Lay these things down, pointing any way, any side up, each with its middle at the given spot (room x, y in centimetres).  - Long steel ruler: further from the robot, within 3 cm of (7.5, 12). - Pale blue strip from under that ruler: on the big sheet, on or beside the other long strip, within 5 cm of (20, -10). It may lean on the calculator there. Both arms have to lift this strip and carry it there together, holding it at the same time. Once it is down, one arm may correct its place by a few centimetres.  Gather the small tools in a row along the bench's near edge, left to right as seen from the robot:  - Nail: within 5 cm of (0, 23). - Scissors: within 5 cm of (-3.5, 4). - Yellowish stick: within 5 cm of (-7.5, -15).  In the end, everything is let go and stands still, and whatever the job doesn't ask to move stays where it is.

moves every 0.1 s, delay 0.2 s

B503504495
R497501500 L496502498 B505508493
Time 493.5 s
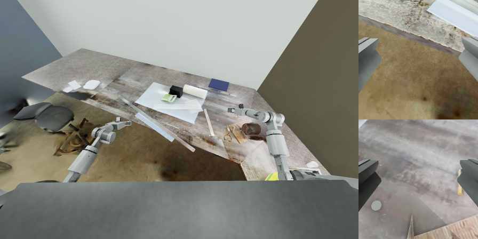C554 R612684411499567574600501500074e616638270 L384701394501570572600500499075e378640255 E500554

R497501500 L496502498 B507513490
R498501500 L497501499 B509516488
L498500499 B510518487
B510518487
B511518487
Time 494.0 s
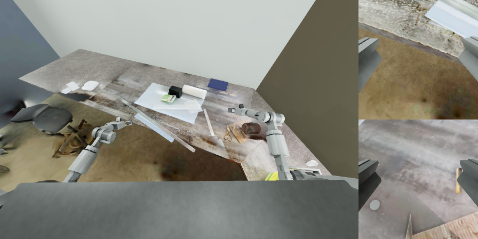C554 R614684410500567574600501498074e617639269 L386701397502570572600500497075e378641258 E500554

B511518487
B511518487
B510518486
B510518486
B510518486
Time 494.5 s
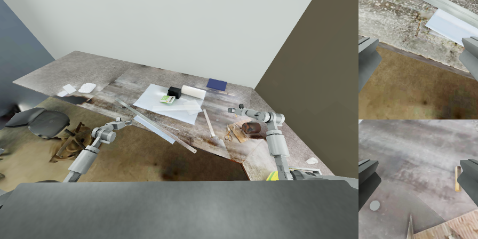C553 R612684416499567574600501501074e618639275 L384701397501570572600500499075e380641258 E500554

B510518487
B511518487
B511518486
B511518486
B510518486
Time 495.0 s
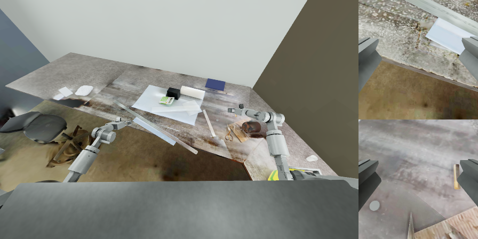C554 R609686408500567574600501499074e612641268 L381703394502570572600500498075e374643255 E500554

B510518487
B510518487
B510518486
B510518486
B510518486
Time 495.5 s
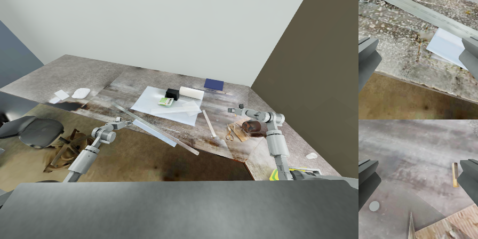C554 R614682413499567574600501500074e619637272 L386700396501570572600500499075e381639257 E500554

B510518487
B510518487
B510518487
B510518487
B511518486
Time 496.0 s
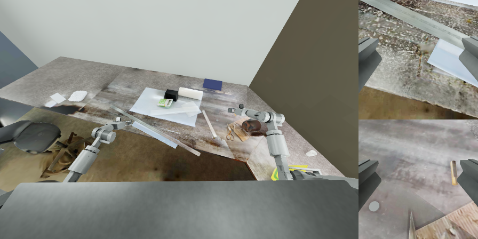C554 R613684407499567574600501500074e617639267 L384702391501570572600500498075e378641252 E500554

B511518486
B511518486
B510518486
B510518487
B510518487
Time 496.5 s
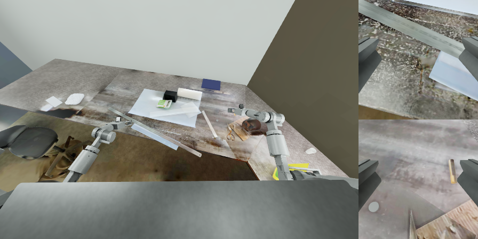C554 R611684411499567574600501500074e615639270 L383701395501570572600500498075e376641256 E500554

B510518487
B510518486
B510518486
B510518486
B510518486
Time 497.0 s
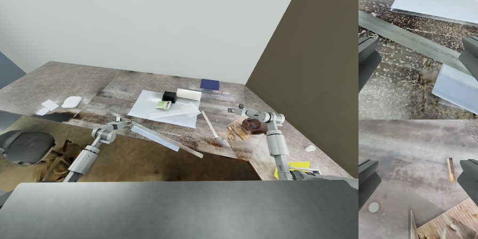C554 R614683412499567574600501500074e618637272 L386700396501570572600500499075e380639256 E500554

B510518487
B510518487
B510518486
B510518486
B510518486
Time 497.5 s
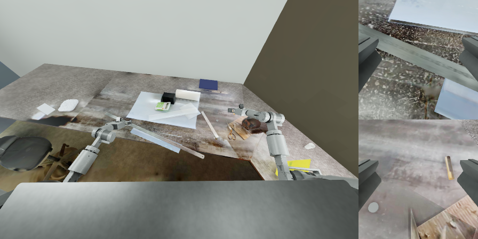C554 R612683407499567574600501500074e617638267 L384700392501570572600500498075e378640253 E500554

B510518486
B510518487
B510518487
B510519487
B510519487
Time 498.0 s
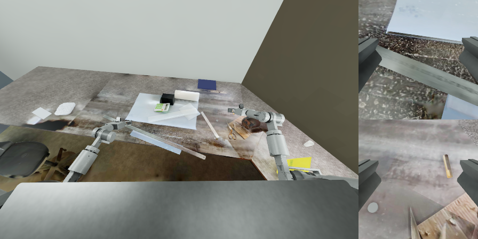C555 R613686410499567574600501500074e618641270 L385703394501570572600500498075e379643255 E500554

B510519486
B510518486
B510518486
B510518486
B510518487
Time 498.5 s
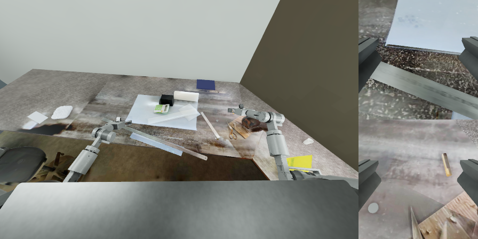C553 R611685416499567574600501501074e617640275 L384702398501570572600500499075e379642258 E500554

B510518487
B510518487
B510518487
B510518486
B510518486
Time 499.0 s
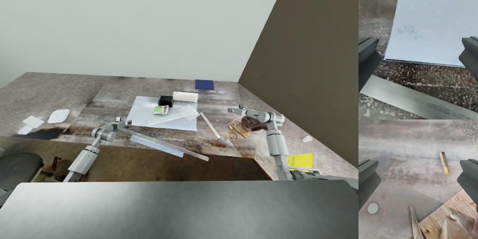C554 R613685412498567574600501501074e619639271 L385702393500570572600500500075e381641253 E500554

B510518486
B510518486
B510518486
B510518487
B510518487
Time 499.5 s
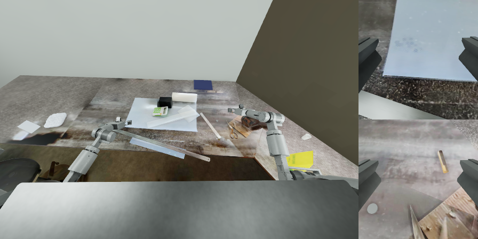C553 R609682414499567574600501500074e614637273 L381699398501570572600500498075e375639259 E500554

B510518487
B509518486
B509518486
B509519486
B510519486
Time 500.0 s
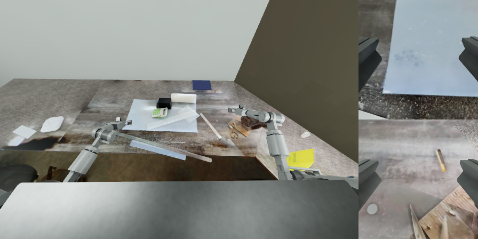C553 R607684412500567574600501499074e611639272 L379701398502570572600500498075e372641258 E500554

B510519487
B510518487
B510518487
B510518486
B510518486
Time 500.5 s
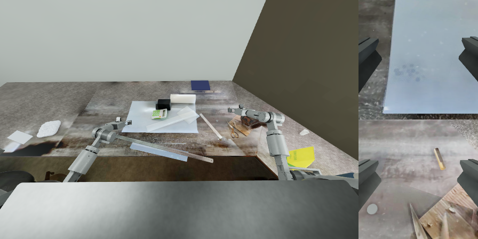C554 R612684412499567574600501500074e617638271 L384701395501570572600500499075e378640256 E500554

B510518486
B510518486
B509518486
B509518487
B509518487
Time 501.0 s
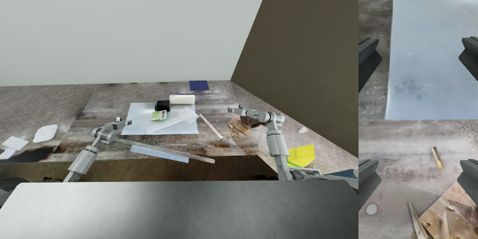C554 R616682413499567574600501500074e621637273 L388699396501570572600500499075e383638257 E500554

B510518487
B510518487
B510519486
B507514490
B505510493
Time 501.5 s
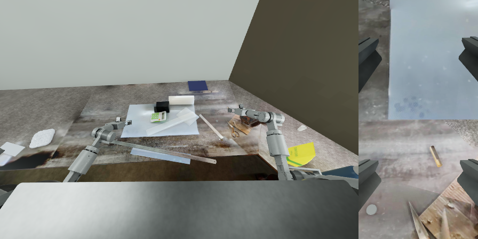C554 R612685411499567574600501500074e618640271 L384703394501570572600500499075e380642254 E500554

B502506496
hold
hold
hold
hold
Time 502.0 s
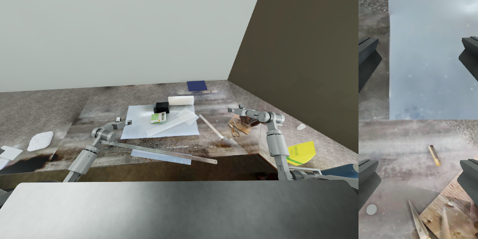C554 R613683412499567574600501501074e619638271 L385700395501570572600500499075e380640255 E500554

hold
R494501495499498500500
R488502490498496499500
R476505479496491498500
R466507470495487498500
R459509464494486498495
R457509461493485498495
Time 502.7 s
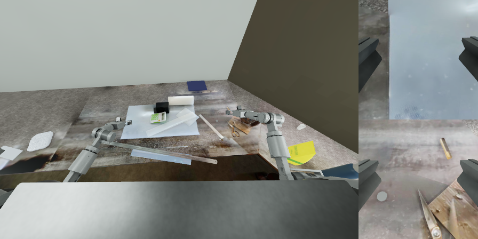C554 R602685404491571570599500513074e620638269 L385700394501570572600500499075e380640255 E500554

R456509460492484498493
R456509460493484498500
R455509461493484497495
R455510460493484497500
R455509460494484496495
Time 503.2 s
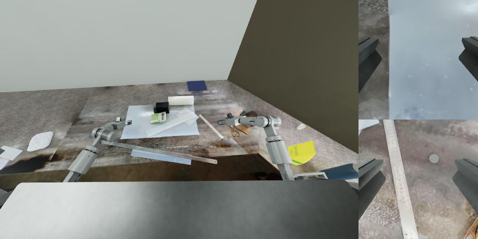C554 R580690383477581555591499541066e621639264 L385700394501570572600500499075e380640255 E500554

R455508460494484496500
R455508461494483496495
R455508461494483496500
R455508461495484495495
R455508461495484495500
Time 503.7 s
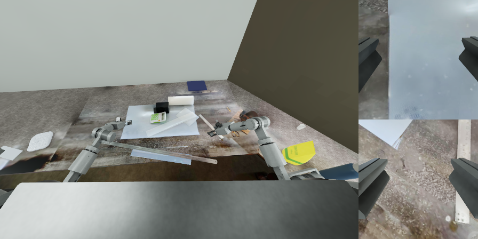C554 R553695359469588535572499569058e615639265 L385700394501570572600500499075e380640255 E500554

R455508461495484494495
R456508461496484494500
R455508461496484494495
R455508461496484494500
R455507462496484494495
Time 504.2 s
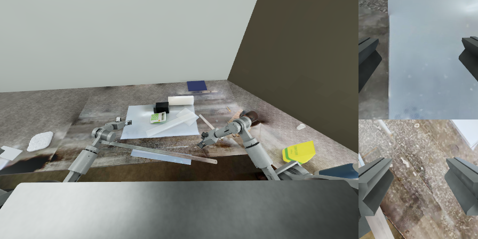C554 R532700340470594519551498586052e605639268 L385700394501570572600500499075e380640255 E500554

R457507462496484494500
R468514473497488496500
R479521483498493498500e493498507
R491519492500497499500e502500507
R498514499
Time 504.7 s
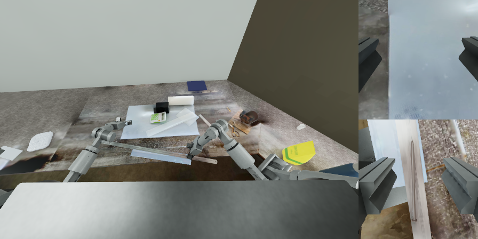C554 R513708323475597506529501596047e594638271 L385700394501570572600500499075e380640255 E500554

R500508500
R500502499
hold
hold
hold
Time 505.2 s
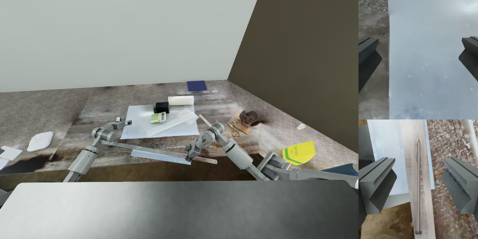C554 R513710323475597507528500596045e594638272 L385700394501570572600500499075e380640255 E500554

R500502500500500500488
R500504500500500500488
R499504500499500500492
R500504500e504499507
R500503500e505500507
R500502501
R500503500500500500491
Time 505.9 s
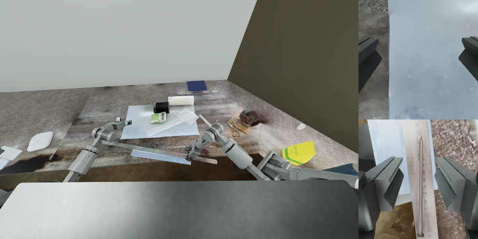C554 R513712323476597506528501596033e595638273 L385700394501570572600500499075e380640255 E500554

R500504500500500500491
R500504500500500500493
R500504500e504500506
R500504500e505499507
R500503501
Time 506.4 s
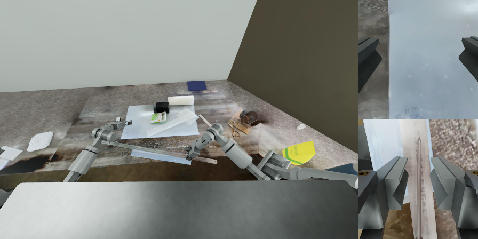C554 R513714323476597506528501596023e596638274 L385700394501570572600500499075e380640255 E500554

R500503500
R500504500
R500504500
R500503500
R500502500
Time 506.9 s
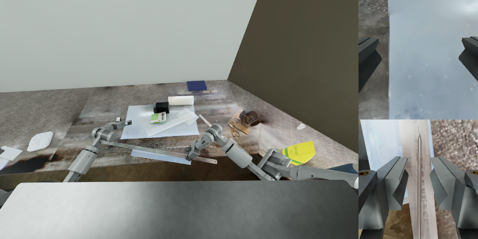C554 R513716323476597506528501596023e597638275 L385700394501570572600500499075e380640255 E500554

R500502500e504499506
R499502500e504499507
R500503501
R500500500
R500500500
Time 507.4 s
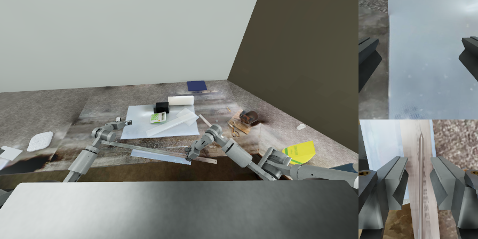C554 R512717323475597506528501596023e598638276 L385700394501570572600500499075e380640255 E500554

hold
hold
R500500500500500500477
R500500500500500500477
R500501499500500500485
R500501500500500500485
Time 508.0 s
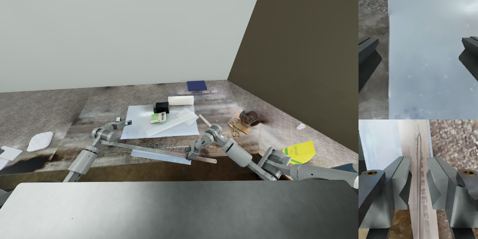C554 R512717324475597507528500596016e598638277 L385700394501570572600500499075e380640255 E500554

R500500500500500500485
R500496499
R500492499
R500488500
R500485501
R500491500
R499498500
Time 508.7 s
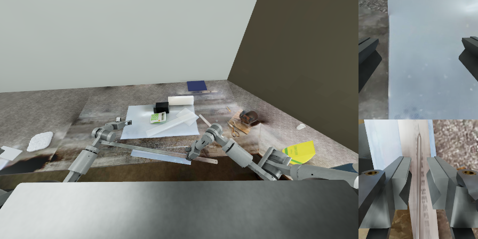C554 R513713322476597506528501596016e598638277 L385700394501570572600500499075e380640255 E500554

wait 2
R500501500
R500503500
R500505500
R500506500
R500506500
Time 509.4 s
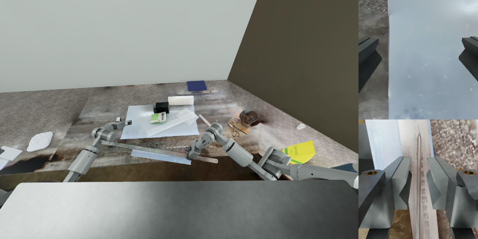C554 R513714323476597507528500596016e598638277 L385700394501570572600500499075e380640255 E500554

R500505500
R500504500
R500504500e503499505
R500503500e503499506
hold
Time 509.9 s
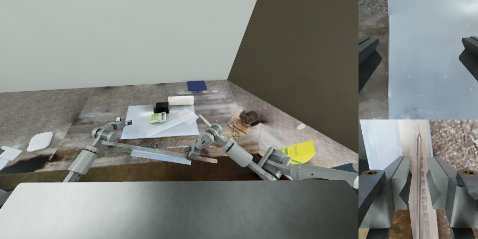C554 R513716322475597506528501596016e599638277 L385700394501570572600500499075e380640255 E500554

hold
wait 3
R500501500500500500514
R500501500500500500505
hold
hold
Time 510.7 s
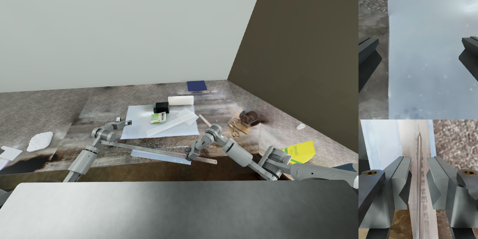C554 R513717323475597506528501596021e599638278 L385700394501570572600500499075e380640255 E500554

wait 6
R500498500
R500497500
hold
hold
hold
hold
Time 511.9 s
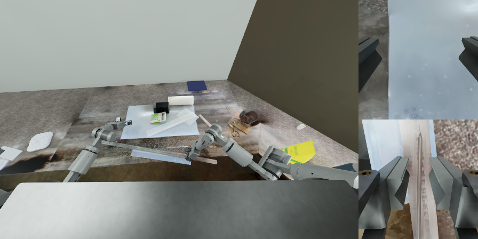C554 R513716322475597506528501596020e599638278 L385700394501570572600500499075e380640255 E500554

R500500501500500500492
R500500500500500500492
R500500500500500500495
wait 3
R500500500500500500495
R500500500500500500495
hold
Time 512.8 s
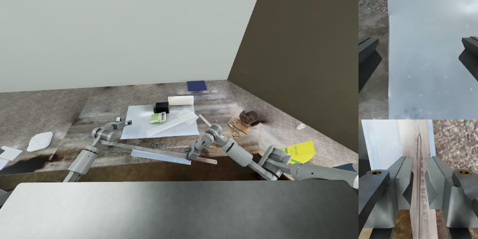C554 R513716323475597506528501596007e599638278 L385700394501570572600500499075e380640255 E500554

hold
hold
hold
R500500500500500500496
hold
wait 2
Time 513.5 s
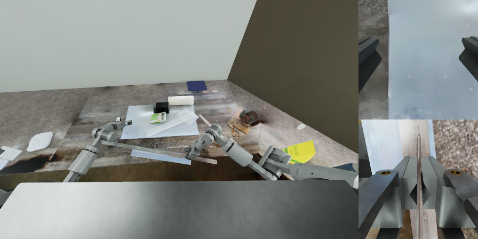C554 R513716323475597506528501596004e599638278 L385700394501570572600500499075e380640255 E500554

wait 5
R500498500
R500495500
R499492502
R499489505
R498489511
R498491514
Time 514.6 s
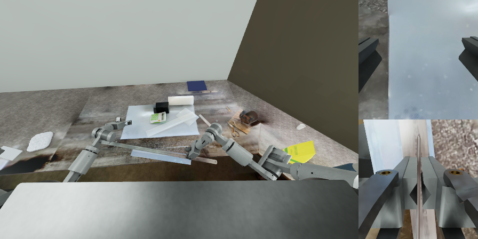C554 R513713324476597506528501596004e599637280 L385700394501570572600500499075e380640255 E500554

R498494513
R498497511
R498499506
R499499502
hold
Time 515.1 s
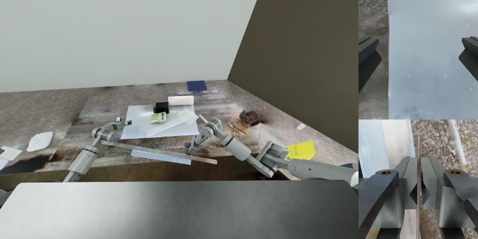C554 R512710329476597506528501596004e597636284 L385700394501570572600500499075e380640255 E500554

hold
R498498506500499500497
R496497512500498500497
R491494527500495500497
R487492539500493500497
R482490550500492500497
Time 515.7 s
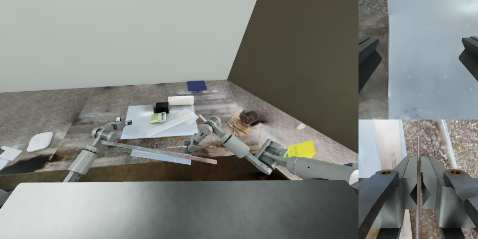C554 R510709337476597505523501597004e593631292 L385700395501570572600500499075e380640255 E500554

R481492555500491500497
R480495557501491501497
R480499556501491501497
R481502551500493500497
R482503546500494500497
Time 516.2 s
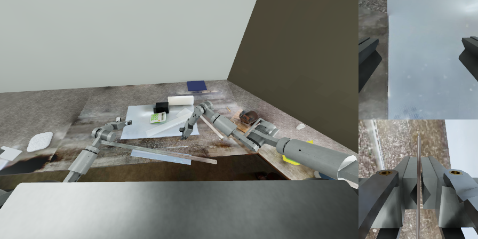C554 R501709365475597501506501600004e577614311 L385700394501570572600500499075e380640255 E500554

R488509528500496501497
R493515513
R497515504
R498512501 L500502500
R499506500500499500516
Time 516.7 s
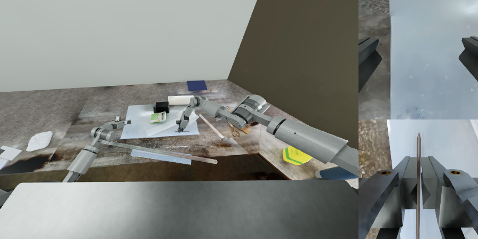C554 R496714375474597499501501600004e562596321 L384699394500570572600500500075e380640255 E500554

R500503501500499500516
R500501500500500500514
hold
hold
hold
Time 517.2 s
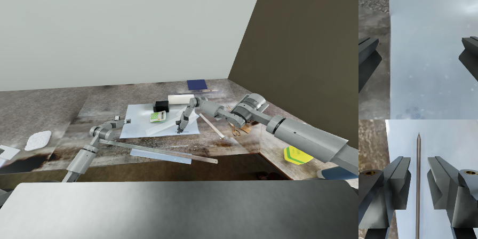C554 R495711375474597499500501600017e560594322 L383696395500570572600500500075e377639256 E500554

R500498500 L504500496499503500500
R500496500 L508499492498507501500
R500491500 L517498483495514502500
R502487500 L526497475493521503500
R504483497502499500500 L530497470493525504494
R507481494504499500500 L531497467492526504494
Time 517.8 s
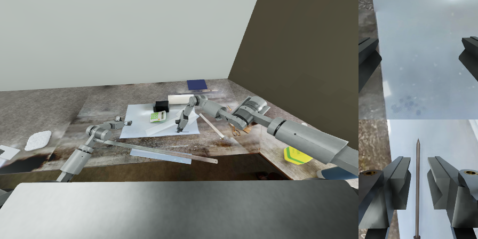C554 R494707376474596499500501600017e566601320 L391695388513574566598502479075e368637256 E500554

R514486487508499501500 L532497466491526504492
R518489484511498501500 L532497467492526504500
R522493480512498501494 L533498468493527505500
R520491482512498502494 L533500468493527506500
R520493481512498502493 L533501468494526506494
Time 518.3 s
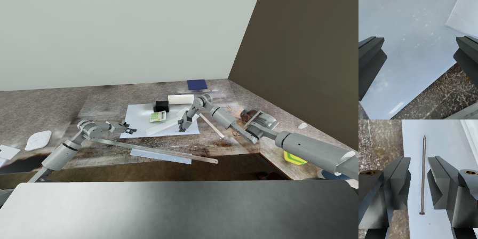C554 R500697370471595515498484599017e584619310 L408694369533585542575504434066e351630264 E500554

R519492481512498502500e533527466 L532502469495526507494
R519492481512498501500e531523466 L533505469496527508493
R518492482512498501500 L533506469496527508500
R516493484511498502500 L533507469497526508500
R515494486509499502500 L533508470498527508500
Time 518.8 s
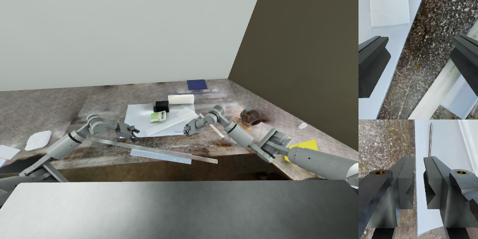C554 R509692361467588534495462593009e602632295 L426696351535592516532504405059e350626279 E500554

R513495488508499501500 L533509469498526508494
R511495490507499501500 L532508470498525508494
R508496492505499501500 L524515479498519506495
R506498494504499500500 L516522487499512504500
R504499496503500500491 L507520493499506502500
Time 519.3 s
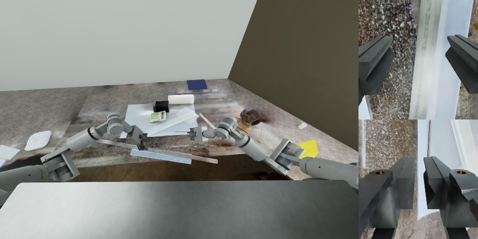C554 R516688355464581546495449586009e614636285 L442703335524597497485501401052e360626291 E500554

R503499497502500500491 L503515498
R502499498 L500508501
hold
hold
hold
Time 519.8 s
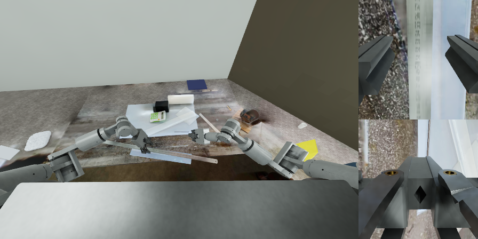C554 R516688354464580548494447585000e616637282 L443708334523597496482500402052e364627292 E500554

L500501500
L500502500
L500504500
L500504500501499500500
L500503500
L500503499
L500503500
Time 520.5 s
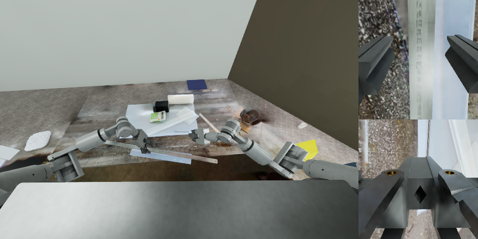C554 R516688354464580548494447585000e616637282 L442710335523597497483501401052e364627291 E500554

L500504500
L500504500
L500503500
L500503500
L500504500
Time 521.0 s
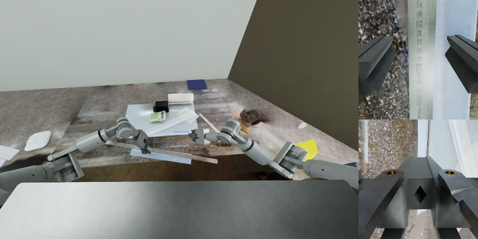C554 R516688354464580548494447585000e616637282 L443711335523597497483501401052e364627291 E500554

L500504499
L500503499
L501503500
L500503500
L500503500
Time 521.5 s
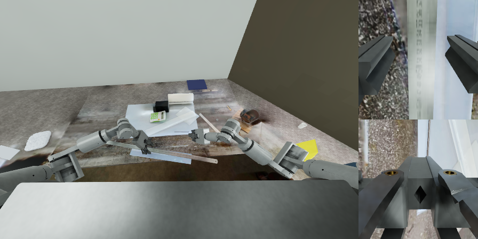C554 R516688354464580548494447585000e616637282 L443712335523597497483501401052e364627290 E500554

L500503500
L500503500
L500503499
L500503499
L500503500
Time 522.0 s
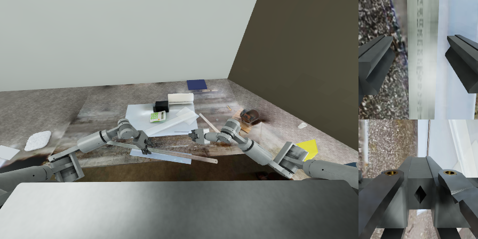C554 R516688354464580548494447585000e616637282 L443714335523597497483501401052e365627290 E500554

L500503500
L500500500
L500500500
L500500500
hold
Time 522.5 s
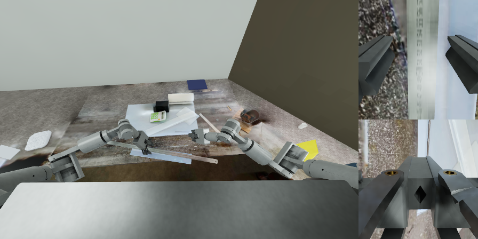C554 R516688354464580548494447585000e616637282 L443714335523597497483501401053e365628290 E500554

L500500500500500500460
L500499500500500500460
L498499500500500500460
L496502499500500501470
L499499499500500501470
L499500500500500500470
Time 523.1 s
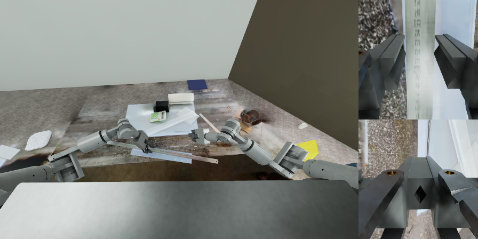C554 R516688354464580548494447585000e616637282 L444713334524597497483501402030e365627290 E500554

L500497500
L500493500
L499489500
L500486500
L500491501
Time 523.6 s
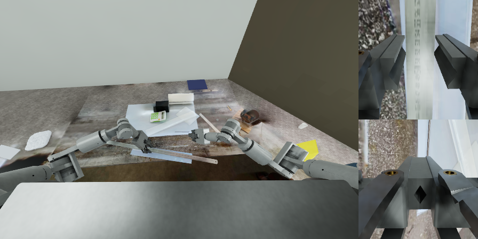C554 R516688354464580548494447585000e616637282 L442711334522597496483500402030e364627290 E500554

L500498501
hold
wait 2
L500499506500498500490
L499497511500497500490
L498494525500493500490
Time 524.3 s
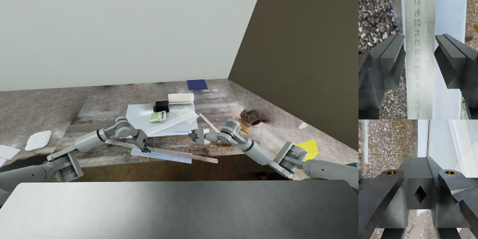C554 R516688354464580548494447585000e616637282 L442708335522597497484500401030e364626293 E500554

L497492537500490500490
L497494540501489500490
L498498539501490500490
L499509523500494500490
L501517507
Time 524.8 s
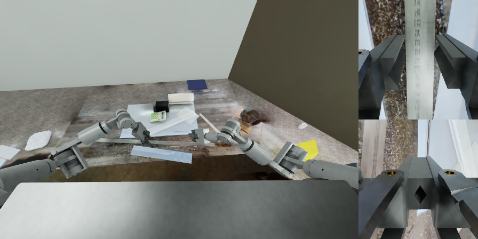C554 R516688354464580548494447585000e616637282 L440706352522598501500501400030e367625297 E500554

L501517500
L501512500
L500506500500500500516
L500503500500500500516
L500501500500500500515
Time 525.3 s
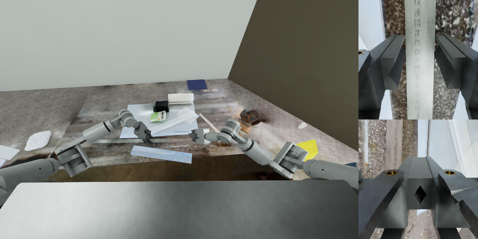C554 R516688354464580548494447585000e616637282 L440712354523597501502500400035e369625298 E500554

L500500500500500500506
hold
hold
R498502494502500501500 L501497500503501498500
R496503487505499501500 L501492500506502497500
R492506471510498501500 L498485498514504493500
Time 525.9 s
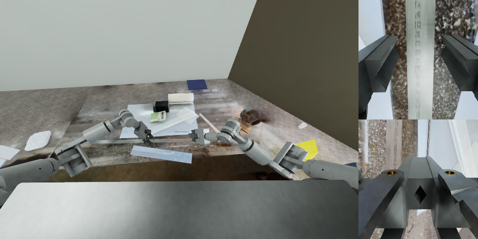C554 R516688352463579550495445583000e617638276 L441711354525597504501504400044e364626292 E500554

R489508458514498502500 L496478499520506490500
R486512448516497502500 L485484491524507488489
R485514446518496502500 L479488487527507486489
R485520445517496503500 L470497480526507487478
R485523445517497503500 L468502479525507488487
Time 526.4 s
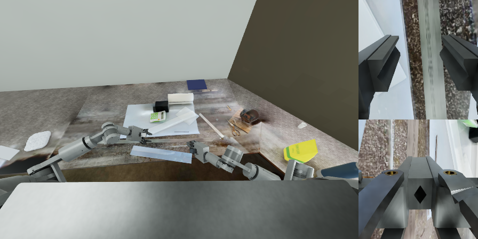C554 R511692332459562566494426567000e620639255 L438702352544583534495541409032e348625271 E500554

R486526447517496502500 L469502479523506488481
R485527449516495502500 L470501480523506488490
R489530466511497501500 L477509485517505491486
R493532483507498500500e476502499 L485516489511503494495
R496523495503499500500e481501499 L494514496506502497500
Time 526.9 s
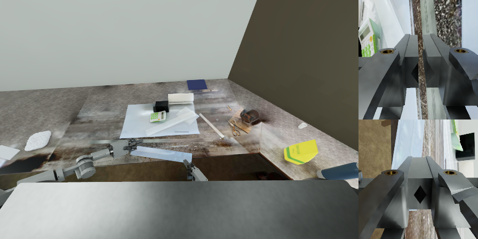C554 R505708307452541578497411545000e616637231 L423703343564551557498576435000e330616244 E500554

R498515498 L499512499
R499507500 L500507500
R499502500
hold
hold
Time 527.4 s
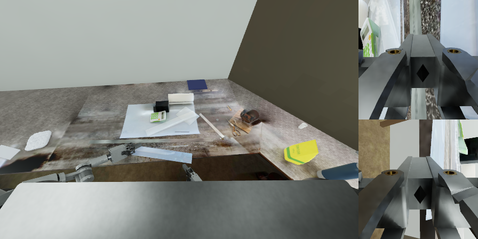C554 R504715306452539578497410543000e610638231 L422708343566546559498579439000e330616246 E500554

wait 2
R501500505 L500503500
R502500509501500499500 L501506499500499500500
R502500510 L501508498
R502500510 L500509498
R501500506e499498493 L499508497
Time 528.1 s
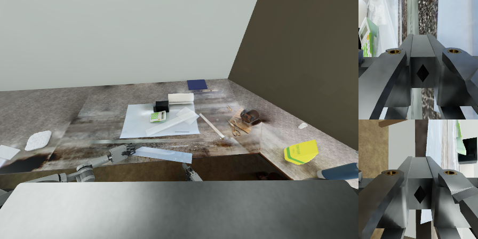C554 R504715309452539579497409542000e609638231 L422710342566546559499579439000e332617245 E500554

Re498498490 L500507496
L499505489500497500500
L498502482499495500500
L498502476499494500500
L497503475499494501500
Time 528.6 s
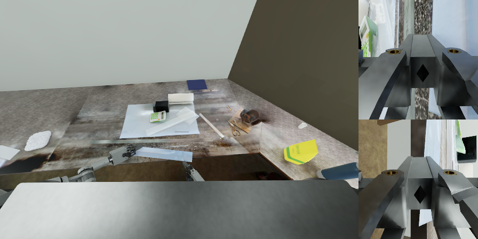C554 R505714311452538579496409542000e609638231 L422711338563545563503580440000e336618237 E500554

L496504473499494500500
L496503473499494500500
L497503475499495500500
Re499499495 L498502477499495500500
Re499498494 L497503481499496500500
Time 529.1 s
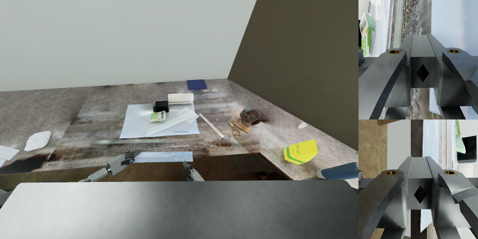C554 R505714311452538579496409542000e609638230 L421711326557545569508580441000e342618220 E500554

L497503485499497500500
L498502491
L499502495
L499503496
L499503498
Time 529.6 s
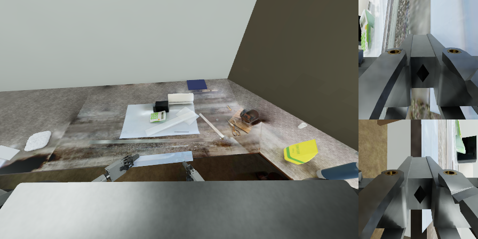C554 R505714311452538579496409542000e608637229 L420711322555545571510580441000e346617213 E500554

L500502498
L499502499
L499503499
L499502498
L499502498
L500502499
R501500499500500500514 L500494500501500500514
R502500499500501499508 L501486500503501500505
R503499499500502499513 L502488481507502501507
R503499499500503499506 L503493463510503502500
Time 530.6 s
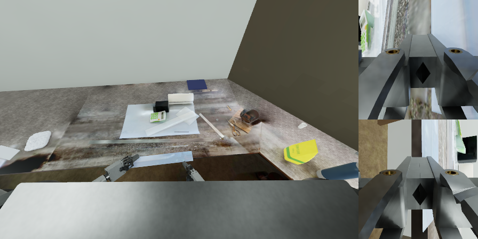C554 R505714310453539579496409542008e608637229 L420710321555545571510580441006e347616211 E500554

R503499499500503499513 L505499452510503502505
R502499499500502499510 L506501449510503501505
R503500501500502499514 L505506464507503500516
R503500503499503499510 L504508481504502500515
R501501506500502499509 L502509498502501500524
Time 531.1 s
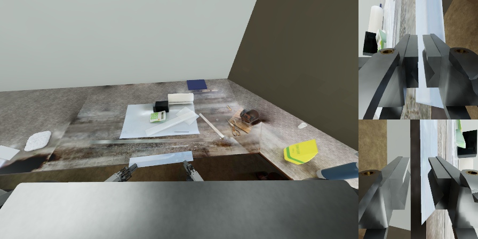C554 R507714311457540581496409542024e606636227 L422709299558533575505590456013e351614204 E500554

R500503508500501499505 L501511507501500500516
R500503509 L500509513501500500513
R499503509e501504512 L499507516500500500505
R499503509e501504513 L499507518
R499503510 L499507518
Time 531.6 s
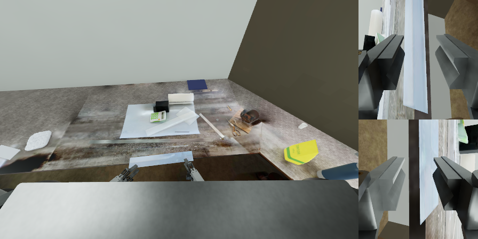C554 R507715314459540582497410543029e604637228 L423713304559532575504591458034e353618208 E500554

R500503507 L499505515
R499502504 L499504512
R499501502 L499502507
L499501503
hold
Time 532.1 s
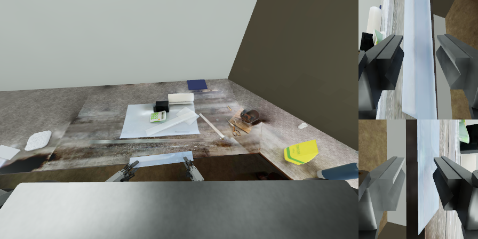C554 R507716317459540582496410542029e604638231 L423715309559532575504591458034e353620212 E500554

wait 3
R501498499500500501493 L500498498501500500494
R502496498500500501493 L499497496501500501494
R502494497500500500488 L499493496500500501483
R501492497500500500494 L499490496500500500488
R500491499500500500490 L499490497500500500486
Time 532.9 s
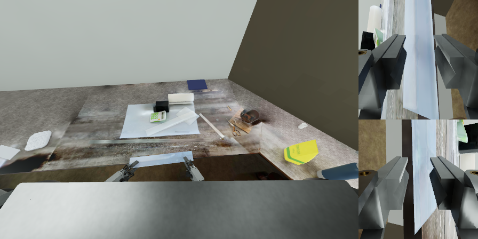C554 R507714317459540582497409542020e605638230 L422714309558532575504591458023e353619211 E500554

R500491500500500500494 L499490499500500500495
R500491501500501500492 L500491501500500500493
R501492503 L500492503
R501494502500500500493e507502505 L499494502500500500493
R500496500e507503507 L499496499
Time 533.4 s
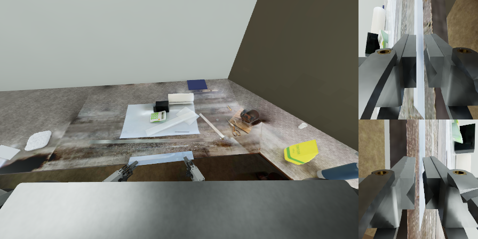C554 R507708317460539583497409542002e607637228 L422708309558532575504591459003e351616208 E500554

R500496499 L500495499
R500495500 L500495500
R500498500 L500497500
hold
hold
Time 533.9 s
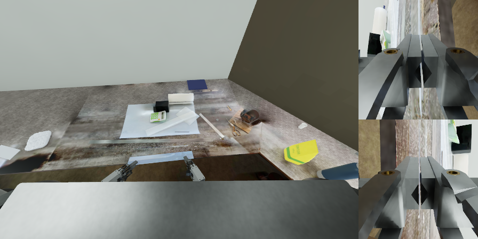C554 R507706317459539582497409542002e609637228 L422707309558532575504591458002e350615206 E500554

hold
R500493502 L500493501
R500485505500499500499 L500486502500499500499
R504479523499498501499 L504478517500497500499
R508475541499497501499 L508474530500496500499
R513485556500496501499e521507532 L512484544500496500499
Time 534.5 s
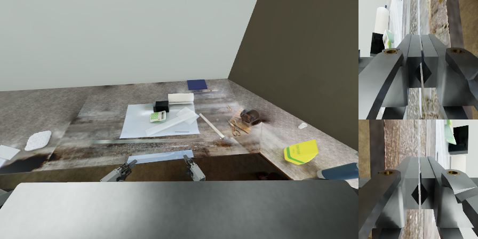C554 R507701321458540581496410542002e611637231 L423701311557532576504591458002e351615206 E500554

R515496564499497501499e522509550 L515495553500496500499
R517500570500497500499 L518498558501496500499
R516501569500497501499 L518501558500497500499
R517502569500497501499 L518501558500497500499
R517501570500496500499 L518500558501496500499
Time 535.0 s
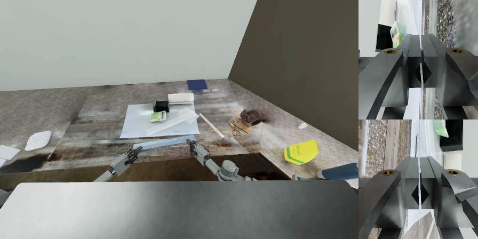C553 R514698351451540577492410542002e623639252 L430698335550533580508590458002e363624209 E500554

R517501570500496500499 L519500558501496500499
R516501570501497500499e509486562 L519500559500496500499
R515503565501497500499 L518502555500497500499
R514504560500497500499 L517503551501497499499
R509512540 L511511533
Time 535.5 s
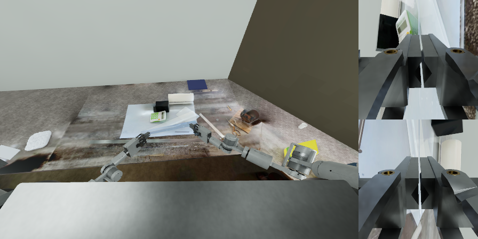C553 R522700390445540573490410541002e627635282 L440700367544533584510591459002e377635227 E500554

R504519521 L506517518
R501519506 L502516507
R500513501 L501511503
R500507500500500500514 L501506501500499500514
R500503499500499500513 L501501501500499500513
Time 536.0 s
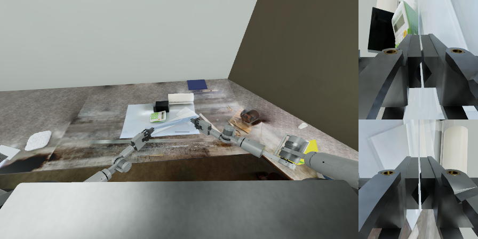C553 R523707399444539573489409541002e622634290 L442706374543532584511591460002e383639238 E500554

R501501500500500500511 L500501500500500500511
hold
hold
hold
hold
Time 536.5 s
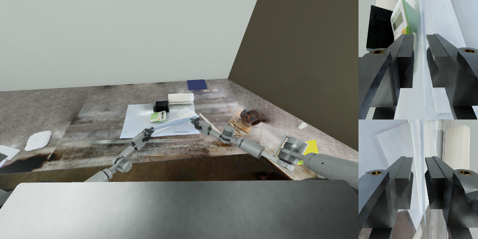C553 R524707399444540573489409541013e622634290 L442707374543532585512591460013e384639238 E500554

R500501498498500499500 L501500496496500499500
R501501496496500499500 L502500493492500498500
R503500494492500498500 L504501487485500497505
R504500491488500497500 L505502482480500495505
R505500490486500496506 L504494482480501496506
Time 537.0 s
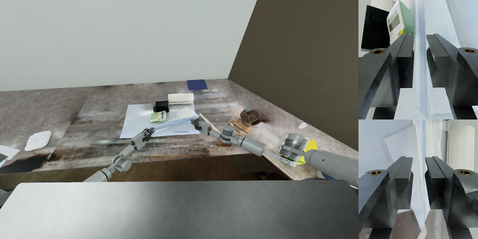C553 R524708396445546570488413548013e626629297 L443706372544541580515585449013e382639238 E500554

R505500489486500496506 L503486485480501498500
R504494489487500497507e511473530 L521481494481502501508
R503488491487500497500e511481518 L540479502482504503507
R511478494492501499500 L553482507483505503510e523505561
R519468497 L556486509483504503507e525500570
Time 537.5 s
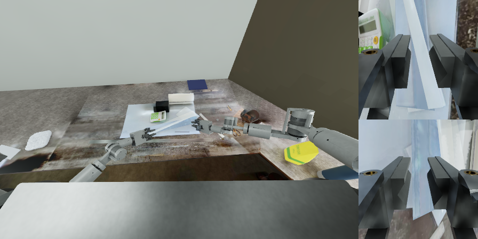C553 R526705389449566555481429568019e638614315 L455699366547568556515556419023e384638250 E500554

R534476497 L556491509483505504510
R542485495e540495480 L557492509483505503507
R545489496e539497475 L558496508482504502510
R544490493 L558499508481505501507e537467577
R538490495 L556500508481505501510e536458577
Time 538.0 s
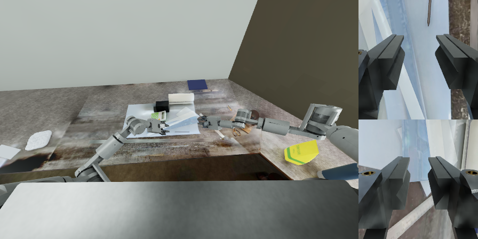C553 R542695387449566555482429569019e652608313 L481697370547584529506530405034e400633281 E500554

R533492497 L551501511482504502507
R526494497e520498481 L539508507486503500507
R521494497e515503479 L527515505492502499500
R514498497 L513516503496501500500
R509498499 L506511501
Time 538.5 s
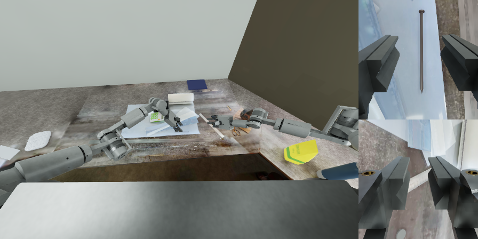C553 R558691386449566555482430569019e665604306 L502703373546589501500501400044e418614309 E500554

R503499499 L501505501
Re500504495 Le496500501
Re499505496
hold
hold
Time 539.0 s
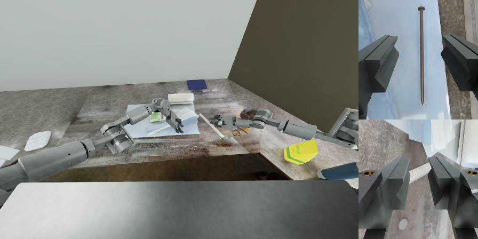C554 R560689387450566556483429569019e667604303 L504705375547589499498500400044e422609316 E500554

hold
L500502499500499500491
L500503500500499500491
L500504499500500500493
L500503499
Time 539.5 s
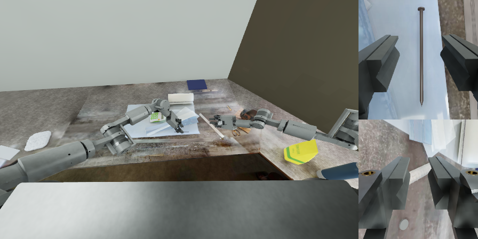C554 R560689387450566556483429569019e667604303 L504706375547588500499500400035e422609315 E500554

L500503499
L500503500
L500503500501500500490
L500502500501500500490e494500502
L500503499500499500492e495498503
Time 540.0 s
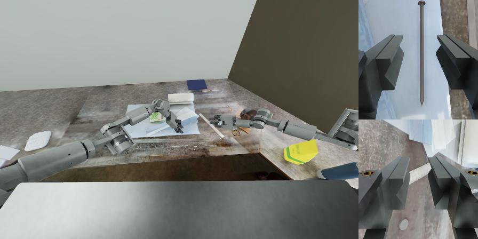C554 R560689387450566556483429569019e667604303 L504707375547588500499501400028e422609316 E500554

L499504500
L500504499
L500503499
L500503500
L500503500
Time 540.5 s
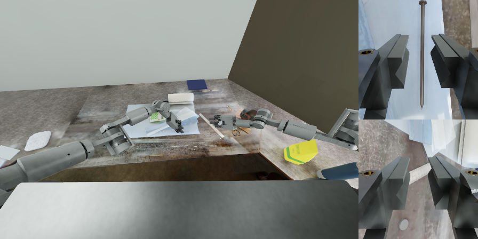C553 R560690385449566555482429568019e668605303 L504709373547588501501501400023e422609313 E500554

L500503500
L500503500
hold
L500501500
L500502500e498497504
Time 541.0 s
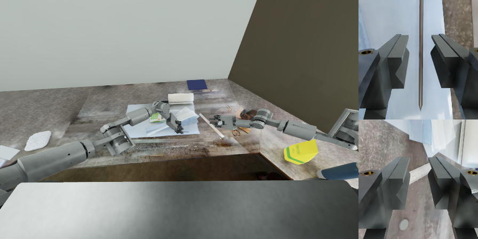C553 R560690385449566555482429568019e668605303 L504711372546589501501501400023e422609313 E500554

L500503500e498496504
L499503501
L500502500
L500502500
L500503500
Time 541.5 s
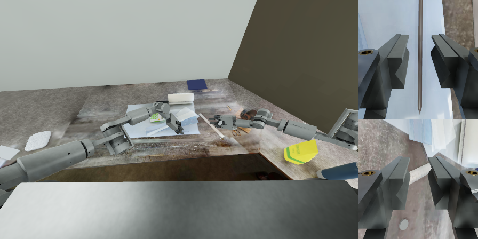C553 R560690385449566555482429568019e668605303 L504712372547588501501501400023e422608314 E500554

L500503500
L500500500
L500500500
hold
hold
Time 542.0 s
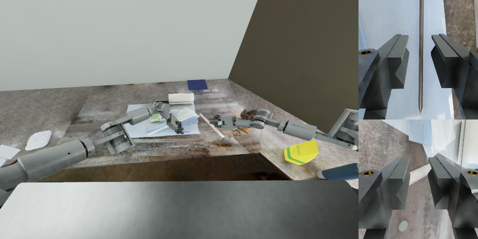C553 R560690385449566555482429568019e668605303 L504712372547588501501501400023e423607314 E500554

L500500500500500500477
L500500500500500500477
L500501500500500500486
hold
hold
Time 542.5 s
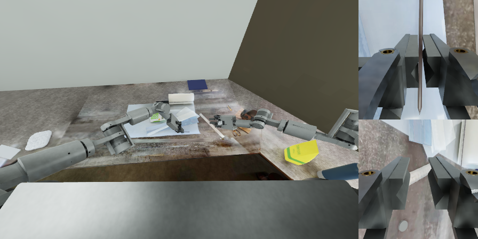C553 R560690385449566555482429568019e668605303 L504712372547588501501500400005e423608314 E500554

hold
L500497500
L500493500
L499489500
L499486500
L499492500
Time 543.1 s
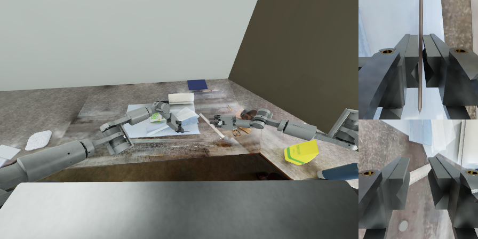C553 R560690385449566555482429568019e668605303 L505709372547588501502500400005e421608314 E500554

hold
hold
hold
L499492499
L498484499
L477485488
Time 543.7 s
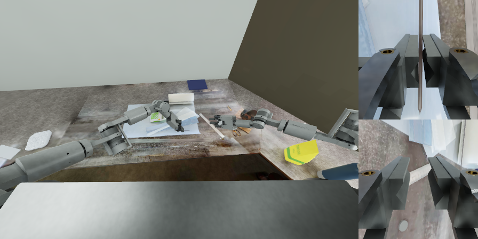C553 R560690385449566555482429568019e668605302 L504706372547588501502500400005e415611313 E500554

L458489477500499500496
L443496470
L440496467500499501496
L438497467500498501496
L438498467
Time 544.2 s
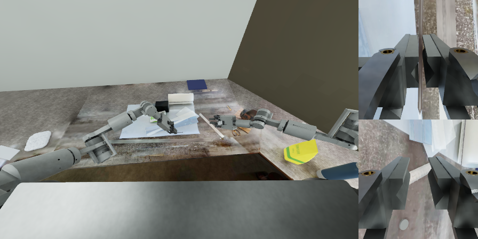C554 R560689387450566556483429569019e667604303 L481698360547588501502500400005e388622305 E500554

L438501466500498500496
L439503466
L439506466499498501496
L440508467
L440510466500498500496
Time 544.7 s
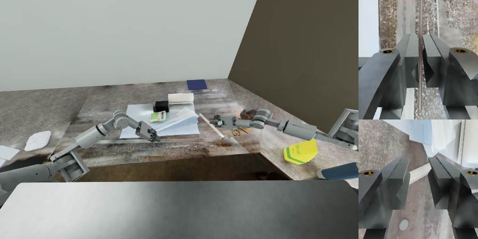C553 R560690385449566555482429568019e668605303 L453699342547588503506501400005e363627283 E500554

L440512466
L444513468500498500496
L449512471
L468520481
L486527491
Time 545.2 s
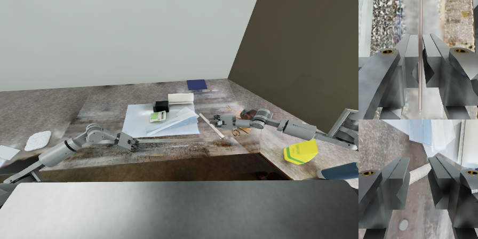C553 R560690386449566555482429568019e667605303 L423706325547588505509501400005e342624262 E500554

L497520497
L500513499
L501507500500499500516
L501503500499499500516
L501501500500500500514
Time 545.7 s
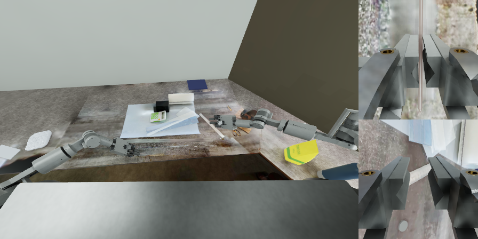C553 R560690385449566555482429568019e668605303 L421713324547588505509501400006e339623257 E500554

L501500499500500500505
L500500499
hold
hold
hold
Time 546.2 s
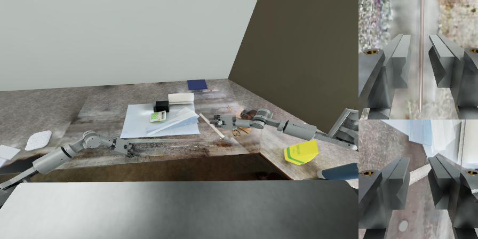C553 R560690385449566555482429568019e667605303 L421713324547588506510501400018e340623257 E500554

R505501504498502500500 L501500500
R508501508497505501500 L501498500
R517501517494512501505e495508496 L500495500
R525502524491517502505e492508498 L500494500
R531504528489520503508 L500491500
R533504531488522502506 L500488500
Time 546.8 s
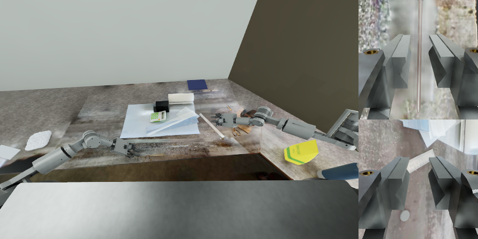C553 R569691394459572556498438578023e665606304 L421711323547588505510501400019e339623257 E500554

R533502532488522503509 L498485500
R532502532488522504506 L496484499
R533502533488522505508 L494482498
R532502533489522506506 L492481497
R532502533490522507508 L490483496
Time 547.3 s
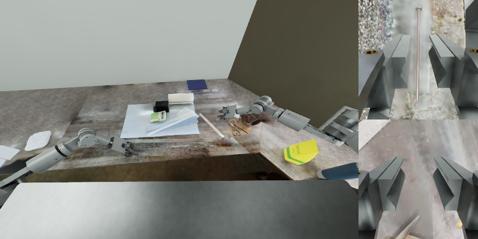C553 R585693409475581553532456584031e659607309 L420704323547588505510501400019e336621256 E500554

R531502532491522508506 L489484495
R532502533492523509508e480500514 L490486495
R532503533493522510506e478500515 L491487496
R531503532493522511508 L492489497
R531502532494523512506 L492490497
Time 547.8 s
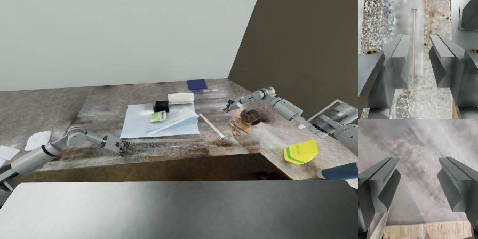C553 R605695429484587546574479564042e647604320 L415695320547588505510501400019e331616254 E500554

R529502532495522512508 L494491497
R528502531494521511506 L495493498
R519510523496515508506 L496495499
R509518515498509505500 L496496499
R502517507499505503500 L497497499
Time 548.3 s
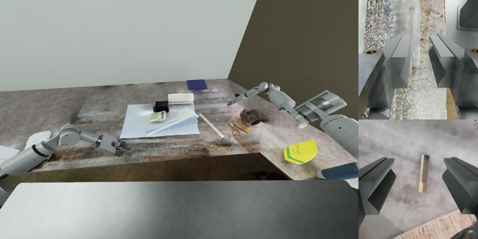C553 R619698444484589544593498537050e632599331 L412691319547588505510501400019e328615253 E500554

R498513503e477494513 L498500499e499508501
R497506502e489496507
R498502500
hold
hold
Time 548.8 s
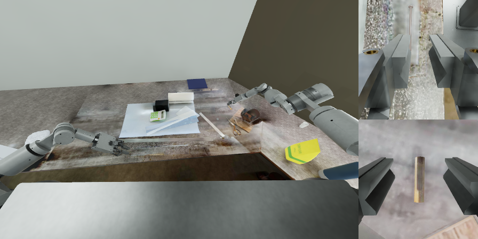C554 R621701442484589544594501533051e622594334 L412689318547588504508500400019e326615254 E500554

R501502499e495497502
Re493495504
Re493498503
Re493500502
Re493500502
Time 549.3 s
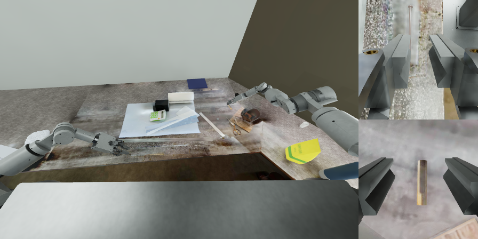C554 R621701441484588544594501533051e624593333 L412688318547588504508500400019e326614254 E500554

Re493501502
R502507499500501500492
R503515498500501500492
R503518499500502500485e503519498
R503521499500502500492e504523496
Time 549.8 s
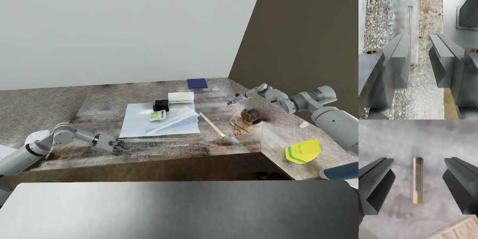C554 R622704441485588544595500531041e623596333 L412688318547588504509500400019e326616255 E500554

R502518498500500500495
R501514499
R501507500
R500502500
hold
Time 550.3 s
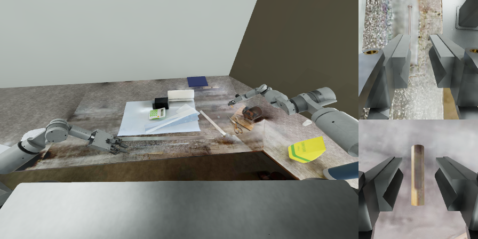C554 R623703443485588544595500531034e625593335 L413680319547588504509500400019e326612257 E500554

hold
hold
hold
hold
R501501499499500500466
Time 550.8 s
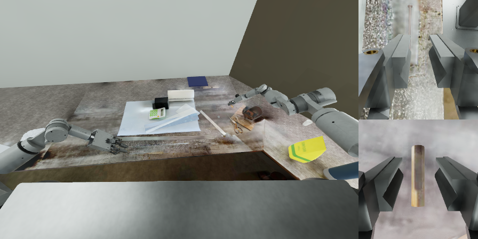C554 R623702443485588544595500531034e625593335 L413679320547588504509500400019e326611257 E500554

R501502499499501500466
R500501500500501500478
R500500500500500500489
R500500500500500500489
R500500500500500500489
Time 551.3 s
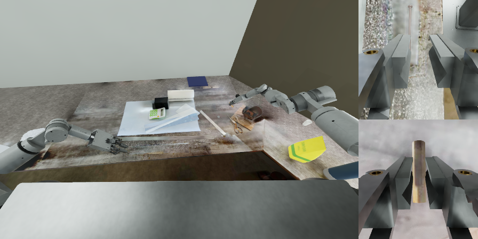C554 R623702443485589544595500531012e625593336 L413679320547588504509500400019e326611257 E500554

R500496500
R499492500
R501487499e521516486
R502484498
R502491499
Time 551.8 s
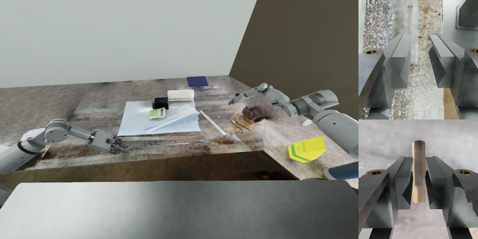C554 R622698443485589544595501530012e628596333 L413679320547588504509500400019e326611257 E500554

R502499499
hold
hold
hold
R499493500500499500490
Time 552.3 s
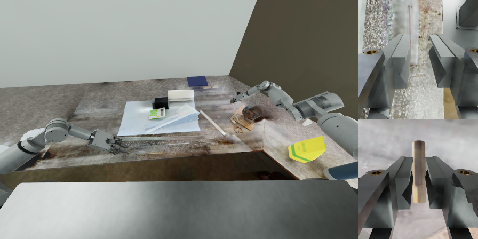C554 R623696443485589544595501530012e634599329 L413679320547588504509500400019e326611257 E500554

R499486499500497500490
R486486486500495500490
R472488472500493500490
R465493460500491499490
R460495457500491499490
R458496456499491499490
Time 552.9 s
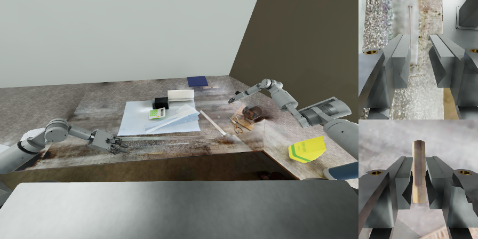C554 R612688433481588543592501540012e642605322 L413679320547588504509500400019e326611257 E500554

R458496456500491499490
R457495456500490500490e504518478
R457496456500490500490e500517481
R456496457500491500490
R457498457500491500490
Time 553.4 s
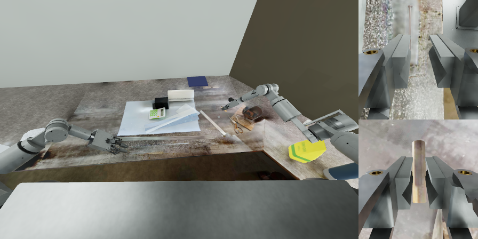C554 R589685410474588539584500555012e648613310 L413679320547588504509500400019e326611257 E500554

R457500457500491500490
R456501457500491500490
R455502457500491500490
R455503456500490499490
R455504457500490499490
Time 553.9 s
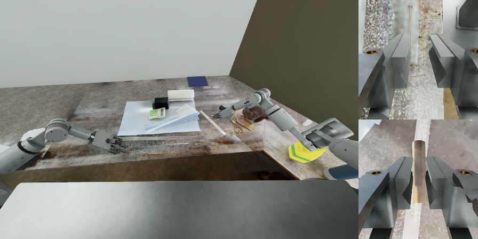C554 R566684387468588534574500568012e645620303 L413679320547588504509500400019e326611257 E500554

R456505457500491500490e480516489
R456507457500491500490e478517487
R455508456499490500490
R455508457499490500490
R455509458500491501490
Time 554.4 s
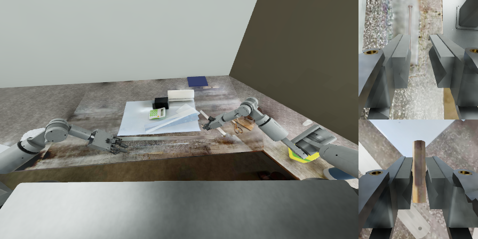C554 R540688362463589527559500581012e635627297 L413679320547588504509500400019e326611257 E500554

R455509457500491501490
R455509457500490500490
R459510461500491500490
R464512466500493500490e475510487
R479518480500496500490e485509486
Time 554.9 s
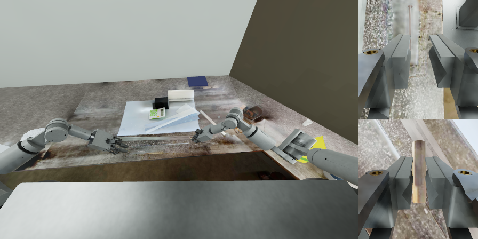C554 R518693340459589521545500589012e624632293 L413679320547588504509500400019e326611257 E500554

R492523492
R499520499
R500513500
R500507499500500500516
R500503500500500500516
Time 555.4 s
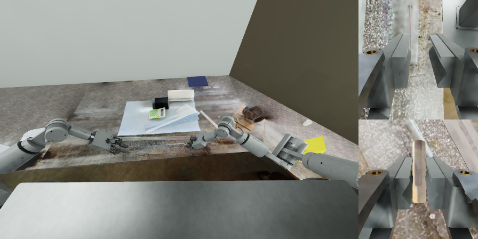C554 R515701337458589520543500590012e620635289 L413679320547588504509500400019e326611257 E500554

R500500500500499500514
R500500500500499500505
hold
hold
hold
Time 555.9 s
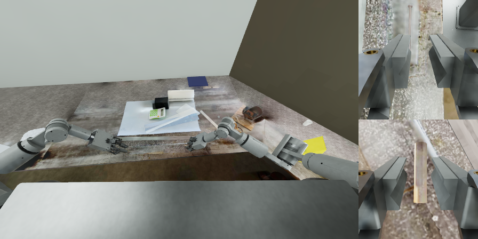C554 R514702336458589519542501591026e620635289 L413679320547588504509500400019e326611257 E500554

R500493500500502500500
R500487500500503499500
R511477504498507498500
R522469507497511497500
R540478513498512496509
R552489518498512496509
R558494519497513496513
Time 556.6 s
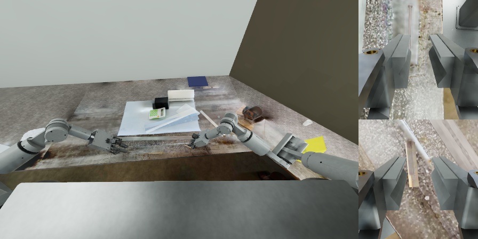C554 R526690340466591522557501582030e623633291 L413679320547588504509500400019e326611257 E500554

R558494518497513496508
R558495518497513496511
R558496518496513496508e522496496
R558498518496514497511e520496495
R557499517496514497508
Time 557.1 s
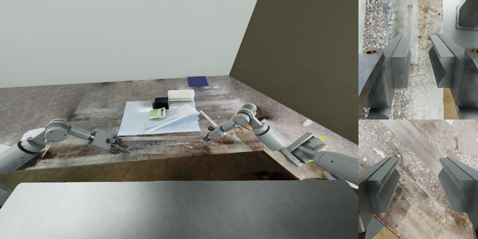C554 R554687350477594523574501568044e634630291 L413679320547588504509500400019e326611257 E500554

R557501517496514497511
R557502517496514497508
R557504517495514497511
R557505517495514497507
R557506517495515498511
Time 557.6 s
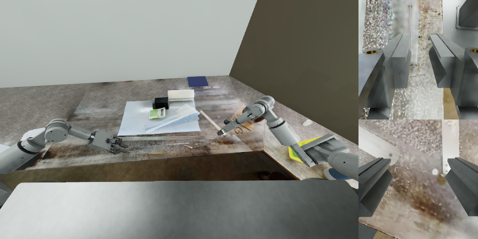C554 R587688360489597520590501544059e646626291 L413679320547588504509500400019e326611257 E500554

R556507517495515498508
R554507516495514498511
R552507516495514498507
R537514512497510498507e502498501
R522521508498506499500e497503497
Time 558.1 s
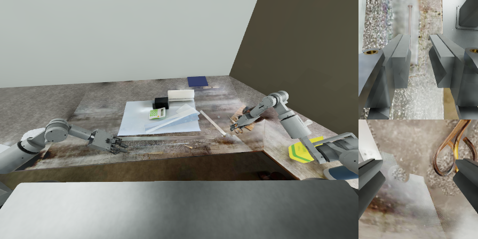C554 R615692369497599513598500520071e652622292 L413679320547588504509500400019e326611257 E500554

R509520502499503500500
R503515501
R500508500
R500502500
hold
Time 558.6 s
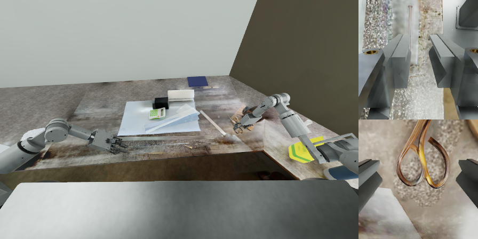C554 R619699370498599512599500515072e652622292 L413679320547588504509500400019e326611257 E500554

hold
R500502500
R500504500
R500504500500499500500
R500504500
R500504500
R500504500500499500500
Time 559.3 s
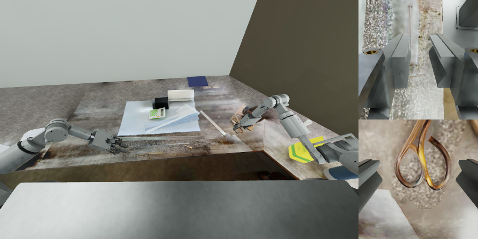C554 R619700370498599512599500516072e652622291 L413679320547588504509500400019e326611257 E500554

R500504500
R500504500
R500504500500499500500
R499504500
R500502500
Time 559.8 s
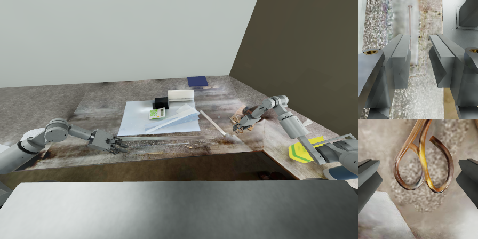C554 R619703370498599512598500518072e652623291 L413679320547588504509500400019e326611257 E500554

R500503500
R500504500
R500504500
R500503500
R500503500
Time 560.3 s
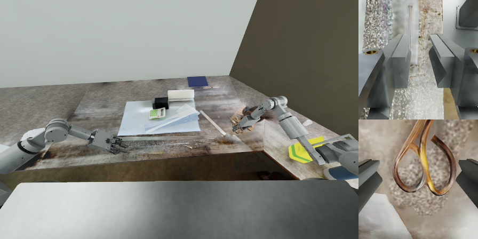C554 R619704370498599512598500518072e652623291 L413679320547588504509500400019e326611257 E500554

R500503500
R500503500
R500503500
R500503500
R500503500
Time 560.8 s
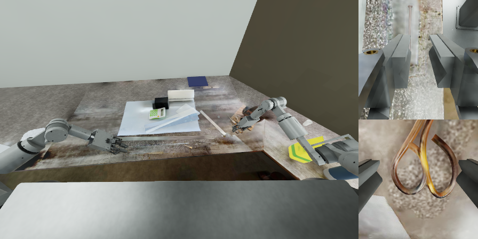C554 R619705370498599512598500518072e651623290 L413679320547588504509500400019e326611257 E500554

R500503500
R500504499
R500504500
R500500500
R500500500
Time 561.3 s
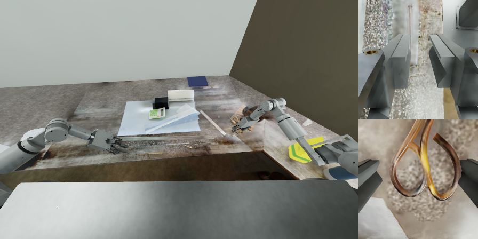C554 R618707370497599512598500518075e651623290 L413679320547588504509500400019e326611257 E500554

R500501500500500500495
R500501500500500500495
R501499500500500500492
R500497500500500500493
R500498500500500500485
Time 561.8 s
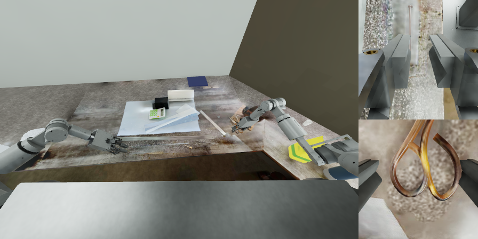C554 R619706370498599512598500518071e651623290 L413679320547588504509500400019e326611257 E500554

R499499500500500500489
R500500500500500500482
R500500499500500500489
R500498499500500500460
R498499498500500500460
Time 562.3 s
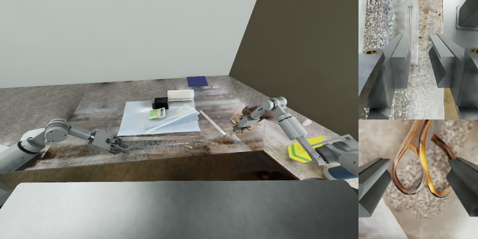C554 R619705371498599513598500518056e651623291 L413679320547588504509500400019e326611257 E500554

R499495499499500500460
R500491500
R500487501
R500485501
R499491500
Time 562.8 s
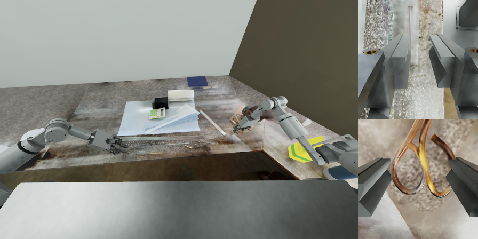C554 R619702369498599511598500518056e652623291 L413679320547588504509500400019e326611257 E500554

R500498500
hold
hold
R499493500501498500490
R498486500500496500490
R479485495500492500490
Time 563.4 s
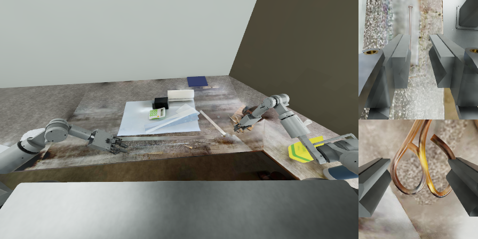C554 R618699369498599512598500519056e652622292 L413679320547588504509500400019e326611257 E500554

R460486490500488500490
R446490485500486500490
R442492484500486500490
R439493483500485500490
R440492484500485500490
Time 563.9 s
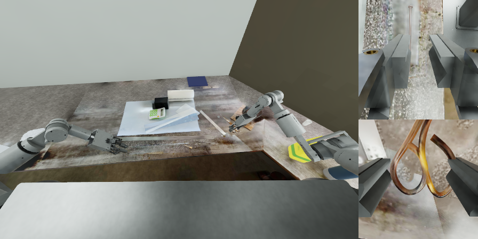C554 R595692362495599510591500541056e644624296 L413679320547588504509500400019e326611257 E500554

R439493484500485500490
R439494483501485500490
R439495483501485501490e460507507
R440496483500485500490
R440498483500486500490
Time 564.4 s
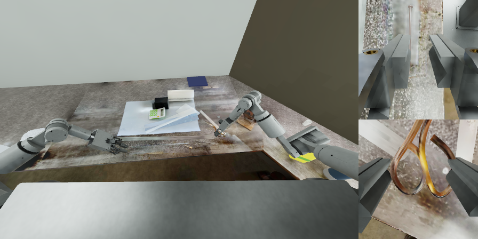C554 R564689353493599509576500565056e626627301 L413679320547588504509500400019e326611257 E500554

R439499484500485500490
R439501484500485500490
R439502483500485500490
R440504483500484500490
R440505483500484501490
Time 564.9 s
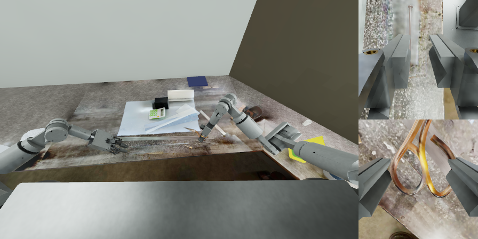C554 R532690343491599506555500583056e603626304 L413679320547588504509500400019e326611257 E500554

R440506483500485501490
R440506483500485500490
R439506483501485500490
R439507483501485500490
R444508484500486500490
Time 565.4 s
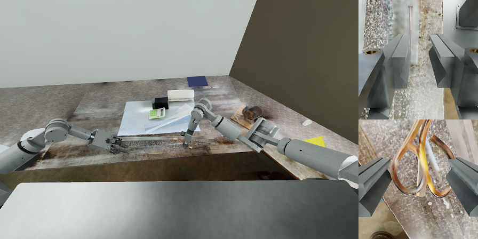C554 R504693335489599504533500595056e583622304 L413679320547588504509500400019e326611257 E500554

R448508486500487500490
R468516491500492500490
R486523496500497501490
R497520499
R499514499
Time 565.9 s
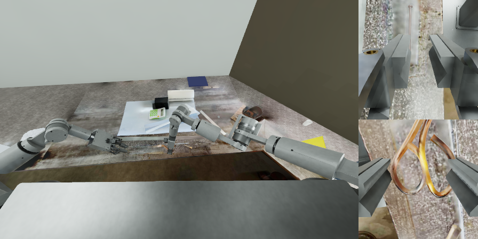C554 R484702329488599502515500599056e565616302 L413679320547588505509500400019e326611257 E500554

R499507499500499500519
R500502500500500500519
R500501500500500500518
R500501500500500500508
hold
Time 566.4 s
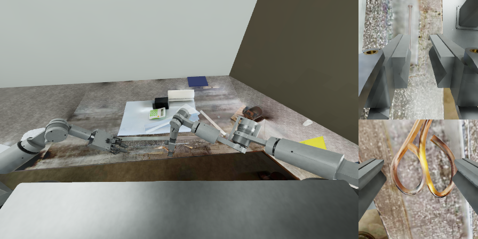C554 R484705329488599502514500599072e565616301 L413679320547588504509500400019e326611257 E500554

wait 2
R500491500
R500483500
R508468498
R516455496
R521458496
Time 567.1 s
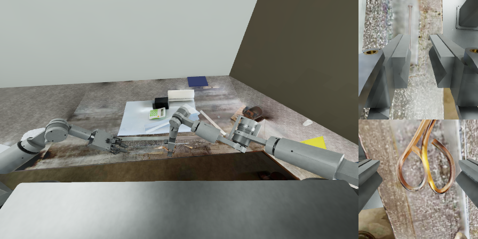C554 R485694328488599502514500599072e567616303 L413679320547588504509500400019e326611257 E500554

R523464495
R517476496
R510486498
R505494499
hold
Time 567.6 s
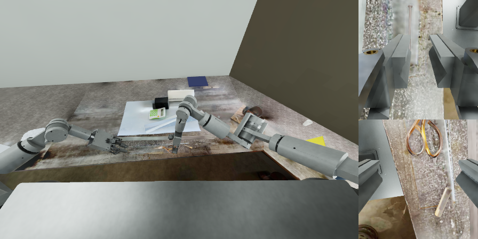C554 R493680326488599502514500599072e573617306 L413679320547588504509500400019e326611257 E500554

hold
hold
hold
hold
hold
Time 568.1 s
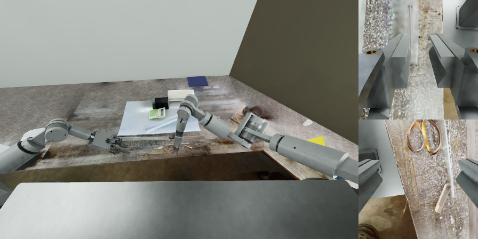C554 R494680326488599502514500599072e573617306 L413679320547588504509500400019e326611257 E500554

hold
hold
hold
hold
hold
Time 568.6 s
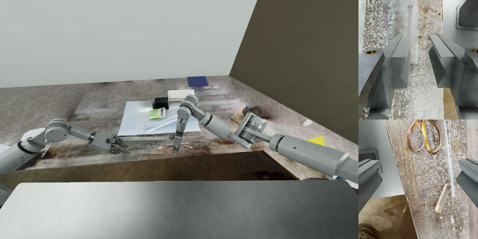C554 R494680326488599502514500599072e573617306 L413679320547588504509500400019e326611257 E500554

hold
hold
hold
hold
hold
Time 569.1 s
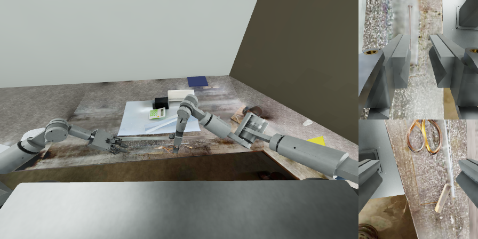C554 R494680326488599502514500599072e573617306 L413679320547588504509500400019e326611257 E500554

done
